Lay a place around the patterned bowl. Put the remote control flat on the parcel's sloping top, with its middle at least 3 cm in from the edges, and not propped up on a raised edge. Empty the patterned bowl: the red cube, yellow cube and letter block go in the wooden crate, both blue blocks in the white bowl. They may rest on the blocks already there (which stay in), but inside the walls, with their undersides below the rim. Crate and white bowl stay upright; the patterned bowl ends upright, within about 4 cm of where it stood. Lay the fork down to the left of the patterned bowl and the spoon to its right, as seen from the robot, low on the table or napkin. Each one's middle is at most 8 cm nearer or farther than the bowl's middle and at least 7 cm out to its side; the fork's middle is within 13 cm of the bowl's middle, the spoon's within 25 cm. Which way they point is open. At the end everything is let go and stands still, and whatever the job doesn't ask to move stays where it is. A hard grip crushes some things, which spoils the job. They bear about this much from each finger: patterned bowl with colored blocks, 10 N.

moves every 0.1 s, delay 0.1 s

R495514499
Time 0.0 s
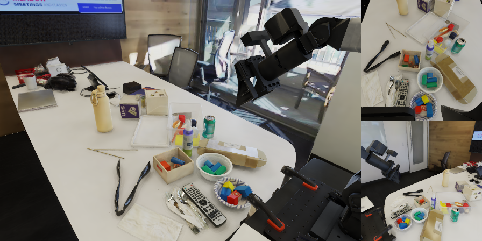C528 R548561400452567556576500565074

R491528497499501499500
R488542497498502498500
R487551494497503497500
R486551497497504498500
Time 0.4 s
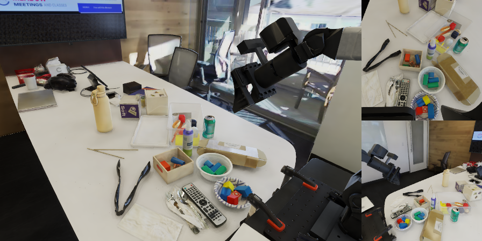C528 R545569398452568556576500565074

R485551500498504499500
R485551501498504499500
R484551500499504499500
R488536500499504500500
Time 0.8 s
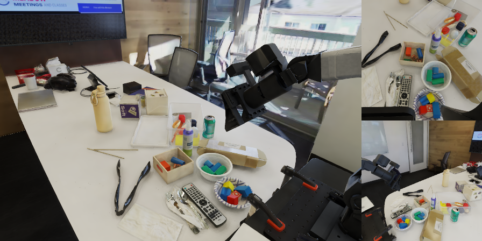C528 R540584397455570555577500564074

R489536500499504500500
R488537500500504500500
R487547498499504499500
R492541496498503498500
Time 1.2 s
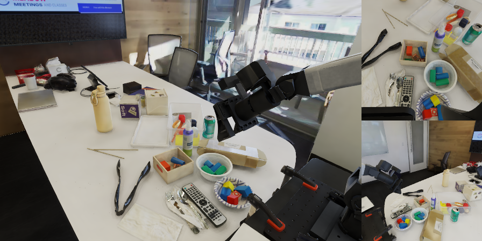C528 R536593397455570555578500563074

R493541497498504498495
R491539499499504499495
R487546497499504499500
R493540495498503498500
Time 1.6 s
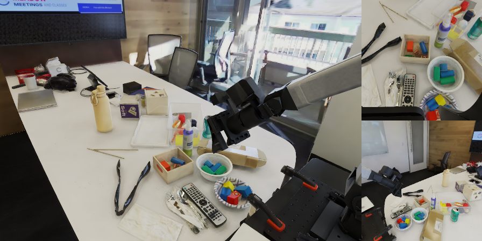C528 R532604397457571555579500561069

R494540494498504498500
R492539497499504500500
R489547496499504500500
R496540494498503498500
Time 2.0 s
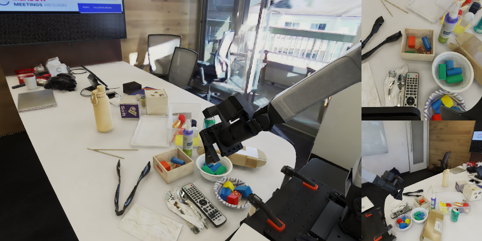C528 R528617396459573554580500560069

R497538494498503498500
R494532496500503499500
R493534497500503500500
R495535495499503498500
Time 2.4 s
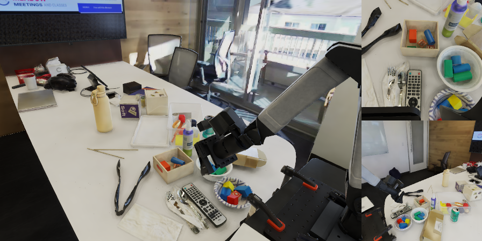C528 R526625395460574554581500559069

R497527496499503499500
R498521497500503499500
R497517498
R498516498
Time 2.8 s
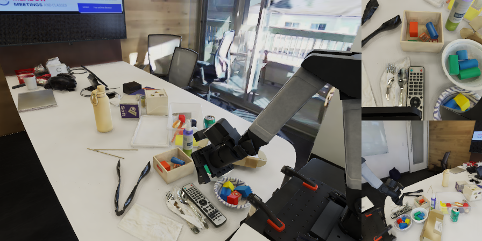C528 R524632394461574554581500558069

R498516498
R499515498
R498515498499502499500
R498515498
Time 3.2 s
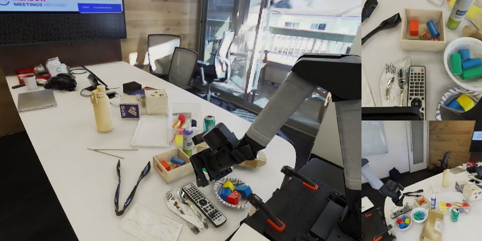C528 R524634394462575555582500558069

R499512498
R500510497
R501508497
R502508497
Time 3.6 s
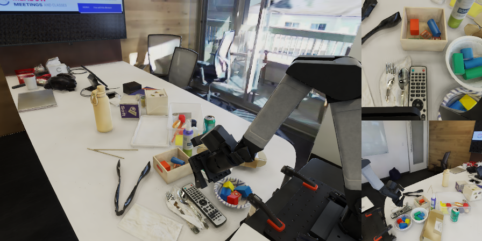C528 R523635394461574555582500557069

R503508497
R503508498
R503507498
R502505498
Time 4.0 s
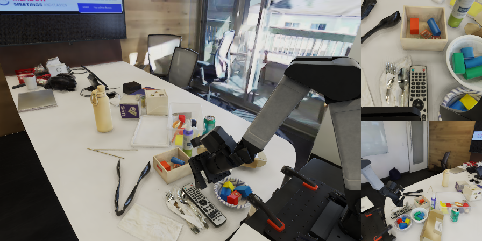C528 R523637394463575554582500557069

hold
hold
hold
hold
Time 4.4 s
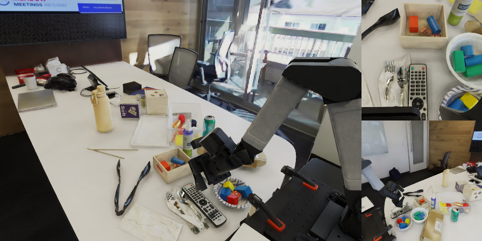C528 R523637393463575555583500556069

R499512503
R496524506
R495536509
R494537510
R492529511
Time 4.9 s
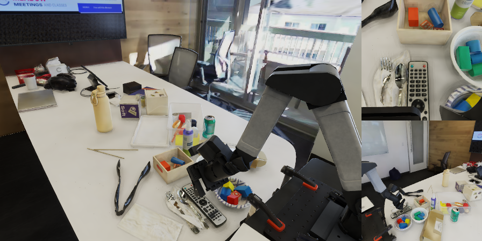C528 R523649394465577553583498556069

R490520513502500503500
R489513514502500504500
R491509513502499504500
R495509511
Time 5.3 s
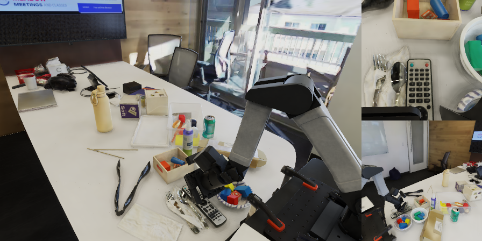C528 R520655396464576554583499556069

R498509509
R498509507
R498505505
R498505505
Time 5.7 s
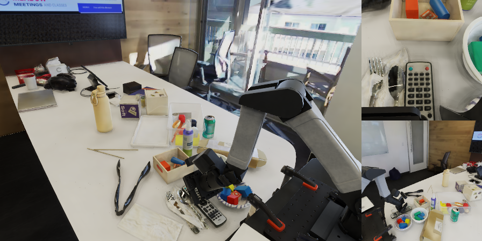C528 R520658398464575555583499555069

R499506505
R499508505
R501508505
R502505504
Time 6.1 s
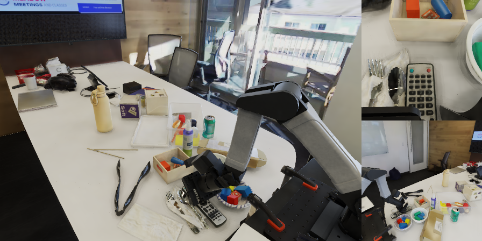C528 R518660398463574555583500556069

R503504503
R504503501
R504503501
R504503501
R504503501
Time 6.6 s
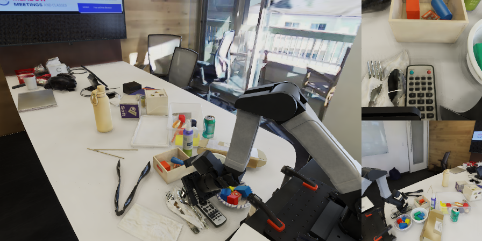C528 R518660399462574555583500556069

R504503501499499498465
R503503500499499498465
R503502499499500498479
R503502499499500499487
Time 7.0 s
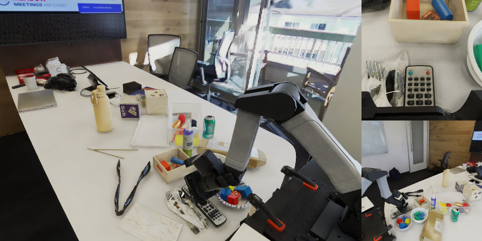C528 R518660399462574555582500557048

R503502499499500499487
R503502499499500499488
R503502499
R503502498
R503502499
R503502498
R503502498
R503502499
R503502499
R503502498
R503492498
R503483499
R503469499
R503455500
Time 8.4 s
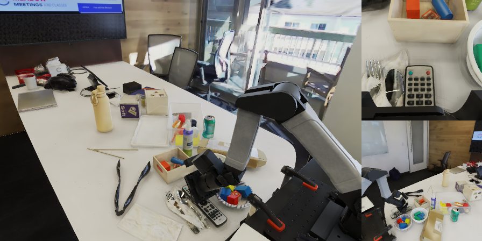C528 R521659398465578553582499557047

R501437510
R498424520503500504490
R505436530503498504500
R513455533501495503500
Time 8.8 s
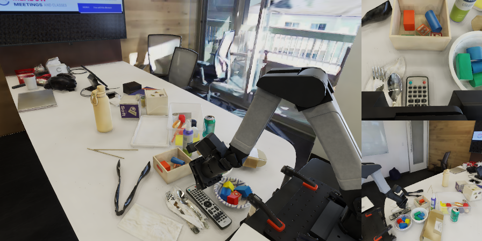C528 R523640405463576554583500556035

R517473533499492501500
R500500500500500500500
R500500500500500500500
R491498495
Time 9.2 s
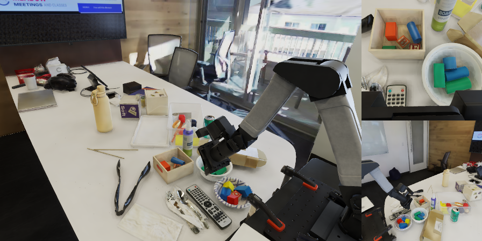C528 R528640410465578552583499556033

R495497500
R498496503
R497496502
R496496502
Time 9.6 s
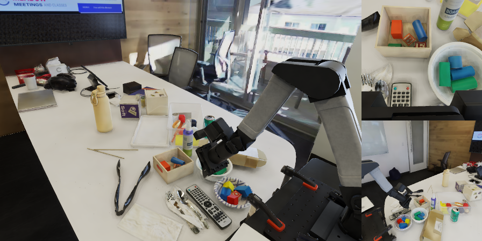C528 R528640409465578551582500557034

R496496502
R496496502
R496496502
R493495492502500502510
R491493483503500503510
R491493477503501502520
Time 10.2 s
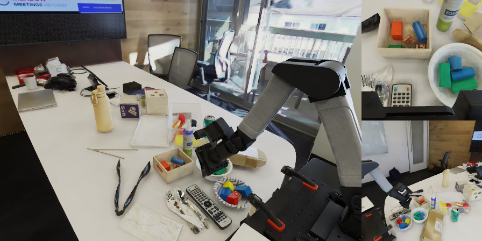C528 R527640408464578552582500557045

R489490476503501502513
R488484484504501504508
R489482491505502505500
R492483495504503504500
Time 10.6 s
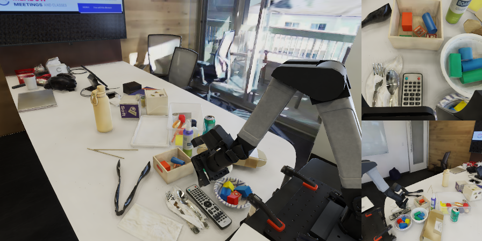C528 R525640400463578551581500558057

R493486495504503503509
R494488494503502503509
R494488494503501503500
R494488494503501503500
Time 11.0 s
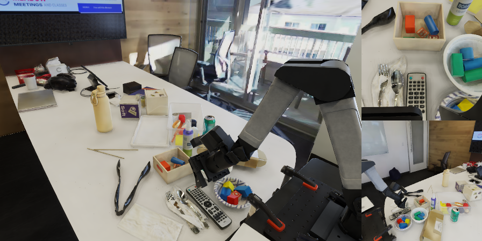C528 R524640397463577553582500557066

R494487494504501503500
R494487496503501503500
R495488499503501502500
R496488502503501502500
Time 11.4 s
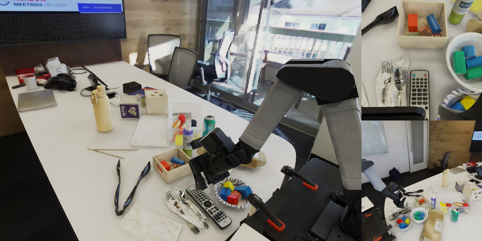C528 R523639396463576553582500557066

R496489502503501502500
R496489502502501502500
R495489501502501502500
R496490501
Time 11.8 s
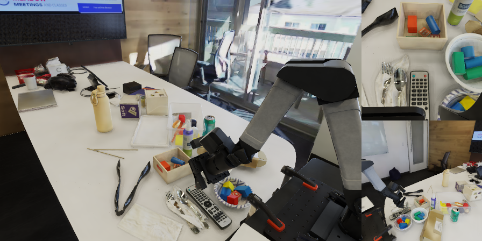C528 R523638396463575554582500557066

R498494500
hold
R502502500
R502502499
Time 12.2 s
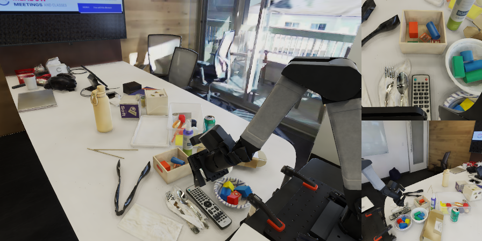C528 R522636396462574556583501556066

R502502499
R502502499
R501502499
hold
hold
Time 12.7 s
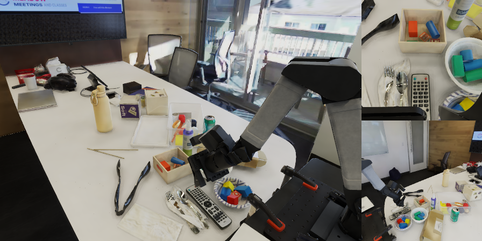C528 R522636396462574555583500556066

hold
R499513503
R499526506
R498540509499499499500
R497546510
R493538512
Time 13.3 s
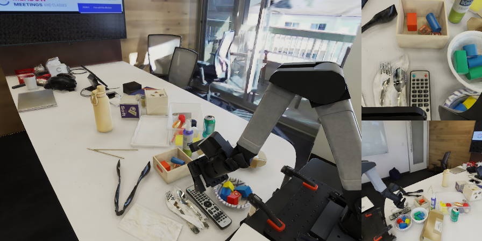C528 R524647396465577553583498556066

R489527515502498503500
R485519516503498504500
R485514515503498505500
R489514513502498504500
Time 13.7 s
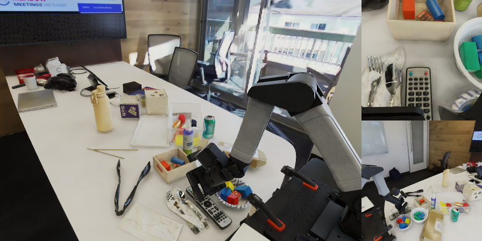C528 R522655398465577554583499556066

R493513510501498503500
R495514509
R496510507
R496510507
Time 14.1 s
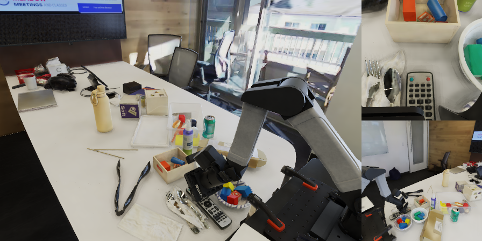C528 R521658400464576554583500556066

R496511507
R496513507
R497513507
R498510506
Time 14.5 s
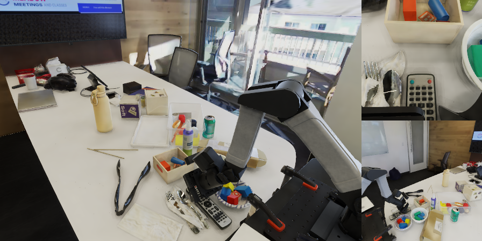C528 R520660400464576554583500556066

R498507506
R498505505
R499506505
R500505503
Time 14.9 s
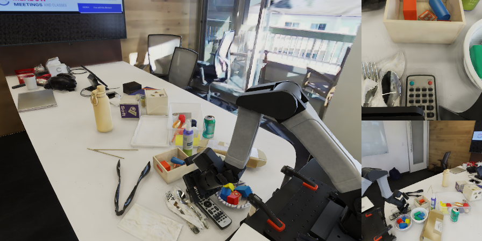C528 R519661401463575554583500557066

R500503501
R499501500500499500468
R498500500500499500468
R499500500500500500481
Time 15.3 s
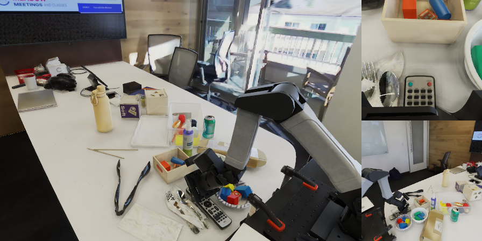C528 R519661402462575554582500558048

R500500500500500500487
R500500500500500500487
R500500500500500500487
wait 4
R500491500
R500481500
R501467501
R501453502
R504436510
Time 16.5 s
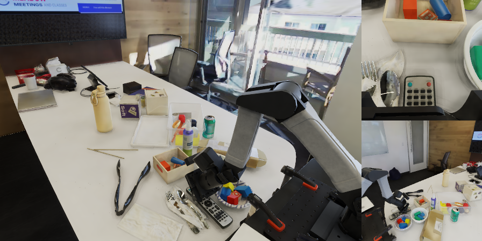C528 R519655402462576553582500558048

R508429517
R518443524500498500490
R526462527498496498490
R530480526496493497490
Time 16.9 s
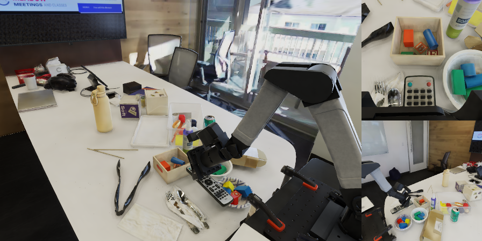C528 R521638411459572556582502557048

R530491526495490496490
R524489528496488499490
R517486533498486502490
R507486523499489503490
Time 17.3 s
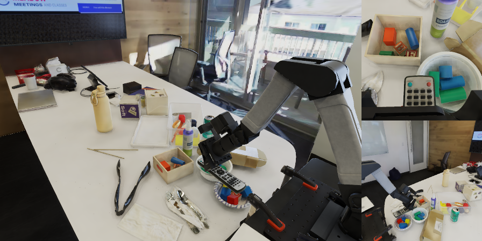C528 R533637423458576550578503562048

R508491521498488502490
R512497520497488501490
R517500525495487500490
R516501518496490500490
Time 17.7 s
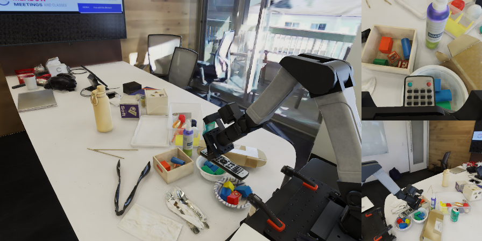C528 R537635433452575545573505569048

R518501519496490500490
R516501518496489500490
R516501524495487501490
R513500516496490501490
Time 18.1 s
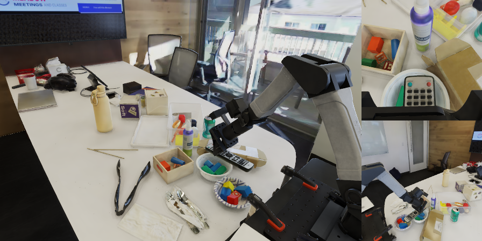C528 R543636443448575540567507574048

R517499518496491501490
R517500517495490500490
R518501524494488501490
R513500515495490501490
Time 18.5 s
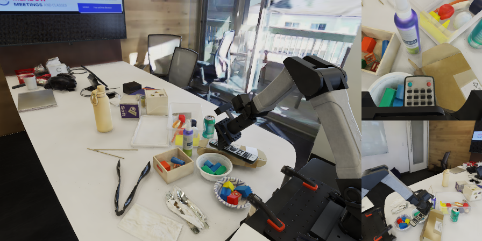C528 R548636453444575535561509578048

R517500515495491501490
R518501514494490501490
R519502521493488501490
R514501512494491501490
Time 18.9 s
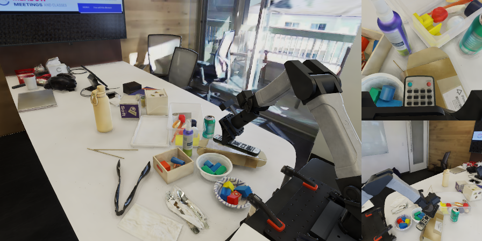C528 R553636461441575530556510582048

R517504510494492500490
R515507506493492500490
R512510511493492501490
R509508504494493501490
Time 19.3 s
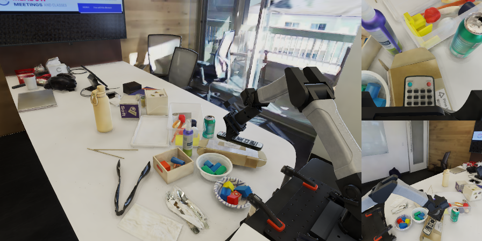C528 R559638471439575526550511586048

R508510497494496501490
R506511493494497501490
R502512495495498501490
R501511497496498501490
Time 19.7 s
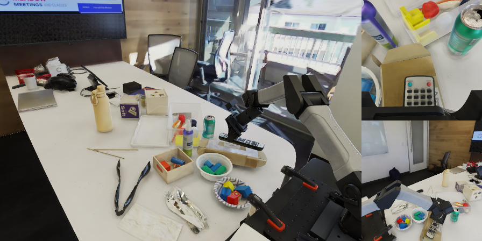C528 R561642471439576522548514587048

R501507497497499501490
R501504497
R500503497
R500504497
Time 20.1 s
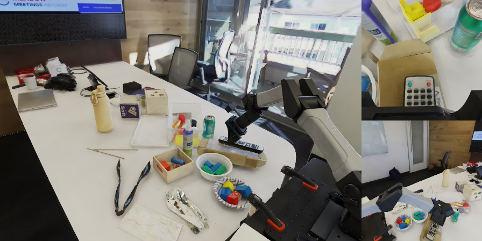C528 R562644471439576520548515587048

R499507497
R499507497
R499506497
R500504496
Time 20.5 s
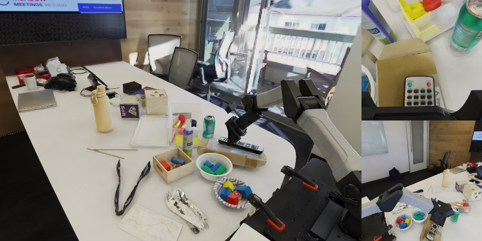C528 R561646471439576520548515587047

R499502497
R499501497
R499501497499500501522
R500501497499500501522
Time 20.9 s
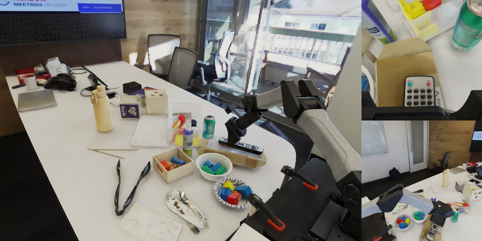C528 R561646471438576521547515587050

R500501496499500500518
R501501496
R501500497
R501497500
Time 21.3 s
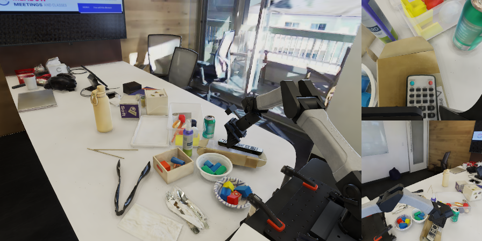C528 R561647469438576519547517587067

R501496502
R501496502
R501496502
R501496502
R501496502
R500496502
R500496502
R500496502
R500496502
R500496502
R500496502
R500496502
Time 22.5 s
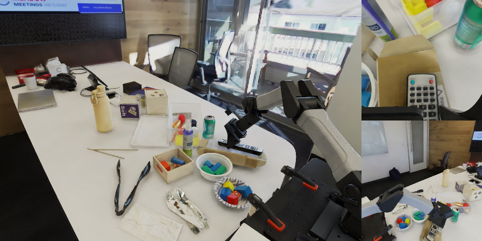C528 R561648469438576519547517586067

R500496503
R499496502
R499496502
R499496502
R499497502
R500498501
R499500501
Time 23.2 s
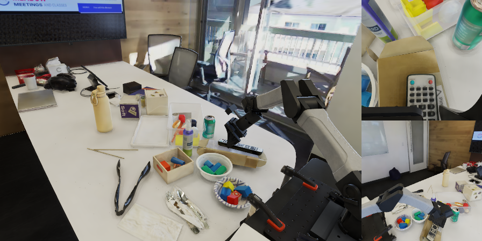C528 R561646470438576520547516587067

hold
hold
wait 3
R501493501
R501485503
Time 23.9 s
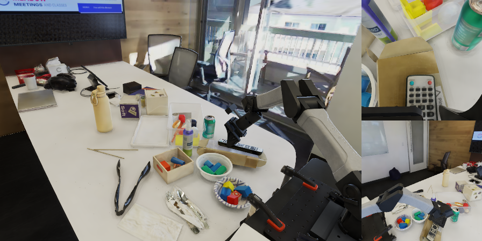C528 R561646470438576520547516587067

R502476504
R503470504
R504474486497502497500
R505480469495504494500
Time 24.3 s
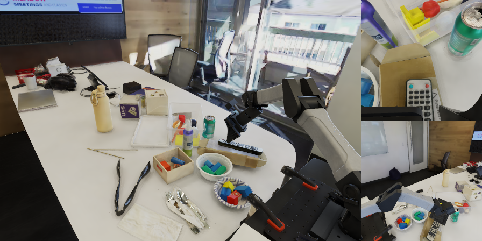C528 R561638472438576521548514587067

R506489461494505493500
R505499459495507492495
R500506459496507491495
R498510454495507490500
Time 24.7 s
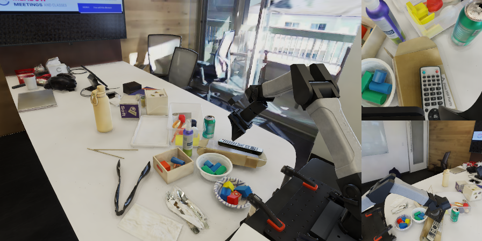C528 R565633459446582520553516583059

R497508469497506493500
R499505472498506493500
R502503471499508492500
R504503459497508490500
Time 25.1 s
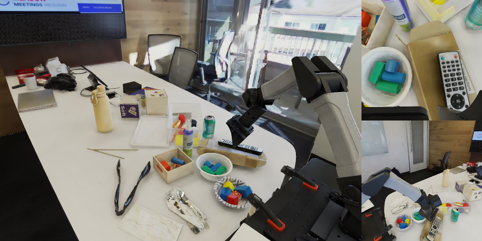C528 R564633446455587519559514579062

R501504468497507493500
R499505468498506493494
R501506466498507492494
R504507455496508490500
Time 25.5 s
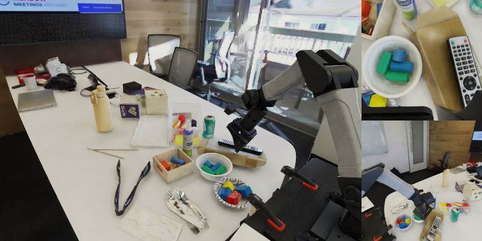C528 R565633435463591519564510576055

R502506465496507493500
R501505466496507493500
R502505464497508492500
R505506454495509490500
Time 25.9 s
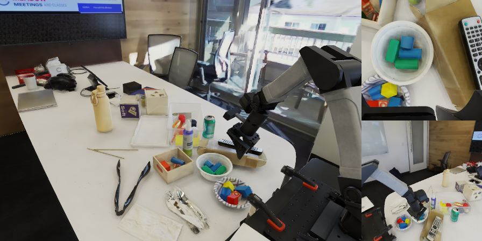C528 R565632427470594518568508572056

R502506462496507492500
R502506464496507493494
R505507465496507493494
R506507462495507492500
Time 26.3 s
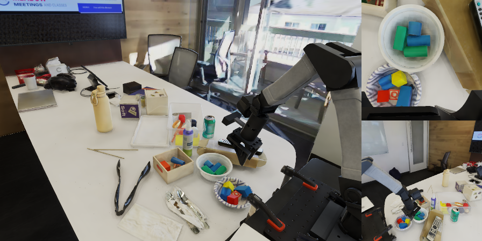C528 R565632415479596517573504568049

R504507465495506493500
R504507471495506494500
R506507473495505495500
R507507475495505495500
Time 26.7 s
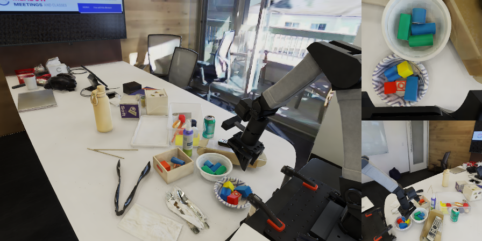C528 R564632409483597516576502565050

R506507475495504495500
R505507476495503495500
R505507477496503496500
R505507477495503496500
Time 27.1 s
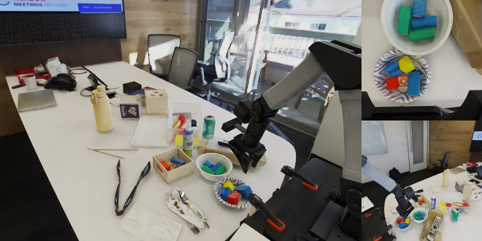C528 R565631406486598516577501564050

R505507478495503496500
R505507481496502497500
R505507483496502497500
R505507485496501497500
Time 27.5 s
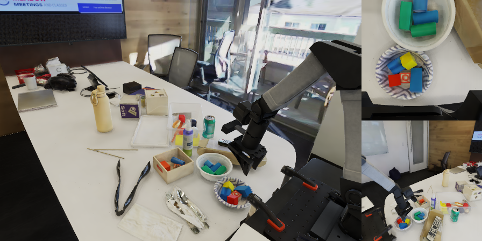C528 R565631403488598515578500562050

R504507488497501498500
R504507488497500498500
R504507488496500498500
R503506490497500498500
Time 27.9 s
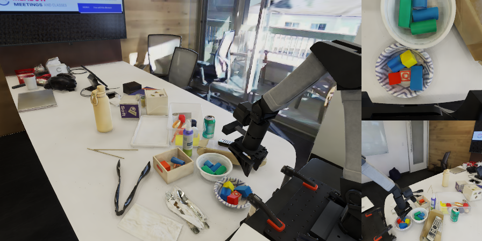C528 R565632402489598514578500562050

R502504493
R502504495
R502503497
R501502499
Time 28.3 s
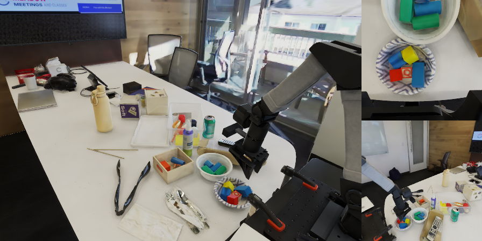C528 R566633400489599513578500562050

hold
hold
hold
hold
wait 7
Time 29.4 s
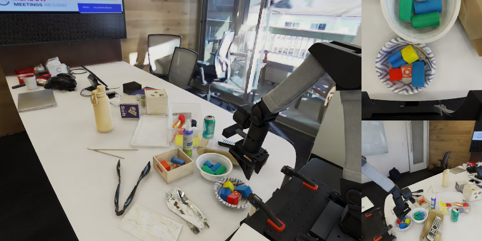C528 R566633400490599512578500562050

hold
R499515502500501500500
R498528503500502500500
R498528503
R496527505
R494522508504501503500
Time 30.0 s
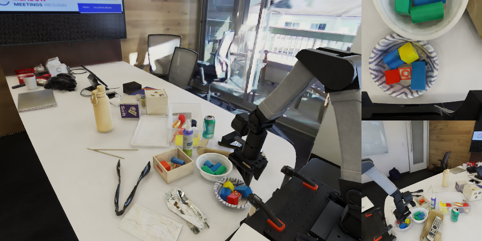C528 R567642399492599509579501561050

R492522512504501503500
R494517509504501503500
R494514508503501502500
R493510509504501503500
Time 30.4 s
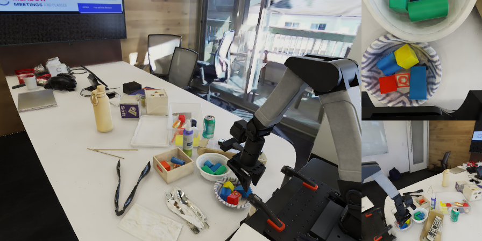C528 R566648400492599510579501561050

R494510509503501502500
R494507508503500502500
R494507508503500502500
R494506509503500502500
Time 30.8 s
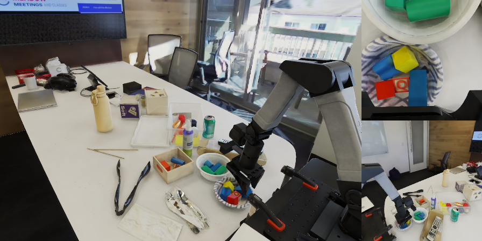C528 R566651400492599510580501560050

R493507509503500502500
R494508509503500502500
R493505510503500502500
R492501511504500503500
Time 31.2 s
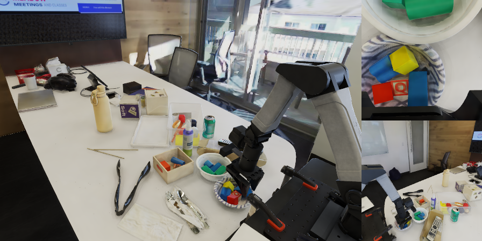C528 R566654400492599509580501560050

R492499511504500503500
R492498511504500503500
R493498510503500502500
R494498509503500502500
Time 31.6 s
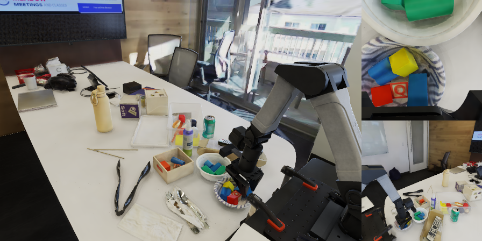C528 R566654400491599510580501560050

R494498508503500502500
R496499505502500501463
R498499502501500501463
R499499501500500500477
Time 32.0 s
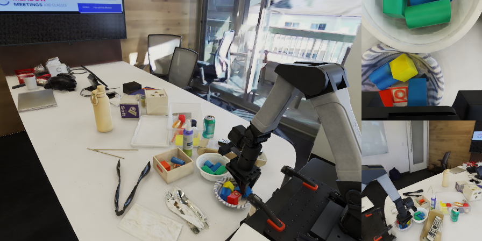C528 R564654402490599513580501560026

R500499501500500500488
R500499501500500500488
R501499500500500500488
hold
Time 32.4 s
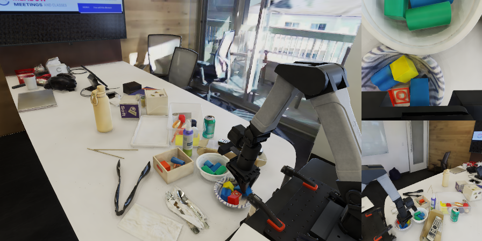C528 R564654402490599513580500560026

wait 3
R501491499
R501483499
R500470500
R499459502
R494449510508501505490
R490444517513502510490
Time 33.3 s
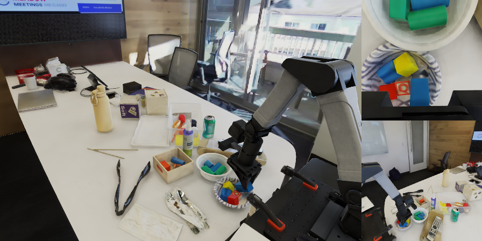C528 R563642404487598517580500560026

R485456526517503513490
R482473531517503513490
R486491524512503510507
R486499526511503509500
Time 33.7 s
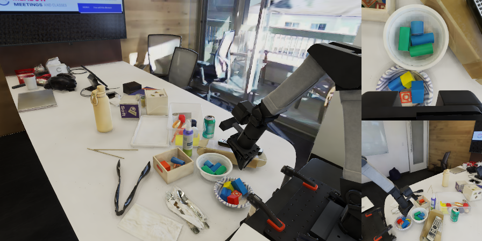C528 R558632413478592533581498559013

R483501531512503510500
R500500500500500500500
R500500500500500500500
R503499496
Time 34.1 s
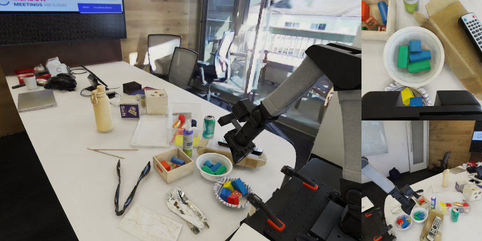C528 R556632417475589538581498558012

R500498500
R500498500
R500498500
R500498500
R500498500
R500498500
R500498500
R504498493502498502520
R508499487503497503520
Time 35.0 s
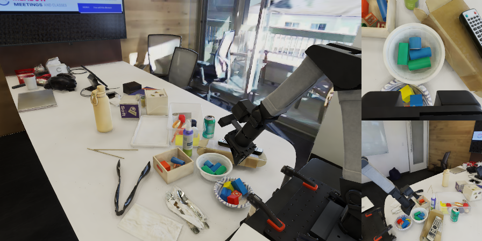C528 R556632416474589538581498558028

R510500482504496504510
R508500487504496504500
R505499493505496505516
R502497497506496505516
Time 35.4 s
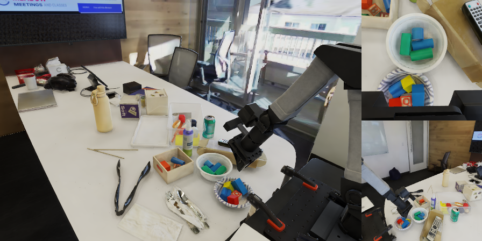C528 R560633410471588539580500560045

R502497497505496505508
R502497497505496504500
R502498496504497504500
R503499495504497504500
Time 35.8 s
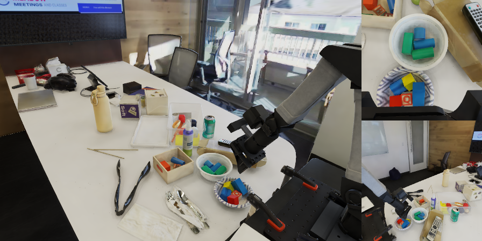C528 R560632408468586540579500562047

R502499496504497503500
R501499499503498502500
R500498502503498502500
R499498502502498502500
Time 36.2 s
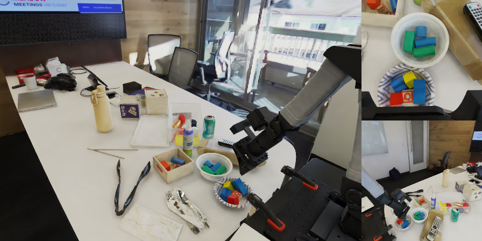C528 R561633407466585541578500563047

R500499501
hold
hold
hold
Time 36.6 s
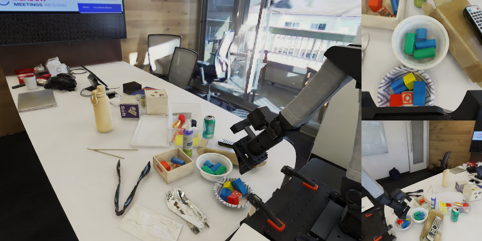C528 R561632407465584542577501564047

hold
hold
hold
R497514503
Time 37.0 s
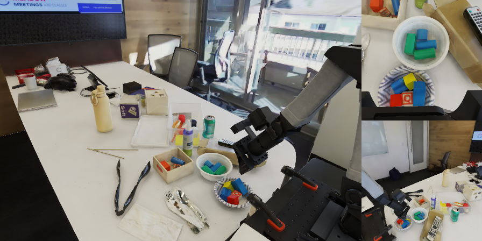C528 R561632407464583542577500564047

R494527505500502500500
R495528505
R495532503498502499496
R494526507
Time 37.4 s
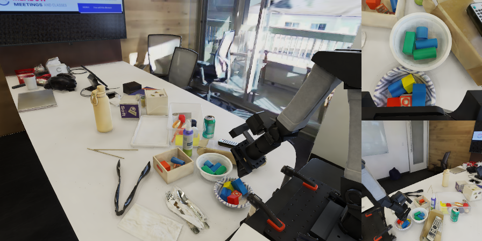C528 R560639408465584541577501564046

R492525509
R492520509
R491515511
R490512511
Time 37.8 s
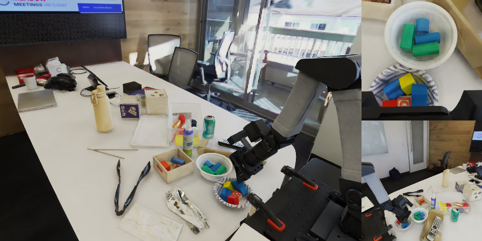C528 R560645409465584541577501564043

R491513510
R493512506
R494512504
R494512504
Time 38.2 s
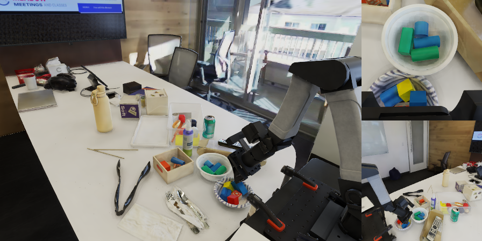C528 R559647411464583542577501564043

R493513504
R494514503
R494512502
R495510501
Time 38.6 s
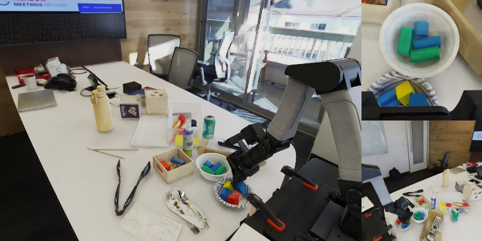C528 R558650412464583542577501564043

R495508501
R495507502
R496507501
R496507500
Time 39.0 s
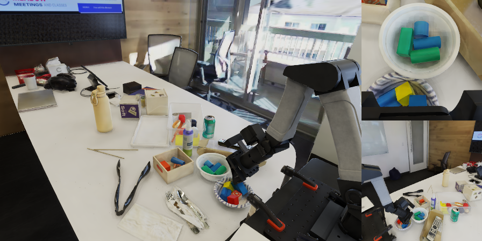C528 R557650412464583543577501564043

R497506499
R499504499500501499470
R500502500500501499470
R501500501500500499483
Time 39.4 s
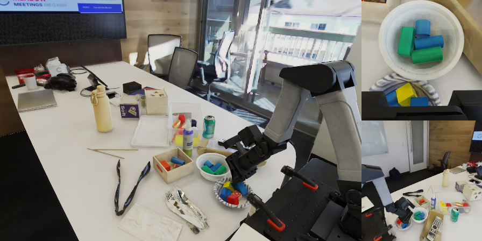C528 R557652412465583542578501563026

R501500501500500499488
R501500500500500499488
R501501499500500499488
R501501498
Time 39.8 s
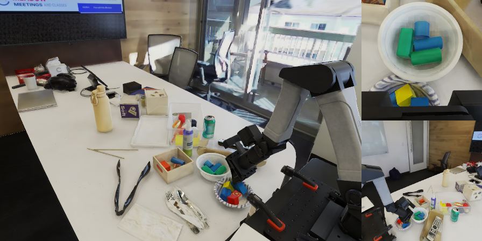C528 R557651412465583543578500563026

R501501498
R501501498
R501501498
R501501498
R501501498
R501501498
R501501498
R501501498
R501501498
R501501499
R502501498
R501501498
R501501499
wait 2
R501492499
R501484499
R501473499
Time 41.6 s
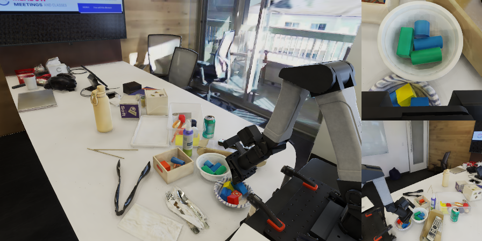C528 R558651411466585541578500563026

R499461503
R492450515499501500490
R486445525496503497490
R481457536493504495490
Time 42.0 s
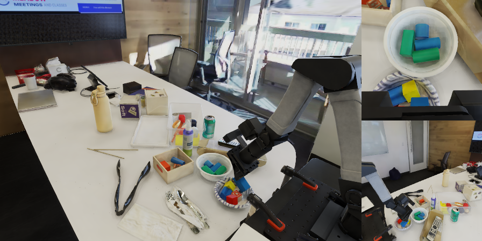C528 R556641413468586540578501563026

R479469539492505495490
R482485531490505494490
R487503522486505491490
R490509518485505490490
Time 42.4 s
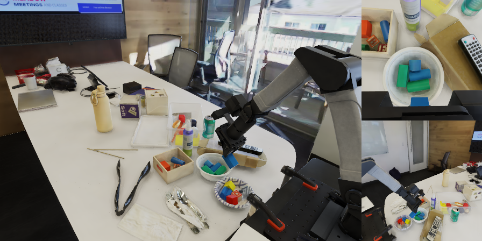C528 R547633431473589537581500559026

R488506521486505491490
R486505524490505494490
R487506522492504495490
R490510516493504496490
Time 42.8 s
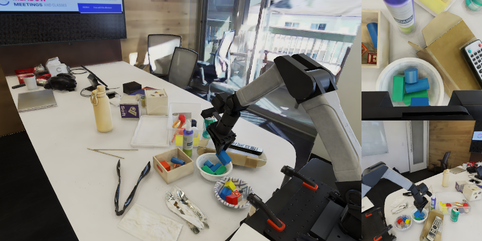C528 R542636440479593530583500556026

R496508506494503497490
R498510501496502498490
R499509500
R496509504
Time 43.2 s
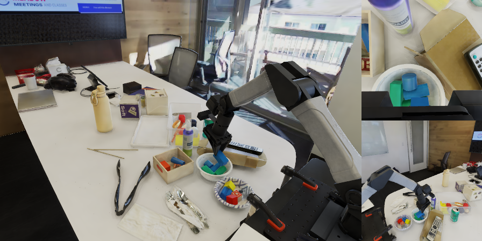C528 R542642440484596525583500555026

R495507507
R494505508
R492503510503501502490
R492502512504501503490
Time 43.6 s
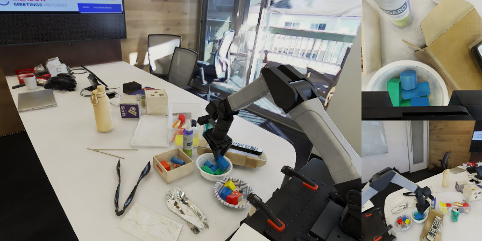C528 R543645439485596522583500555026

R491503512504501503490
R491502512504501503490
R492499511504501503490
R492497511504501503490
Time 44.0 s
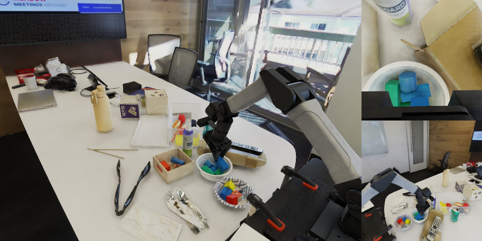C528 R543647439485596522583500555026

R492495511504501503490
R492495511504501503490
R492495510504501503514
R493495509503501503514
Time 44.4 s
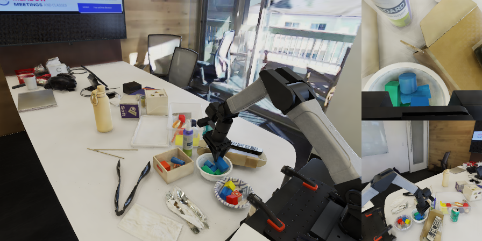C528 R543647440484596524584500555027

R494496508502500502512
R496497504
hold
R501503496
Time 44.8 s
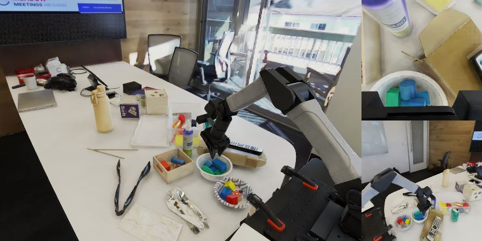C528 R541645444482595527584500554038

R502504495
R502504495
R502504496
R502502496
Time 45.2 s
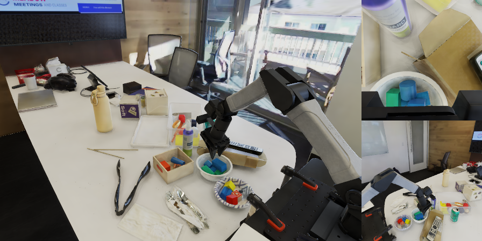C528 R541646443482595527584500554038

R502501497
R502500497
R501500498
R501500498
hold
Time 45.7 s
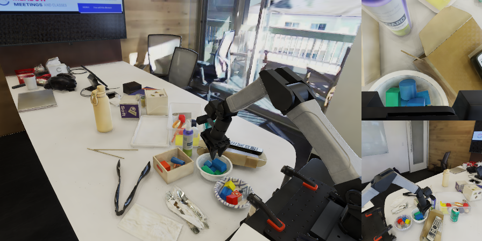C528 R541646443483595526584500554038

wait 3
R500492500
R500484500
R500475500
R499465502
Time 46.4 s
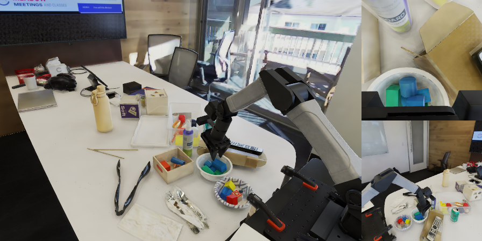C528 R542646440485596523584500554038

R501460499504496504500
R503456495506492507500
R508461487508486510500
R510471483509481513500
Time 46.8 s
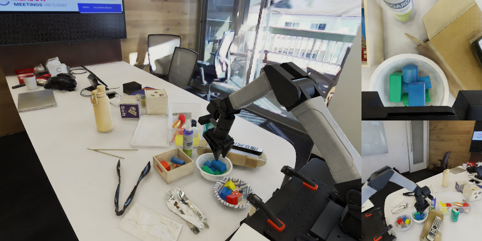C528 R545640434483596520581502559038

R511481481510477514500
R512486484511476515500
R511485488512476517500
R507482493513477517500
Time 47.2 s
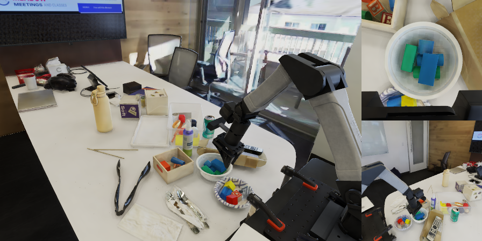C528 R553641419470594514567510574038

R500480503514481515500
R497480506514483514500
R497481507513485513500
R500482504511487511500
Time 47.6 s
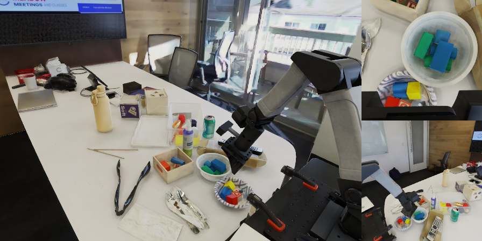C528 R555640413458590512552513584038

R501484504510489510500
R500484507509491509500
R499485508509492508500
R499484509508493507500
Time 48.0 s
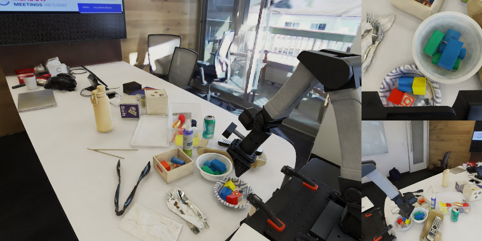C528 R557640410452587510543514589038

R499485508508494507500
R500485507508494507500
R501486506508495506500
R500486508507496506500
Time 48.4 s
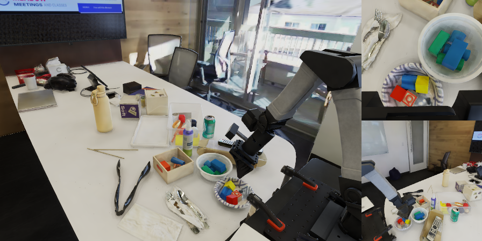C528 R558640408450586508539514591038

R498485512507497505500
R497485514507498505500
R497485515507499504500
R497485515507500504500
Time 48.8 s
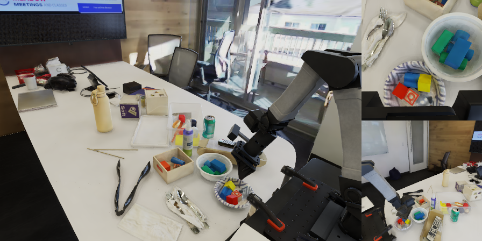C528 R558639407448585507536514592038

R497485514507500504500
R497487513506500503500
R498492508504500502500
R499499503
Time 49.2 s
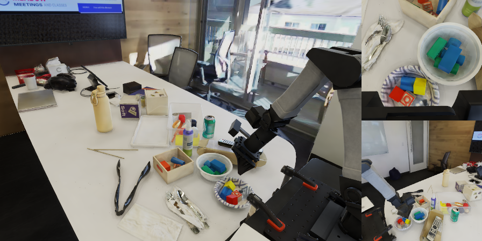C528 R557635411446583512536510593038

hold
hold
hold
hold
R501502499
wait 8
R497508499499502495500
R494515498498504490500
R491524498497506484500
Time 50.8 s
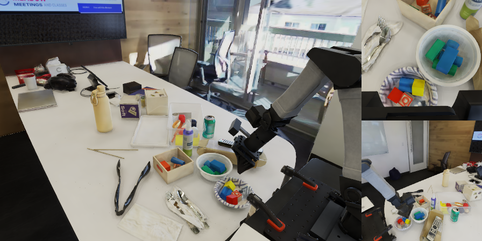C528 R557638410450586512537509592038

R487528499497508480500
R488528502498508483500
R493525503499507488500
R497522503500506493500
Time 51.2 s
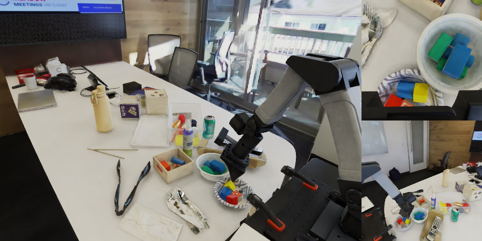C528 R552647410463592511541506591038

R499514503500505496500
R496511506502504498500
R493508508502503499500
R491508509503502499500
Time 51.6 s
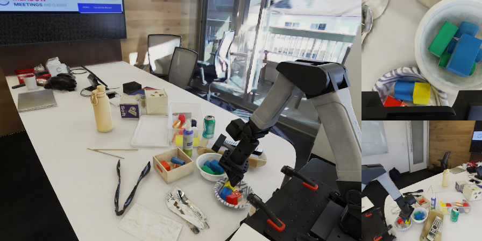C528 R553652410465593511544506590038

R492506507
R492506504
R492507504
R491508504
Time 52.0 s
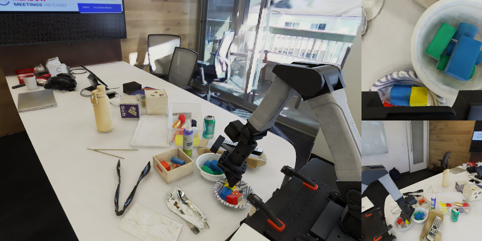C528 R552653411466593512544505589038

R491509504
R492506503
R493503503
R494501503
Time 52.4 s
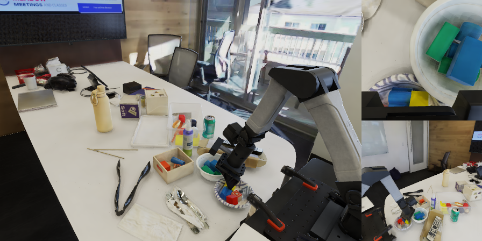C528 R552656411466593512544505589038

R495500503
R495500503
R496500502
R497501501
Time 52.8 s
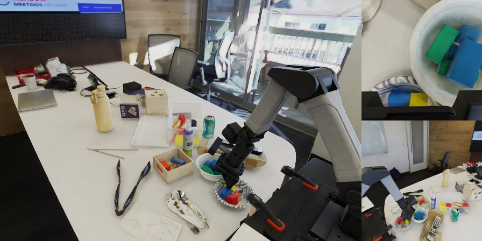C528 R550655412466593513545504589038

R500501500500500500475
R501501499499500500475
R501501499499500500486
R502501499499500500488
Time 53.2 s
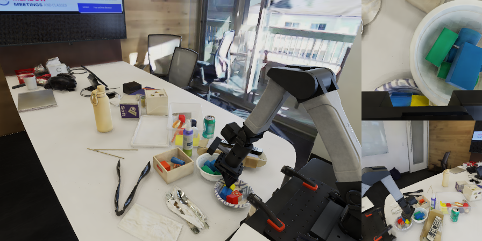C528 R550655412466593514545504589026

R502501499499500500488
R502501499499500500488
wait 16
R500492499
R500484499
R500472500
R500460502
R488445511505503503490
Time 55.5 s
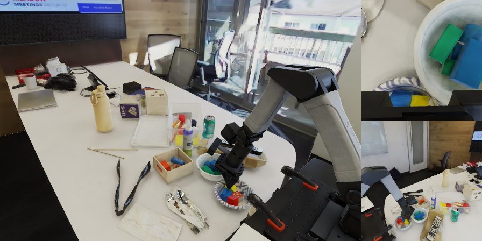C528 R551654409467594508545508589026

R475434521510507507490
R461445529513509509490
R453459532513511509490
R451474530512511508490
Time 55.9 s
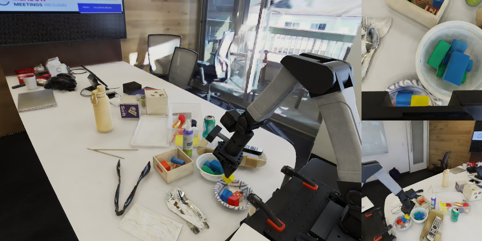C528 R543641413462591515548506587026

R453482529511512508490
R454489531510513507490
R455492531510513507490
R454491532511513507490
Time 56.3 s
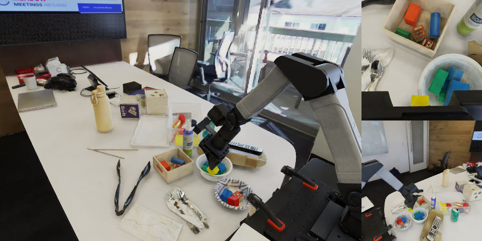C528 R530639419459588523554504584026

R452488532512512508490
R451486533512512508490
R450485534512512509490
R451485534511513509490
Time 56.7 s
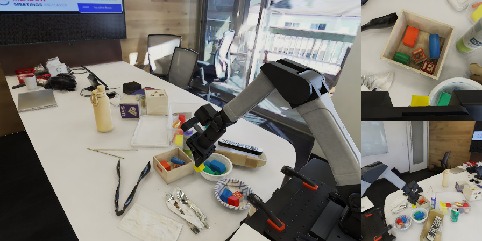C528 R515640426455584532561502579026

R452485532511513509490
R453486531511513508490
R452486530511513508490
R452486530511512508490
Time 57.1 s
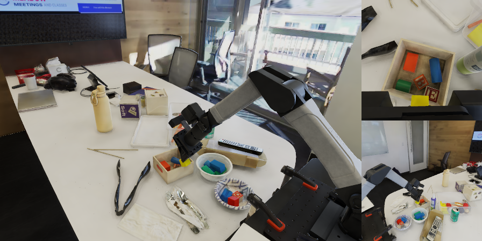C528 R503640432454579539566501575026

R455490528510512508490
R461494525508511507490
R469498521507511506490
R480497516505509504490
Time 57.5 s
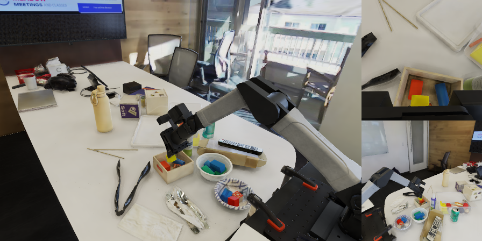C528 R489642439452573548571501570026

R489500511504507502490
R492501509504506502490
R493502509504505502490
R492501508504504502490
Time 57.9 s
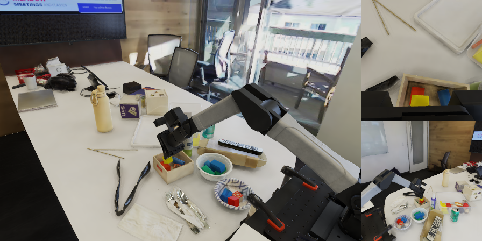C528 R488646440454574549573501568026

R491498508505503503490
R490495509505503504490
R491496508505503503490
R491499508505503503490
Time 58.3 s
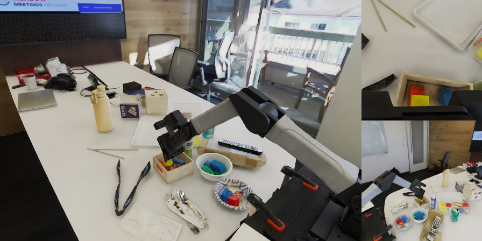C528 R488648441453573549573501568026

R493501506504503503490
R494500505504503502490
R496500504503503501490
R497500503503503501490
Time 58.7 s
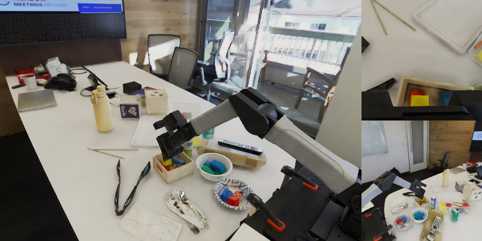C528 R487648441452572550573501568026

R497500503503503501490
R497500503503503501514
R498500502502503501514
R498500501502502500512
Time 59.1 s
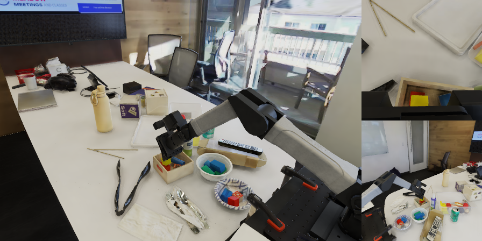C528 R487649441453572552574500567040

R498497502
R497493503
R497491504
R498492503
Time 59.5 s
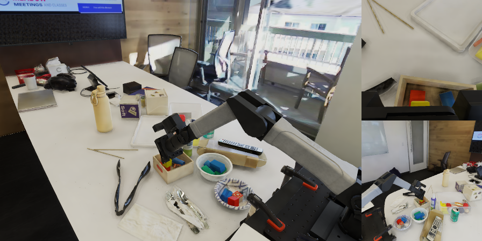C528 R487650441454572553575499566038

R498492503
R498493502
R499494502
R499494502
R499494502
R499494502
R499494502
R499494501
R499494501
R498494501
R499495501
R498495501
R498495501
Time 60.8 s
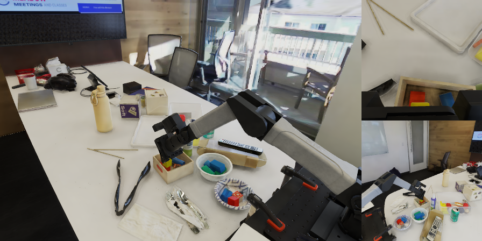C528 R486649442454571553575499566038

R499496500
R499498500
hold
hold
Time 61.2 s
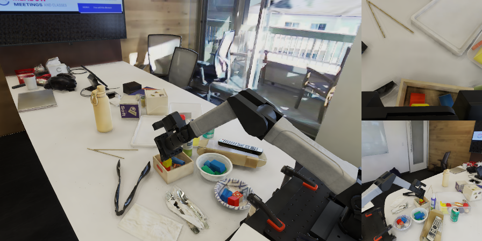C528 R486648442453570554575499566038

R501502500
R501502500
R501502499
R500502499
R501502499
R501502500
R501502500
R501502499
R500494499
R501485499
R501476500
R501467500
R508468495498505500500
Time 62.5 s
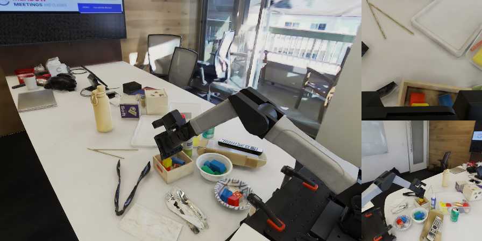C528 R486643442453570554575499566038

R517476489496510500500
R529490482493517499500
R537503478491523498500
R540510476491526498500
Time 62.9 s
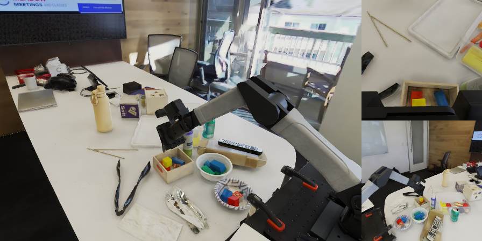C528 R491634439458571556582503557038

R540510475491527499500
R539507475492528499505
R536501477493528501505
R535498479493529501500
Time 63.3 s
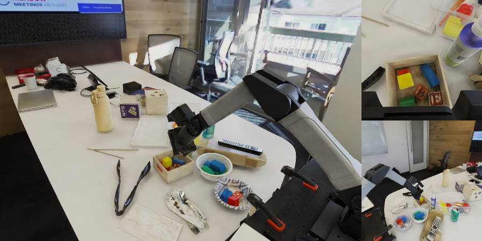C528 R503637431474577558593506535043

R536499478493529501500
R537501478493529500500
R540504475493529500500
R541505474492529499500
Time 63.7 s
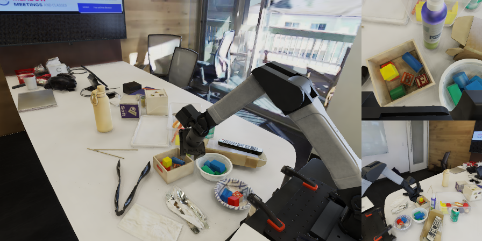C528 R515636424489581557599509506043

R542505474492529499500
R541504475492528499505
R541503476493529499505
R542503475493529499505
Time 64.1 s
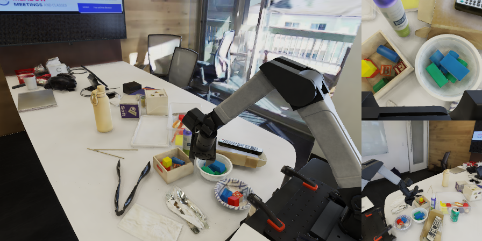C528 R525636416503586552598509480048

R543504476493529499500
R544504476492529498500
R545504478492530498500
R543504478493530498500
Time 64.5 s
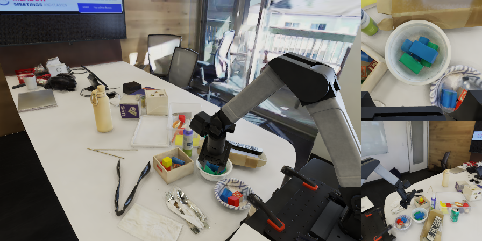C528 R535637410513589544591507458048

R541504478493528499500
R531504483494521499500
R526505485495519499500
R521506487495517500500
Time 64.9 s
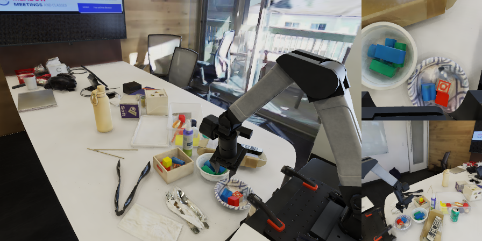C528 R545637405524591535578504437048

R520506486495515500500
R519506487495514500500
R514504491496510499500
R511505492497508500500
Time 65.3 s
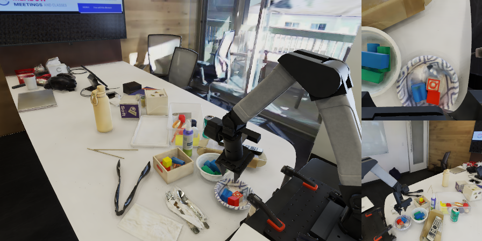C528 R549638402527592529571501429048

R510506492498507500500
R512507492497507500500
R511507493497508500500
R510507495498508500500
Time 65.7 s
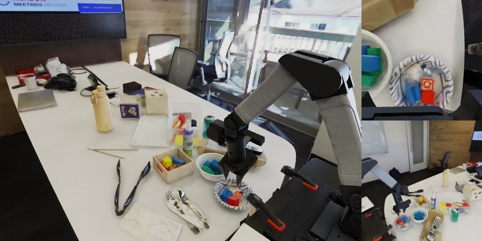C528 R551639400528592526568500426048

R509506495498506500500
R508505495498504499500
R506504496498503499500
R505503498499503500500
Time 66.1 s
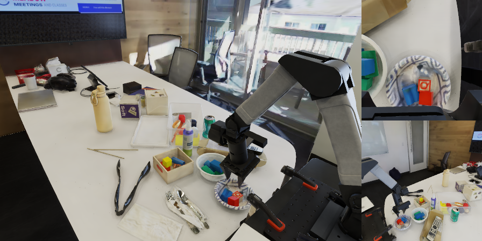C528 R552640400529593525565500424048

R505503498
R505503498
R504503498
R502502498
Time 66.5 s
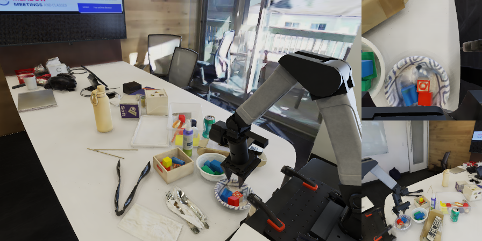C528 R553640399529593524564500423048

R501502498
hold
hold
hold
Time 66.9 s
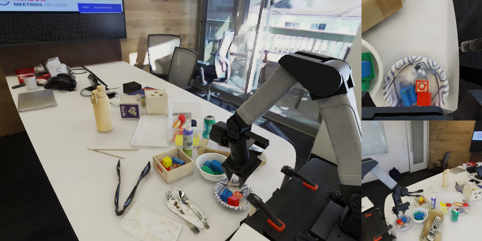C528 R553641399529593523563500422048

hold
R506514501500502499500
R512527503500504499500
R513527502500504499500
R514533503499503499500
R510530504
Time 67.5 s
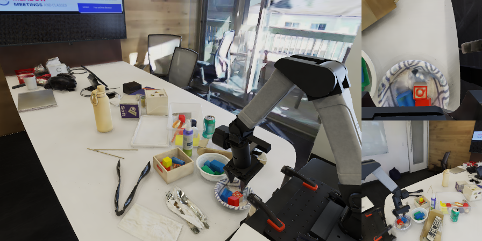C528 R557646399531593521560499420048

R507529507
R505524505
R504521503
R503519503
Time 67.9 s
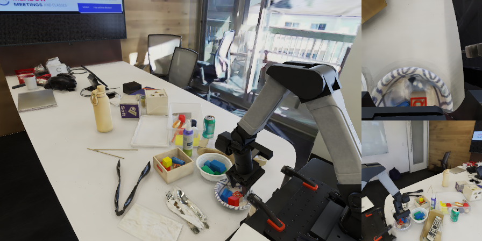C528 R559653401530593522558501419048

R504518502
R505515500
R505514500
R505514499499498498500
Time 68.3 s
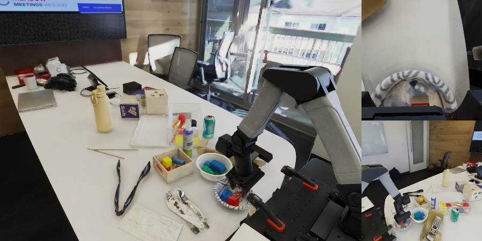C528 R559655402529593523558501419048

R506516499498498498500
R506517499498498498500
R506514499498498498500
R504511499498498498500
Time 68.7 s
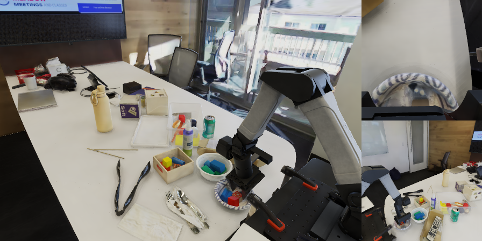C528 R560658402530593522558501418048

R503508499499498499500
R502507499499498498500
R503507499499498498500
R503507498498498498500
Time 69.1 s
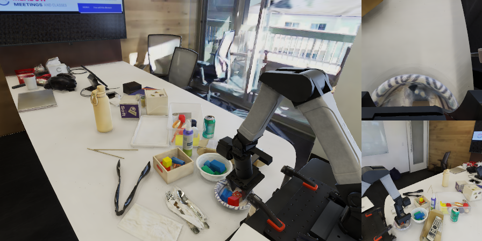C528 R560659402530593522558501418048

R503506498499498498500
R501503500499498499465
R499500503500499500465
R499499503501500500477
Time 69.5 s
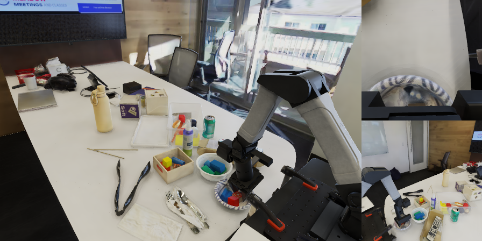C528 R561660401531593521559499420026

R499499502501500500487
R500500501500500500487
R500500501500500500487
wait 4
R500491500
R500482500
R500470500
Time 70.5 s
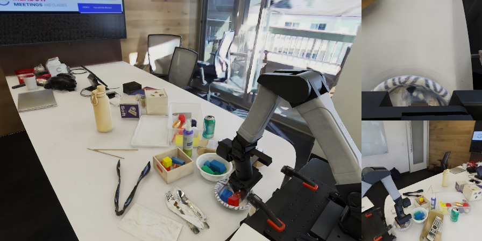C528 R561660401531593521560498420026

R498457502501499500490
R493448506504491501490
R492447506505483500490
R487456508505477499490
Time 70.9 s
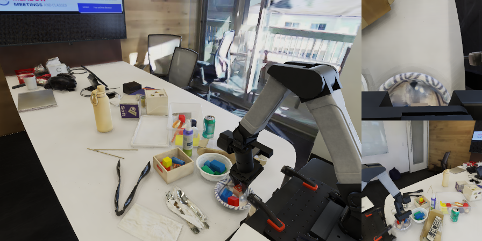C528 R559646405527592527565503424026

R483466508504474497490
R476478510503471496490
R468483515504470497490
R462487522506470498490
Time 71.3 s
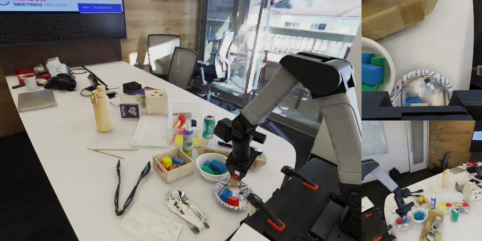C528 R552640409521591536583503444026

R459493524506471498490
R459499523505471498490
R459501522505470497490
R458499521505470498490
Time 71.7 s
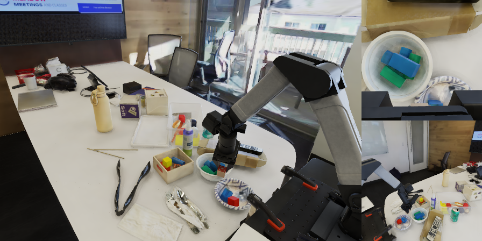C528 R540639418511588546595504469026

R456498522505470499490
R453497522505470499490
R453498521505469500490
R453499520504469499490
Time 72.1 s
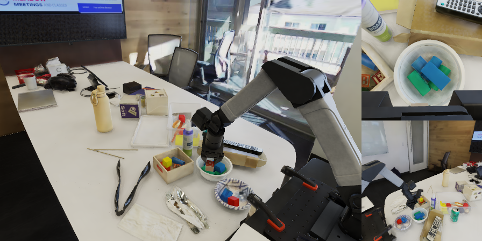C528 R529639426501586552600504492026

R453500518504469499490
R453500518504469499490
R453500517504469499490
R453500516504468499490
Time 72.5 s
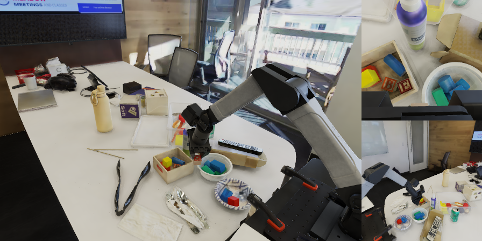C528 R516639435487583554598503519026

R453500516504468499490
R458503512503470499490
R463506508502474498490
R475508499500480497490
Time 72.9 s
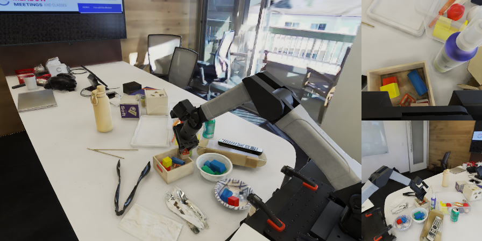C528 R503639444472579554590501544026

R484515493498487497490
R491520489497492497490
R491522489497494498490
R491520490497496498490
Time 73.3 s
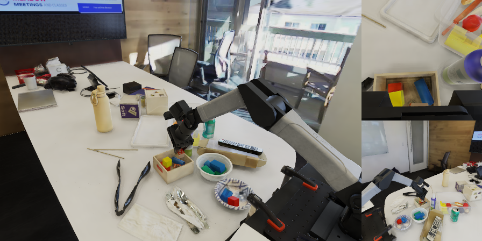C528 R500644445469580552585499552026

R491513491498496499490
R491508492499497500490
R491506492499497501490
R491508492499497501490
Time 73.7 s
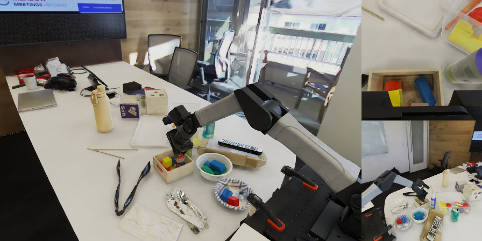C528 R500646444470581551585499552026

R491511492499497501490
R491512493
R491508493
R490504494500497502490
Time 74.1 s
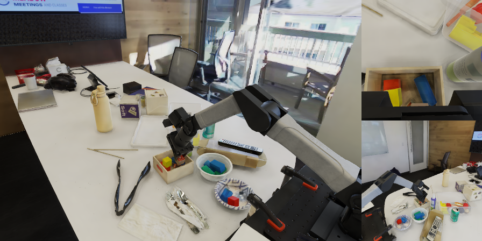C528 R500650444471582550585498553026

R489500495500498502490
R489499495500498502490
R490499495500498502514
R490500494500498502514
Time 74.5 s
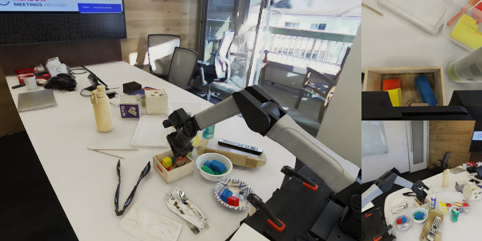C528 R500649444470581550585499553027

R492501494500498501512
R494501495
R497502497
hold
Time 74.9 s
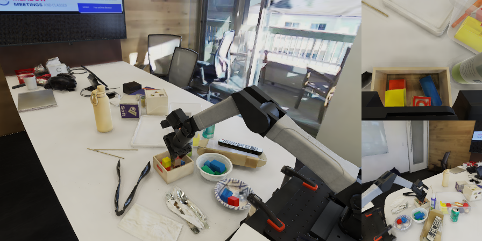C528 R497649442468581550584499554038

R501501501
hold
hold
hold
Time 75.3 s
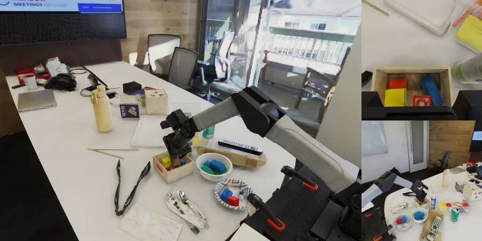C528 R497650442468581550584499554038

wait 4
R501492500
R501483500
R501472499
R501462499
R511459492498499500500
R520456486496498501500
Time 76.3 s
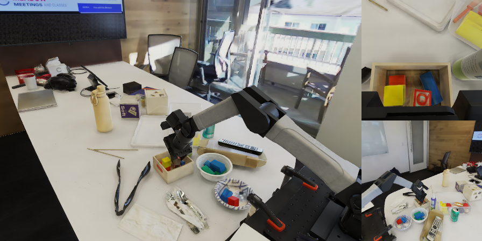C528 R499649440470583547584499555038

R525459481495497501500
R531469479494497500500
R536480477493497499500
R540487474492497498500
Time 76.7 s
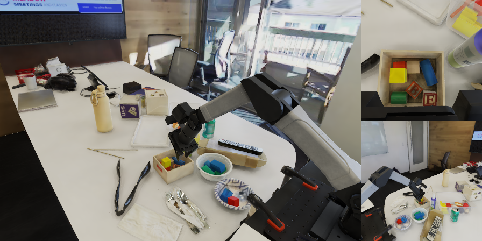C528 R509642432471587539582502557038

R528488481495497500500
R525485483496497501500
R525481483496496502500
R531480478495496501500
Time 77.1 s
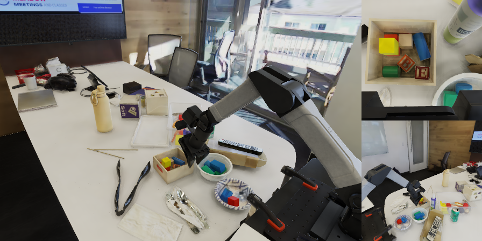C528 R519643423473591530581505558038

R523479486497497502500
R524482486497497502500
R527484482496496501500
R535486474494496500500
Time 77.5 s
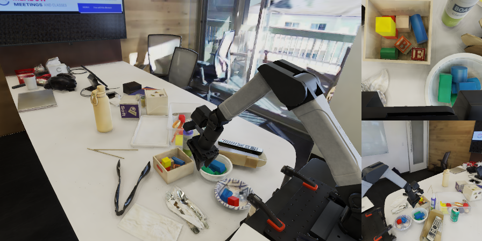C528 R527642417472593524580509559038

R527486481496497500500
R527486482495497500506
R529486480495496500506
R536487472493495499500
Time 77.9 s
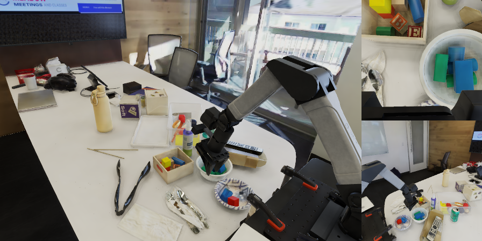C528 R536641411473595517579512560045

R531488477495496499500
R529489478494496499500
R527489479495496500500
R528489478495496500500
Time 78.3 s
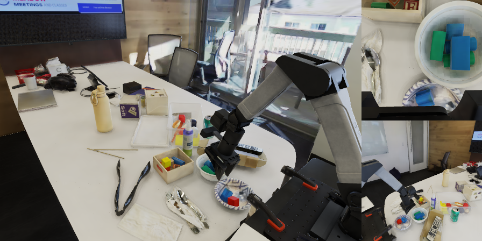C528 R543641405474596510578514561045

R527490479495497500500
R521490484496497500500
R517490486497497500500
R515490488498497500500
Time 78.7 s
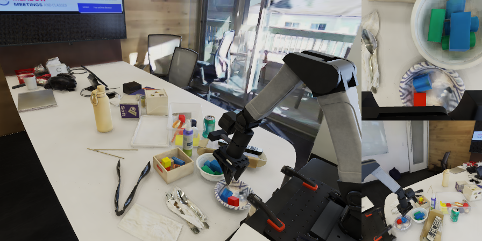C528 R549641400475597504577517562045

R514490489
R513491490499498500500
R513491491
R512491491499499500500
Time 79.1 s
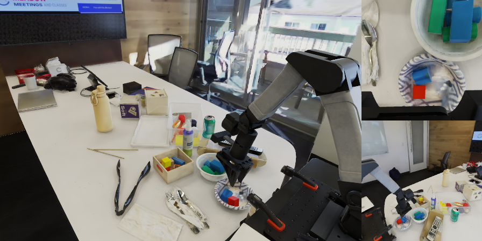C528 R553641397476597502576518563045

R513491491
R511491493499499501500
R508491494
R506491496
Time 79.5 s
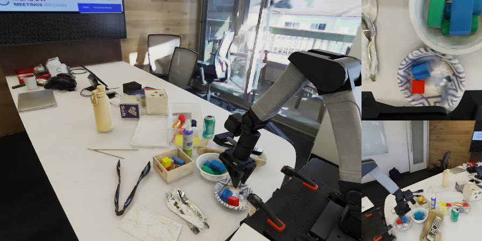C528 R554640396476597500576519562045

R504491497
R505491497
R505491497
R504493497
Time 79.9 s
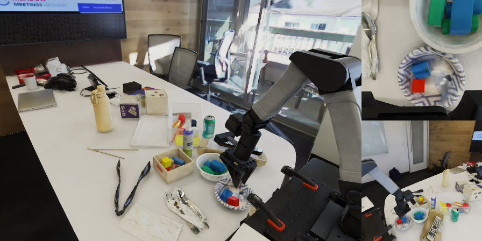C528 R555639396475597500575519563045

R502496498
R501500498
R501501498
hold
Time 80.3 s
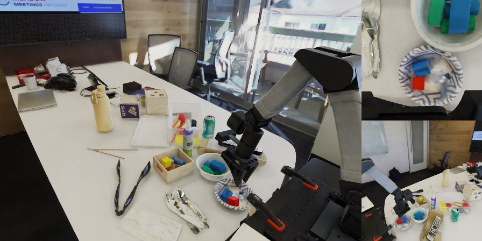C528 R555638395475597500575519563045

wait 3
R496515500
R492528499
R492529499
R492535498499501499500
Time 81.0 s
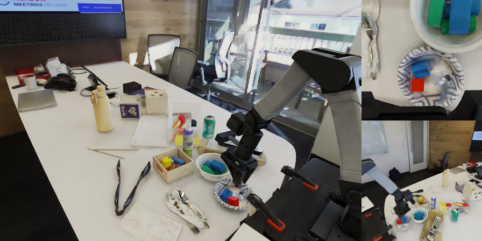C528 R555642396475597501575519563045

R490532498
R488531501
R489525502
R489521504502502501500
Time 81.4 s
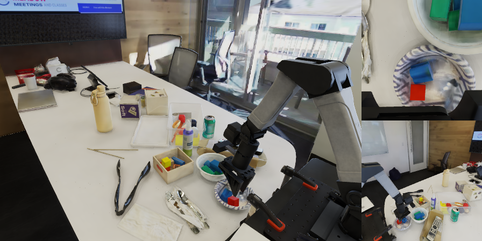C528 R554650394476597498575520563045

R489518506503502501500
R490518506502502501500
R492515504
R492514504
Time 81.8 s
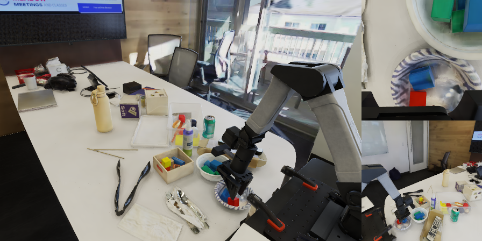C528 R553654394475597499575520563045

R491513504
R490515505
R491516504
R492514503
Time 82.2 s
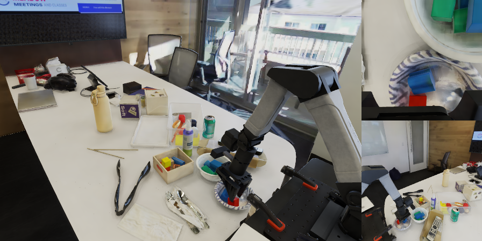C528 R552656394475597499575520563045

R493510504
R493508504
R493507504
R494507503
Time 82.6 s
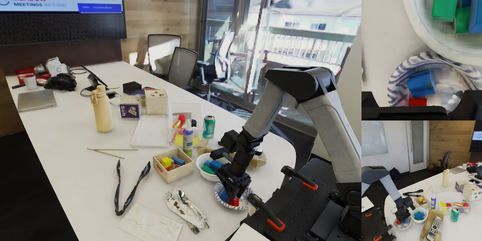C528 R552657395475597500575520563045

R494507503
R495506502
R498504501501501499468
R500502501501501499468
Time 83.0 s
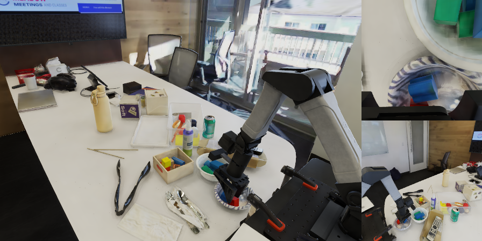C528 R550658395475597500576520562028

R501501501501500499481
R501501501500500499488
R501501501500500500488
R501501500500500500488
R500500500
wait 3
R502492501
R503483502
R504469504
R504455506501500500490
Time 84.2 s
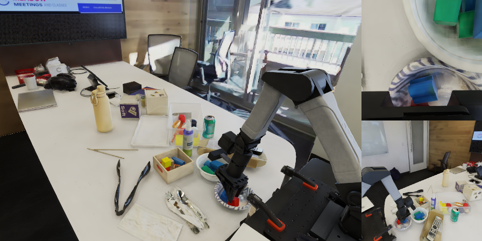C528 R551658395476597500576519562025

R491443516507501502490
R480438526512503504490
R471454530513503504490
R467470531512504503490
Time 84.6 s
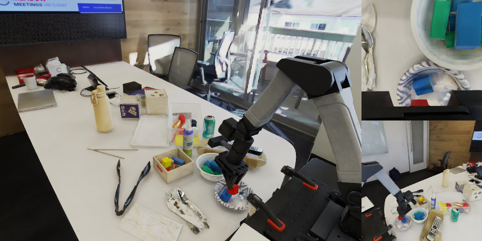C528 R544642404472595512577514562025

R466484527509504502490
R477492517505504501490
R479499517505504500490
R478502519505504500490
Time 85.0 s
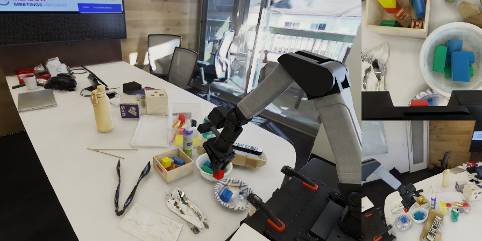C528 R535639411470593521578511561025

R471501525507504501490
R474497521506503502490
R473495523507503502490
R472495525507504502490
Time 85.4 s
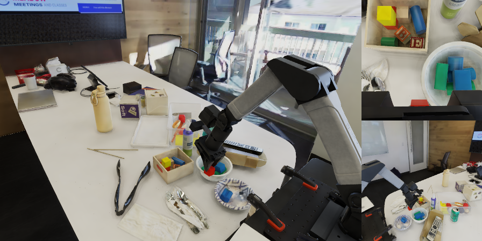C528 R527639418469591527579508560025

R467498528508504502490
R475499520506503502490
R475498520506503502490
R474498522506503501490
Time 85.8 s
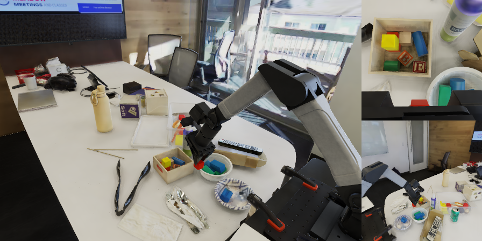C528 R517639427468587536581505559025

R468498528508504502490
R476498520506503501490
R478501517505503501490
R478504519505503500490
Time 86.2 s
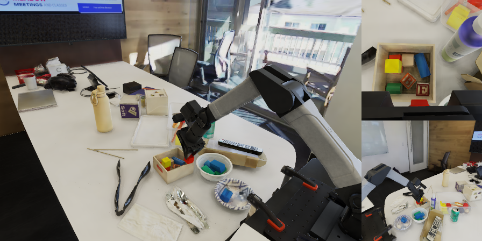C528 R509639434467584544582503557025

R476506521506503501490
R482505515504503500490
R490510506
R494513503
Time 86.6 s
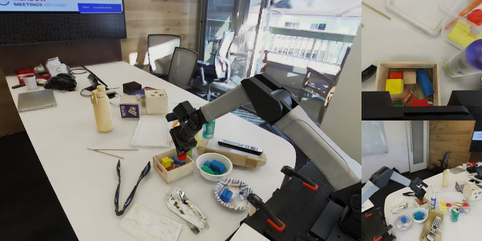C528 R501641441466580550583500555025

R498516501
R499516500
R499511500
R498506501
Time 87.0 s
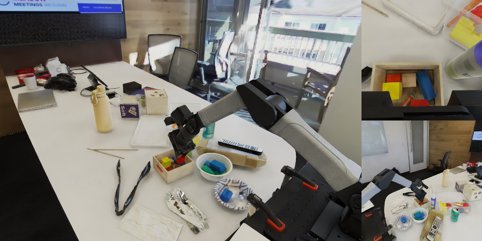C528 R502647441468581549584500555025

R497504501
R496504502
R497506502
R497508501
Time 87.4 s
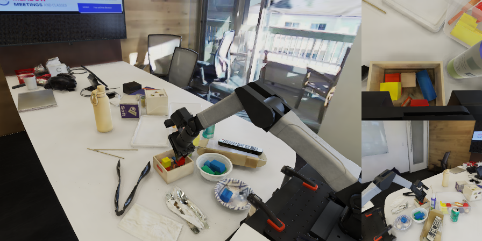C528 R501649442468581549584500555025

R498505500
R497502500
R497498501
R497499501
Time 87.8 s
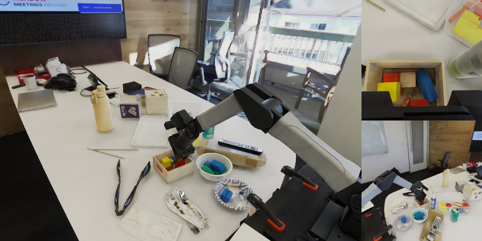C528 R501650442468581549584500555025

R497499501500500501514
R497499500500500501514
R498499500500500500512
hold
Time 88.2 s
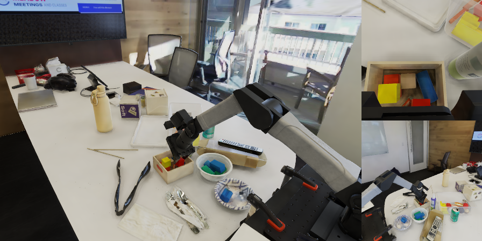C528 R501650442468581550584500554037

hold
R501501498
R502503497
R502502497
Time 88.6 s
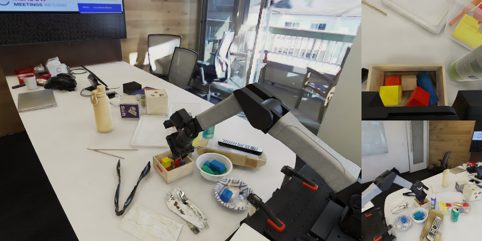C528 R500649442467580550584500555037

R503502498
R502502498
R503502498
R502502498
R502501499
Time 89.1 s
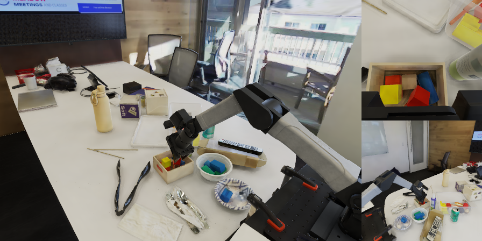C528 R500649442468581550584500555037

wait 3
R501492500
R501484500
R501474500
R499463501
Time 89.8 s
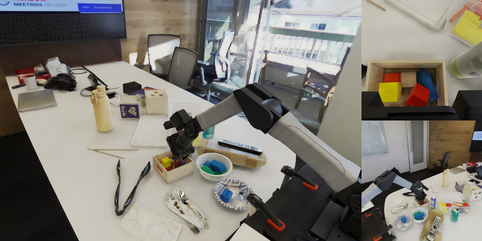C528 R502650441470582548584499555037

R504457497500505504500
R509452494499510507500
R518456487498516509500
R523464485496521510500
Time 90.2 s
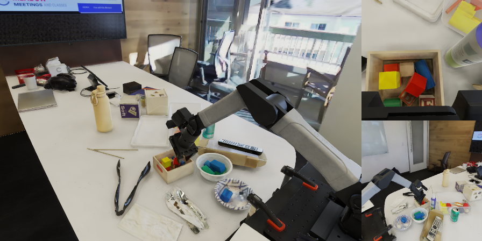C528 R506645436473585545587502549037

R526473483495524511505
R526478483495525512505
R526478486496527513505
R526475489497527514500
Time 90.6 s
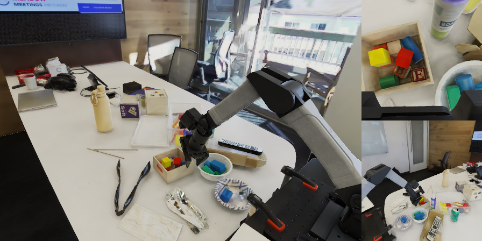C528 R518645424480589541596508528042

R523473492498528515500
R522473492498528515500
R521474491498527514505
R522477489498527514505
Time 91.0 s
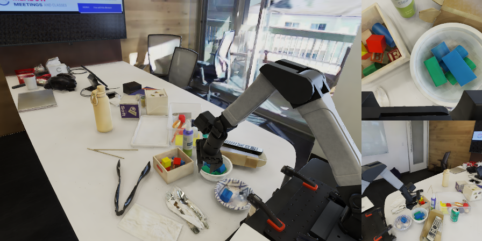C528 R529643416485591538599515502045

R523478488497527514500
R524480487496527514500
R523481488496527514500
R519481489497525514500
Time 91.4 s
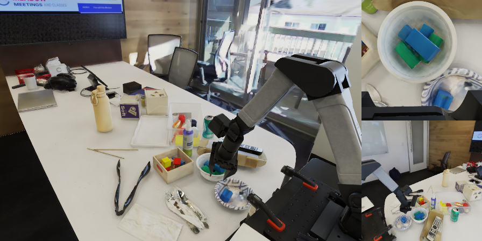C528 R542642406490593534594520472048

R509482495499519512500
R505483498499517512505
R503484500500516512505
R506486498499515511500
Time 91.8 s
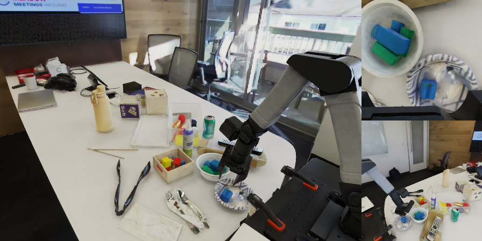C528 R547642401491595531586523455053

R504486500500512509500
R501487503501509508500
R499487504502507508500
R500488504503506508500
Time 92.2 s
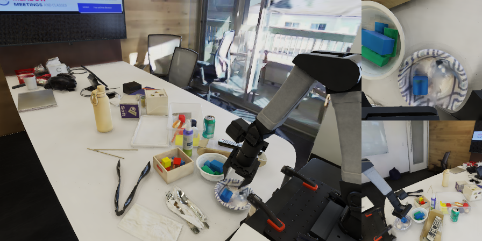C528 R550642399492595529582523448053

R501489504503506507500
R501489504503505507500
R500488505503505507500
R498487506503504507500
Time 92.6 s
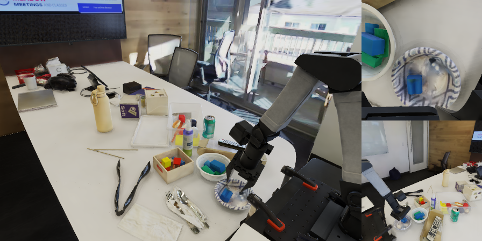C528 R552643397492596528579523443053

R496487508504503507500
R494487509504502507500
R494487510504502506500
R494486510504501506500
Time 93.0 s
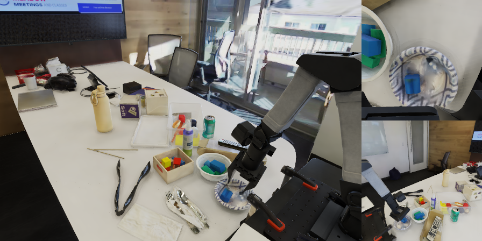C528 R553643396492596528578524442053

R494486510504501506500
R494487510504501505500
R494489509504501504500
R496493505503500503500
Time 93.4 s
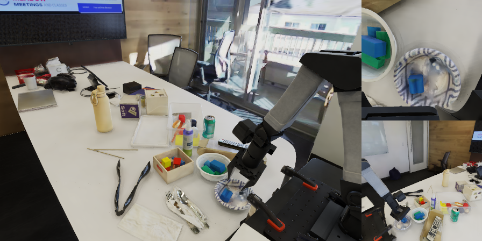C528 R552640399489594531576528442053

R499498501
hold
R501501498
hold
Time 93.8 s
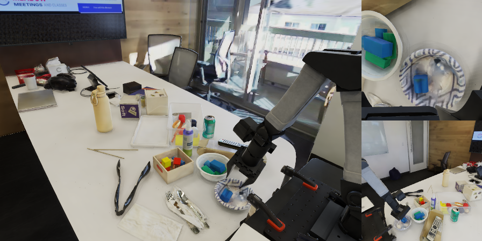C528 R551639399487594532576530442053

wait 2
R500509501503502497500
R499517502507503494500
R498528504512505490495
R499538504515506487495
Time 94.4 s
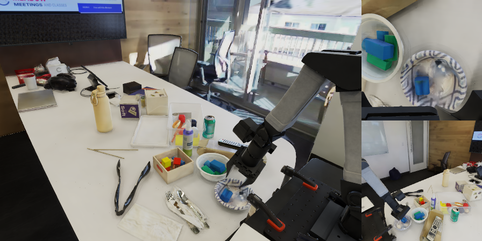C528 R550641400490592537576532443050

R502531505511506489500
R504526511508506493500
R501520517507504497500
R500521518505503498500
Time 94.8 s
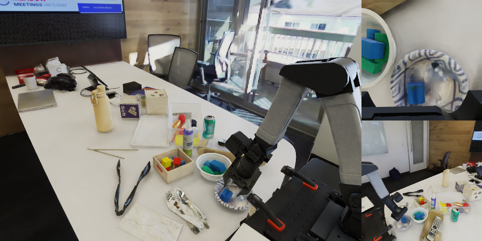C528 R550650399498590544577529443049

R499516514503502499500
R499513514503502499500
R498511514503501499500
R499514512
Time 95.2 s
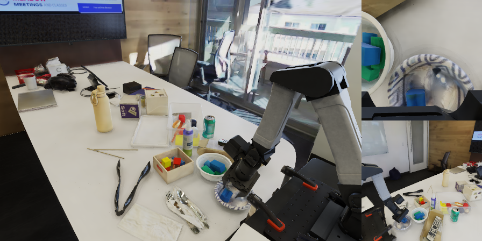C528 R550654402499589546576530442049

R501512509
R502512507
R502512507
R501514508
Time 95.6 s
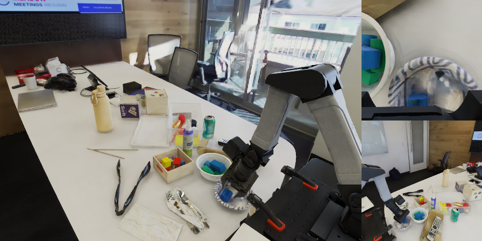C528 R550656403499589546575531442049

R502514508
R502512507
R502509505
R501507504
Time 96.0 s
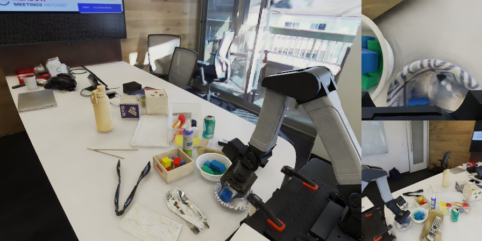C528 R550658405499589546575531442049

R502507503
R502507503
R502507503
R503506502500499498466
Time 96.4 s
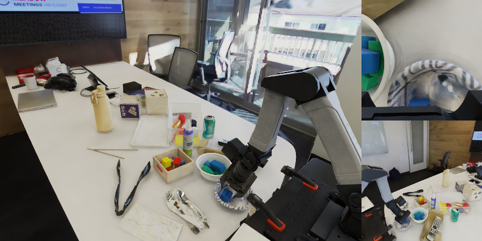C528 R549659405500589546576531442042

R503504501500500499466
R502502501500500499479
R503502500500500499483
R502502500500500499483
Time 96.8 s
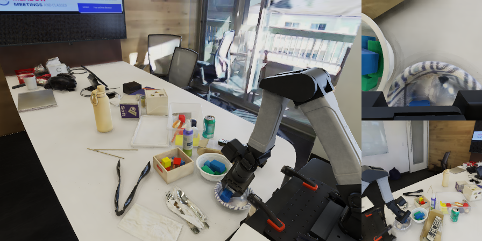C528 R549659405499589547576531443032

R503502500500500499483
R503502500
R502502500
R502502500
R502501500
R502501500
R502501500
R502502500
R502501500
R504493498
R507485496
R509473495
R510462493
R502456497500491498490
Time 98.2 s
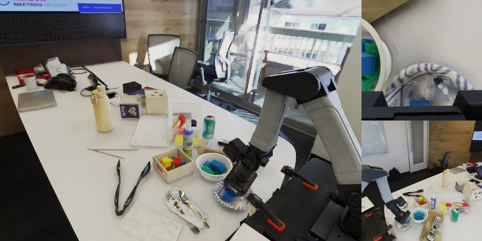C528 R553654405502589547577529443032

R496456500500483497490
R493462502499477495490
R490466504497473494490
R485472508497471494490
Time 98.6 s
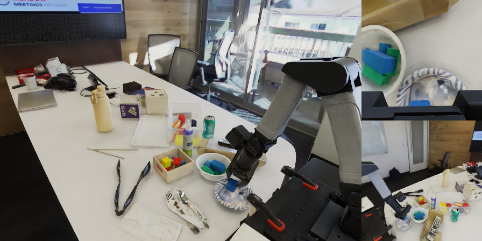C528 R552645408499588548586525455032

R482476510497470494490
R481482511497470494490
R480487511497470494490
R481495512496469493490
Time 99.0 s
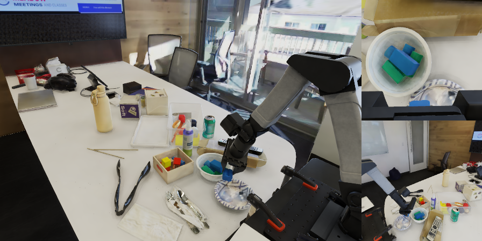C528 R546639416492587548596520480032

R482500511494469492490
R482501511494469492490
R481500512495470492490
R480498513495470493490
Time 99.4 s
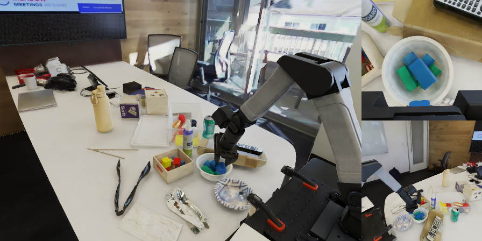C528 R539639425487589543599510510032

R480498513495470492490
R481499512495470492490
R483499510495470492490
R486500507494471492490
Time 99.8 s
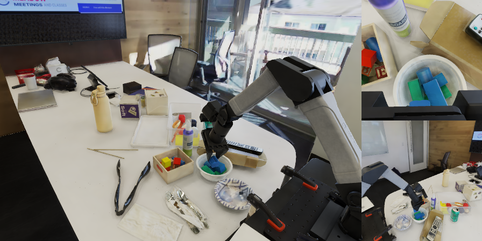C528 R533639433483590540595503532032

R487502504494471492490
R490507501494479495490
R492511497494486497490
R495513493494492498490
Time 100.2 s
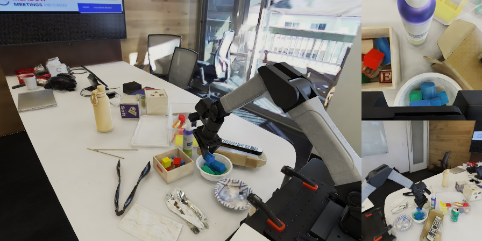C528 R530642439482592535586497552032

R495511494495496500490
R494504494496497501490
R493501495497498502490
R492500496498498502490
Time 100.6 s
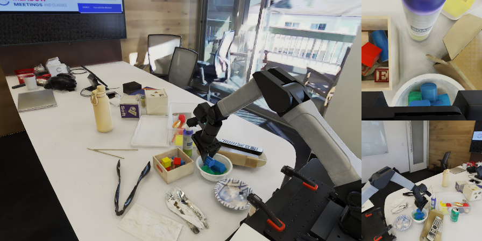C528 R530646438483593533585497553032

R493503495498498502490
R493506494498498502490
R493508494497498503490
R493507494497498502490
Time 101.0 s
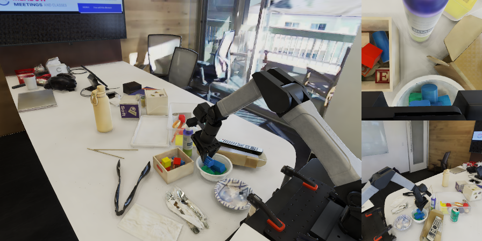C528 R530646438482593532584498554032

R494507494497499502490
R496506493497499502490
R494500494498499502490
R493496496499499503514
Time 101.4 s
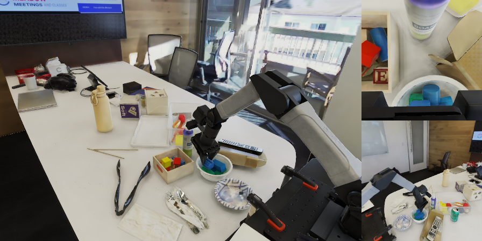C528 R530649438483593531584498554032

R493496496499499503514
R494496496499499503512
R494496497
R495496497
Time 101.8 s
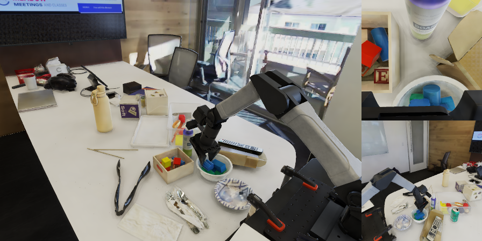C528 R529649438481593530584499554043

R497497497
R498496499
R499496500
R499495501
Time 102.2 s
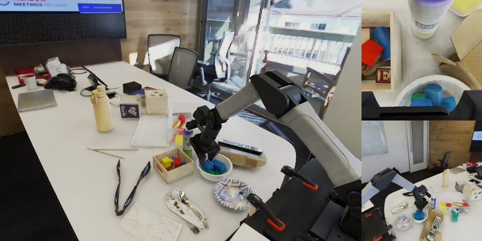C528 R529649437481594530584500555043

R499495501
R499495501
R500496501
R500496501
R499496501
R499497501
hold
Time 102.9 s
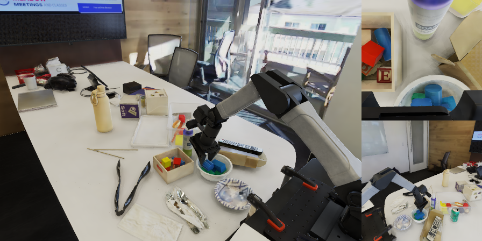C528 R529648437480593530584500554043

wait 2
R500492500
R500485500
R501476500
R500470500
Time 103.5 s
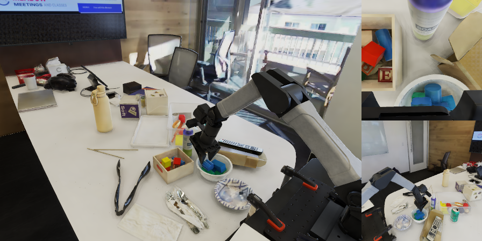C528 R529645437480593530584500554043

R497473487
R494478472500499499500
R495489472
R492501464498498498496
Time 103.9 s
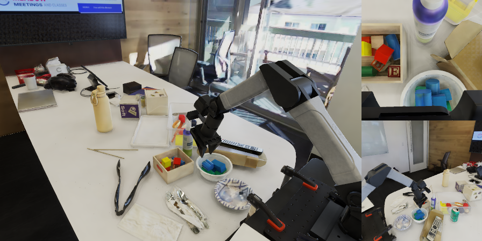C528 R527636431478593531583501555043

R491508463
R495511459499500498500
R492508459
R487503463503499500500
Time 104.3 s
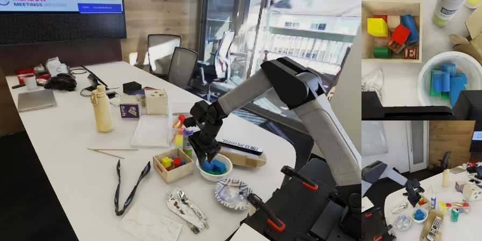C528 R526639416481595526582501557040

R485501467504500501500
R485501467504500502493
R486503466503501502493
R488504465503501501500
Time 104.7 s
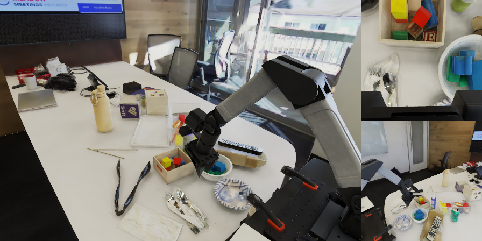C528 R522639403479594527581501559032

R488506466
R489506471503501501495
R490506476
R493505482
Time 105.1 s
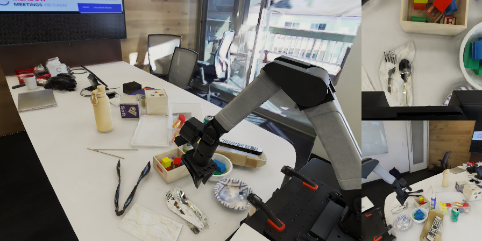C528 R519640393479594527580501560026

R494503488
R495504491502501500500
R495505493
R496506494
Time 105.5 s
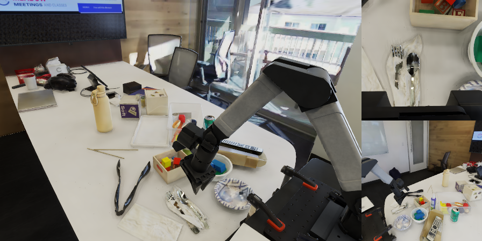C528 R517641389479594528580501560028

R498507493
R499509492
R500510492
R500510493
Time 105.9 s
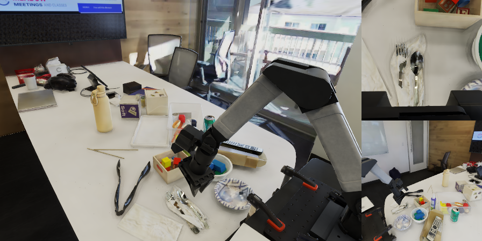C528 R516642386478593528580501560028

R500509496
R502508498
R502508499
R503508499
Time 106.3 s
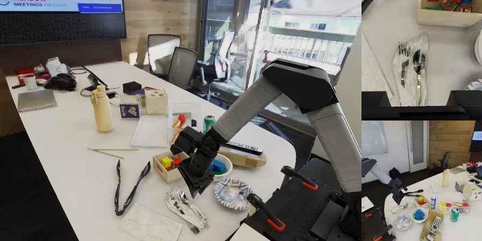C528 R515642386478593529580501559028

R503508499
R503508499
R503508499
R503507499
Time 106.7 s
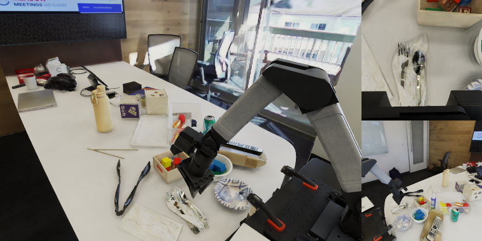C528 R515642386478593530580500559028

R503507499
R504507498
R503506498
R502504499
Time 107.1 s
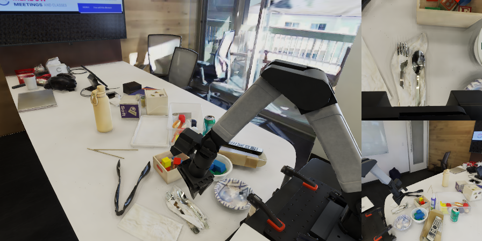C528 R516643385479593530580499559028

hold
hold
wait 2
R496513503500501501500
R494526506500503501500
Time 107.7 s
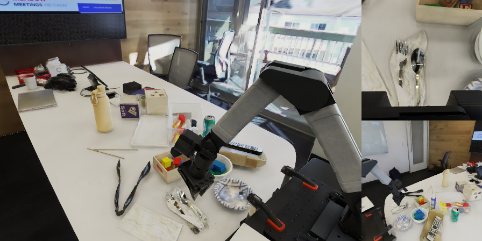C528 R516646385479593529581499559028

R494526507500503501500
R491524509501503501500
R485515514502503503500
R480512517503502505500
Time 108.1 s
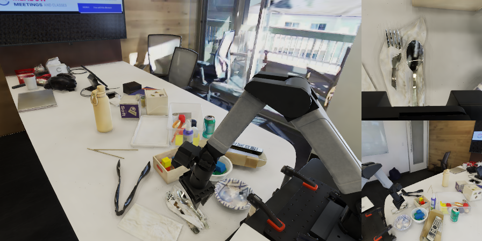C528 R518655385483595528581497558028

R483508515503502505500
R488507512502501504500
R490507511502501503500
R490506512502501503500
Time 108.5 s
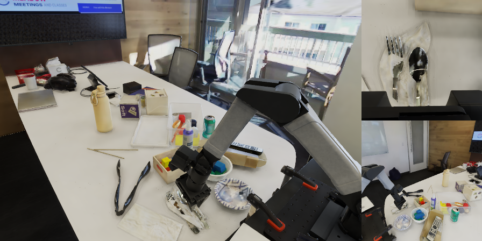C528 R515660386482594529581498558028

R491503512502501503500
R491502512501501503500
R491502512501501503500
R491504513501501502500
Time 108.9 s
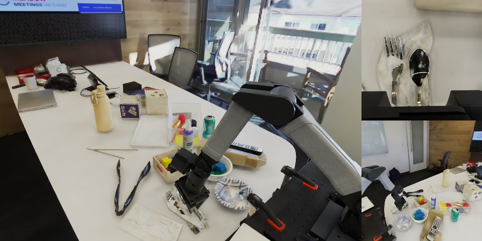C528 R514662387481594529582499558028

R493505512
R494503510
R495501509
R495501509
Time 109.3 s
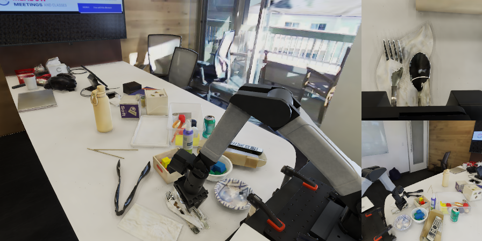C528 R513663388481594529582498558028

R495501510501501503500
R495501509501501503500
R495501509
R495501509
R495501509502501502472
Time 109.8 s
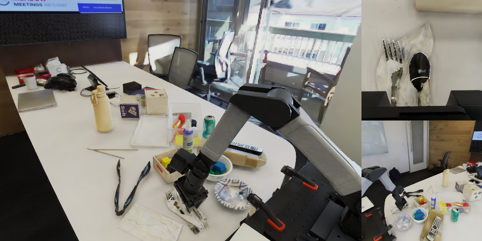C528 R513663388480594528582500558022

R495500508502501502472
R499501508502501500485
R502501505
R502501505
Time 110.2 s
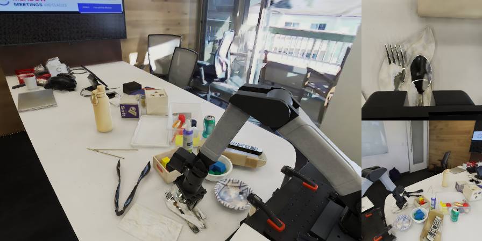C528 R511663389479593529582501557004

R502501504
R502501504
R503501503
R502501503
R502501503
R502501503
R502501503
R502501503
R502501503
R502490503
R502478503
R506459505
R509439506
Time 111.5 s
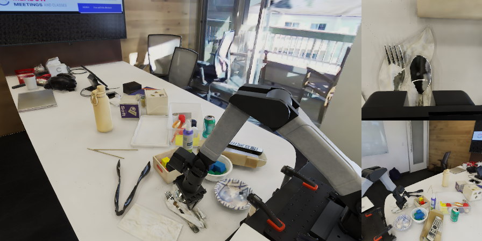C528 R512662389480594529582500557004

R520426512501501500496
R527422515
R537443516
R544466513498499499496
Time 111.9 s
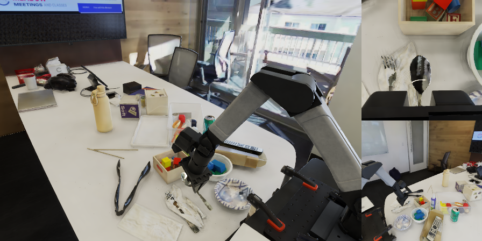C528 R520641399480592535585499552004

R547485508496497498496
R533491498495496498496
R527488500497495501496
R522482507499495504496
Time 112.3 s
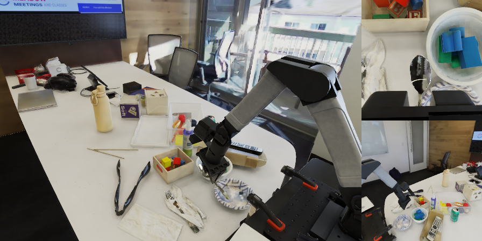C528 R535643403486594531586496550004

R526481511500495505496
R519481511500496505496
R519482513501496504496
R520483512501495505496
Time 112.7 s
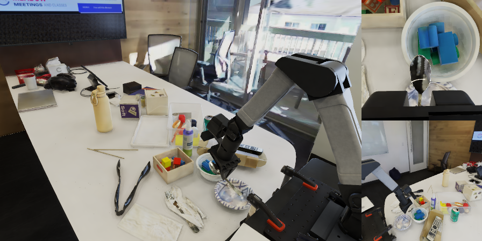C528 R545642408487594531587496548004

R525483513501495505496
R519484509500495504496
R520484512501495504496
R520484513501494504496
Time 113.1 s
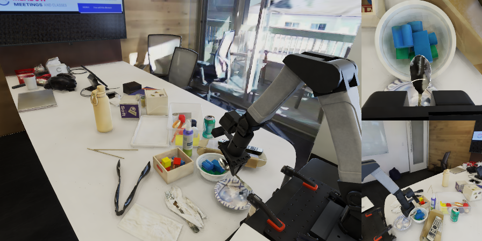C528 R556642414487594531588497548004

R525484514501494505496
R519484511501495505496
R519490510502495504496
R517496511502495504496
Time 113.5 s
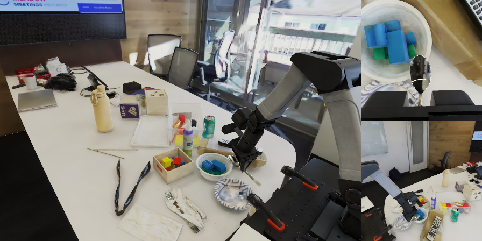C528 R566642419487594531588497547004

R518501511501494505496
R514515508500495504496
R509527502499495503496
R500532497499494503496
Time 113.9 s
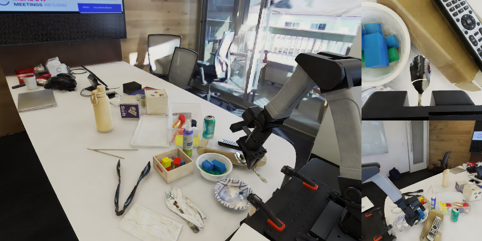C528 R574649424486594532588497547004

R493519495499494504496
R491512498501495504496
R490508501502496504496
R491510500501496504496
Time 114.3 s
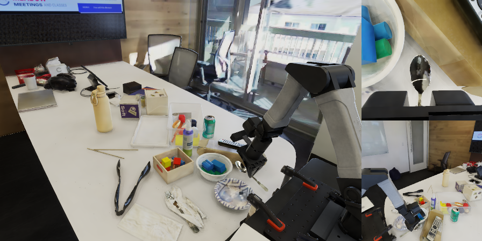C528 R574655424485594532587497549004

R492511497500496503496
R492508497500496503496
R492504499500497504496
R492500500500497504496
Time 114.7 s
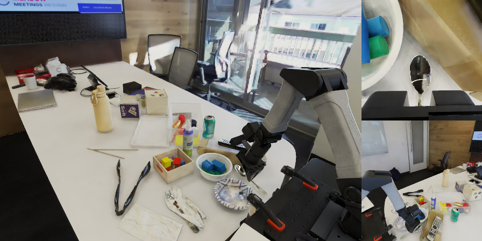C528 R574660423485594531587497549004

R491500499500497504496
R491501499500497504496
R491502499500497503496
R491502499500497503496
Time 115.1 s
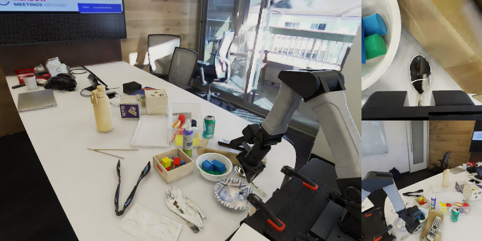C528 R574662423485594531587498549004

R491499499500497503496
R490495501501497503496
R490494501501497503496
R490494501501497503496
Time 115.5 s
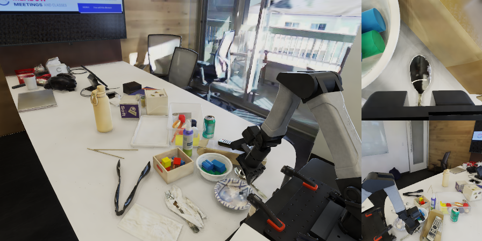C528 R574663422485594531587498549004

R490494501501497503514
R490494501501497503512
R491494501501497503511
R490495499500498504500
R493495499499498503500
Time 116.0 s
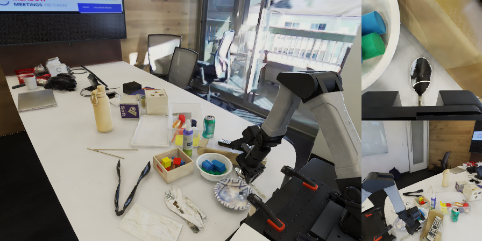C528 R574663423483593532587499550015

R495495499
R496495500
R498496500
R499496500
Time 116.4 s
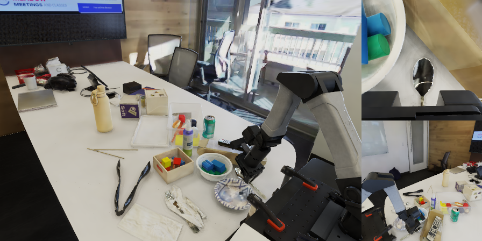C528 R573663422481593531586500551015

R499496501
R500496502
R500497502
hold
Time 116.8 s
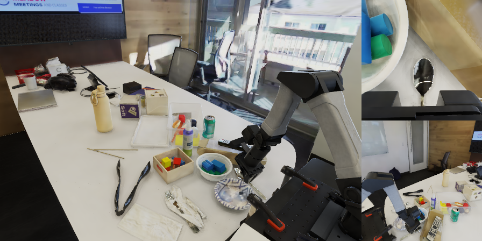C528 R572662422481593531586501551015

hold
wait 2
R500492501
R501483500
R500471500
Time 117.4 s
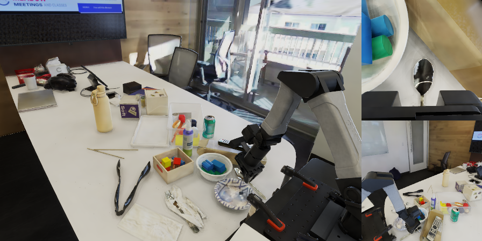C528 R572660423481593530586501551015

R499464499
R492457489
R485455478497499498500
R476469468496500498500
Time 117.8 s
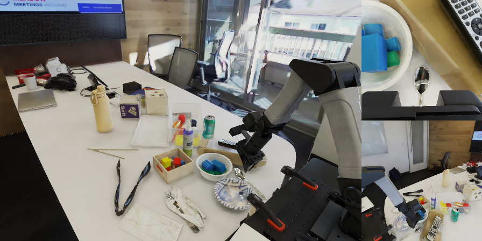C528 R568644426479591535585499553015

R472486462494501498500
R474503458493503497500
R489512465492505496500
R489511469494506496507
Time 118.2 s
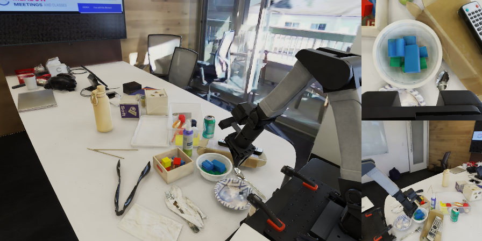C528 R555638417476592532582501558015

R484508473496506497507
R476507472498505497500
R482507477498504498500
R481506478498505498500
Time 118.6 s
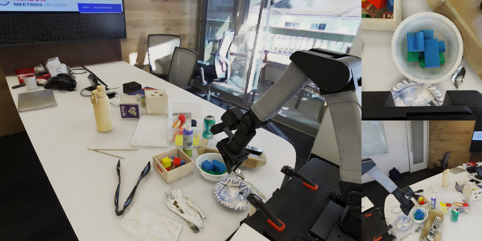C528 R546638409477592531581501559022

R480506479498506498500
R475506478498506498500
R479506483499504498500
R477508483499504498505
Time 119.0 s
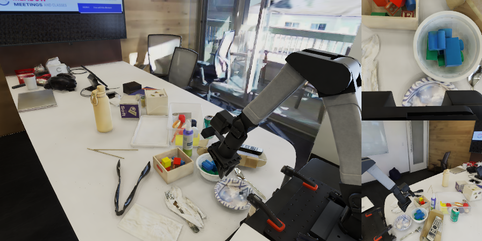C528 R536637402476592531581501559022

R479511481498505497505
R475513477498506496500
R483515480497505496500
R482515479497505496500
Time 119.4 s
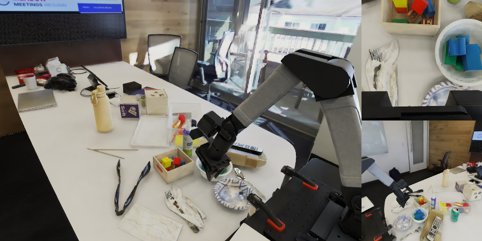C528 R526636396475592531580502560027

R483516480497505496500
R477516478498505495500
R484515482498505496500
R484516481498504496506
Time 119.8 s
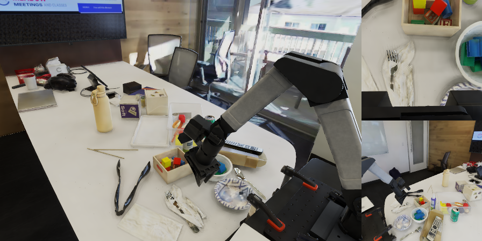C528 R517636391475592531580502560027

R488518483498505495506
R487519485498505495500
R488519485499505495500
R493518486498504495500
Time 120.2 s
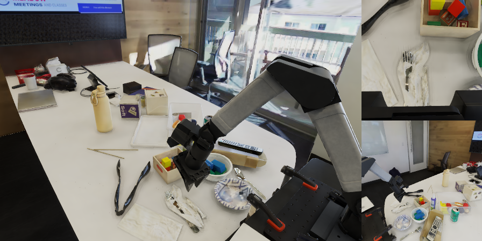C528 R509637386475592531580502560033

R497520490499505495500
R501521494499505495500
R502522495499504495500
R502522495499504495500
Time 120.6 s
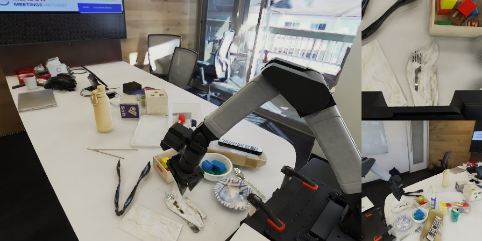C528 R506638384476592531581502559033

R501521495499503496500
R501520495499503496500
R501520495499503496500
R503520496499503496500
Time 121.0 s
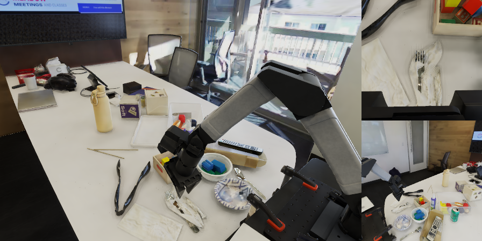C528 R504639383476592530581502559033

R505519497499503496500
R507518498499504496500
R508517499499504496500
R508517499500503496500
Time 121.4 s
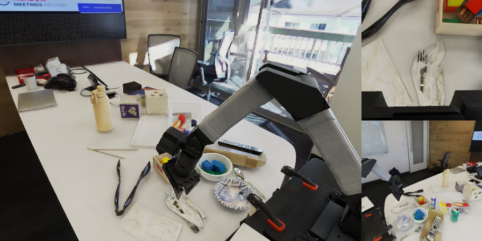C528 R503639382476592530581502559033

R508517499500503496500
R507515499500502496500
R504510500
R501503500
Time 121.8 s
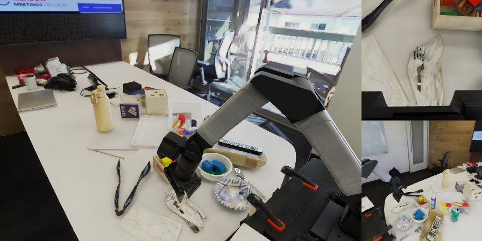C528 R506644382481593530582499557033

R499499501
R498498501
R498498500
R498498500
R498498500
R498498501
R499498501
hold
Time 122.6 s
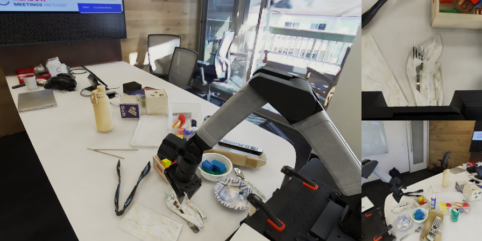C528 R505644382481593531582499557033

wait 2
R498513504
R497526508500499501500
R497527508
R498532508
R499528509
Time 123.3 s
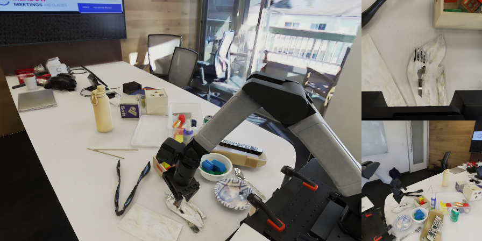C528 R505650382481593531582498557033

R495525512
R496519510
R496517509
R497515507
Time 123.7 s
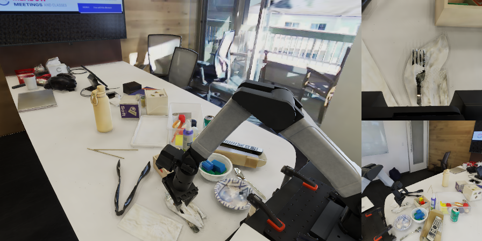C528 R504656385480593531582498557033

R497516506
R500513505
R502513505
R502513505
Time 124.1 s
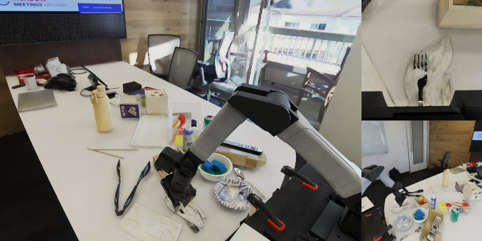C528 R502659385480593532582499557033

R501514506
R501516505
R501514504
R502511503
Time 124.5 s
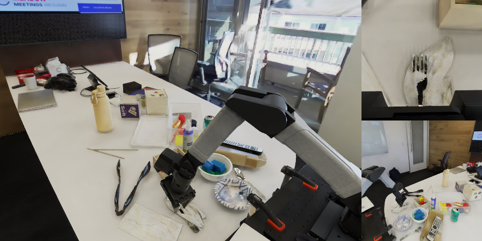C528 R502661386480593532582499557033

R502507503
R502506503
R502506503
R503506503
R503506502
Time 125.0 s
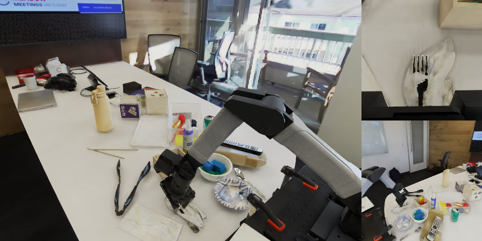C528 R502662387479593531582499557033

R503504501499499499467
R501503499499499499467
R500501499499499499481
R502502499500500499494
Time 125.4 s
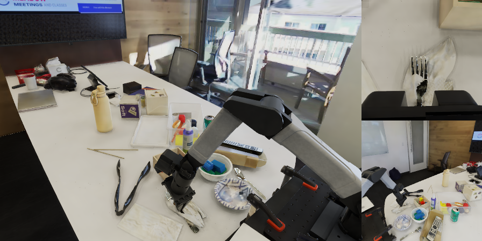C528 R502663387479593530582500558007

R503501499500500499494
R503501499500500499494
R503501499
R503501499
R503501499
R503501499
R503501499
R503501499
R502501499
R503501499
R503501499
R503501499
R502501499
R502501499
R502501499
R502501499
R502501499
R502501499
R502501499
R502501499
R502501499
R502501499
R503501500
R502501500
R502501499
R503490499
R505480500
R514469501499498499494
R519458502499496500494
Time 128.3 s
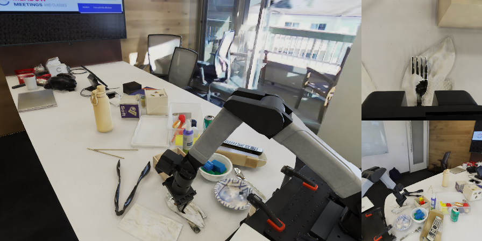C528 R508662385484595529581496559007

R520458507500495504494
R514461514502495508494
R510468517503495511494
R508475517503494513494
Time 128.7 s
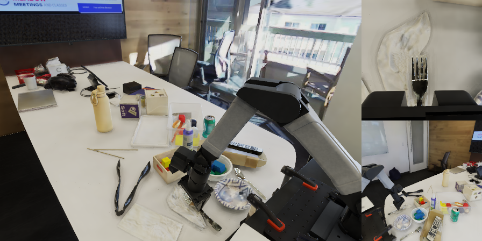C528 R524657384490596526579492561007

R505479517503493514494
R499480519504493514494
R486479520505494515494
R476484521506495516494
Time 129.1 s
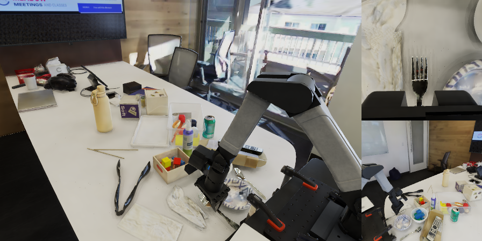C528 R535658384490597523577493563007

R470488520506496516494
R469489519506497515494
R470492518505498513494
R472495516504499512494
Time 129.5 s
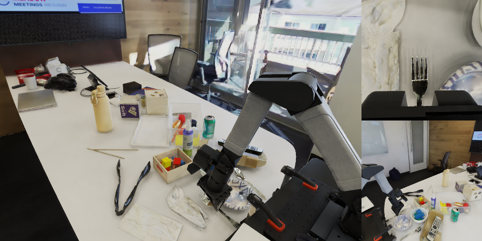C528 R534658386485596525576495565007

R475498514503499511494
R477500513503499510494
R477501512502499509494
R477500512503499509494
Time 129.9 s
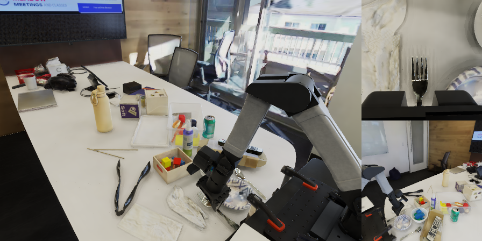C528 R534661386484595525576495565007

R476498512503499510494
R475494514503499510494
R474492514503499510494
R476492513503499510494
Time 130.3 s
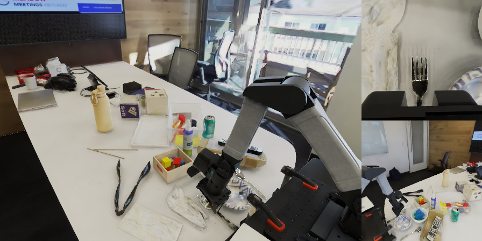C528 R534662386484595526576495565007

R476492513503499509494
R476491513503499509514
R478492511502500508512
R482493510502500507511
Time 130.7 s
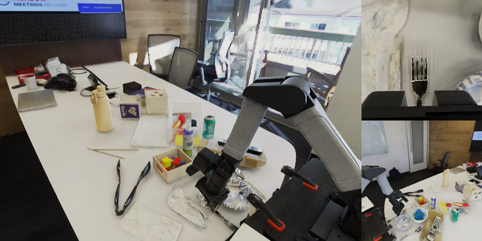C528 R531662388480594527575497566022

R489495506501500504500
R497497502
hold
hold
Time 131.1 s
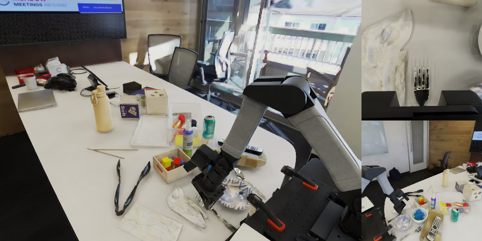C528 R528661389477593528576499565017

hold
hold
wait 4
R499498501
R498498501
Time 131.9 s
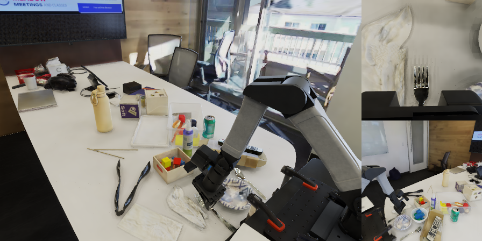C528 R529661389478594527576499565017

R498498501
R498498501
R499498501
R499499500
R499499500
R499499500
hold
R499491500
R500483500
R500473500
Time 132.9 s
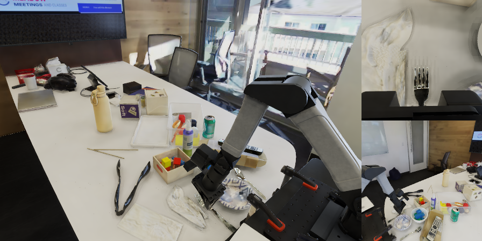C528 R527657390476593528576499565017

R502467498
R505457496499500499524
R509450494498500497524
R511444492497500496534
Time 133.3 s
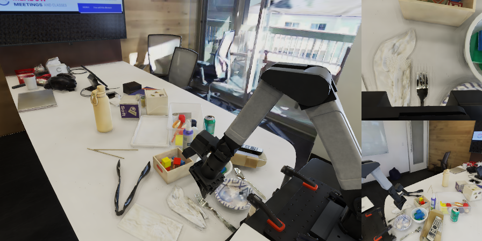C528 R525640391473591531576501565047

R512443492497500495518
R511453492496500495524
R511463492496500494509
R512484491496500494507
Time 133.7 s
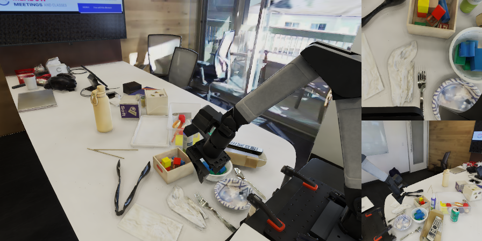C528 R525622392472591531576501565075

R513499491496500493500
R512507492496500494500
R509507494497500495500
R505506495498500497500
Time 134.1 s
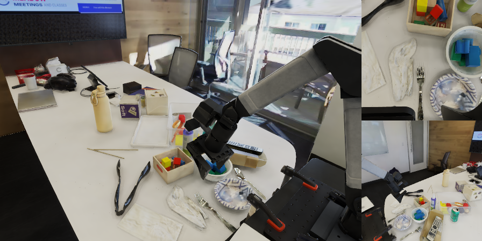C528 R527622390475592529576500565074

R504506497498500498500
R502505497
R502505498
R502505498
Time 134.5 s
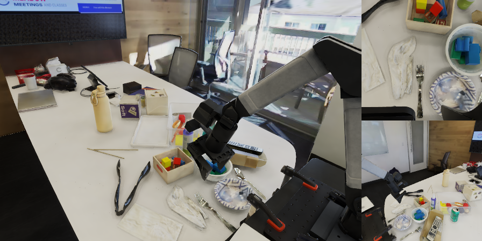C528 R527622390476593529576500565074

R501504499
R501504499
R501504499
R501504499
R501502499
hold
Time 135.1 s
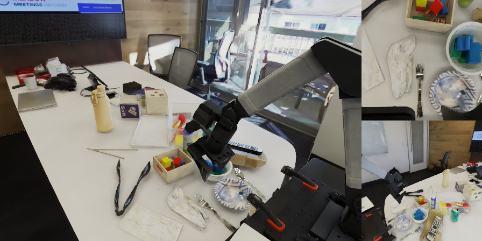C528 R528623389476593528576500566074

hold
hold
hold
hold
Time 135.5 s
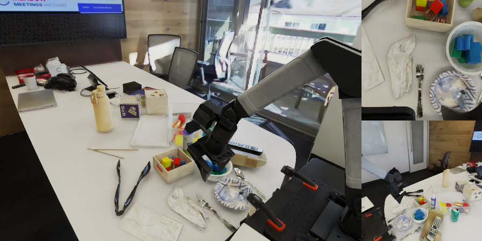C528 R528623389476593528576500566074

hold
hold
hold
hold
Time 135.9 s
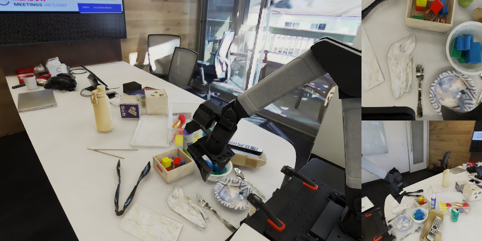C528 R528623389476593528576500566074

hold
hold
hold
hold
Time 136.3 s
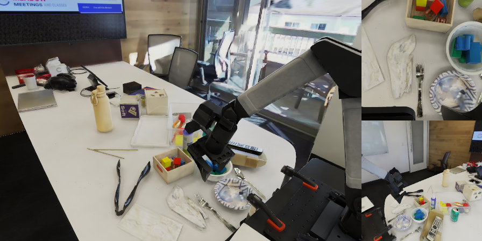C528 R528623389476593528576500566074

done
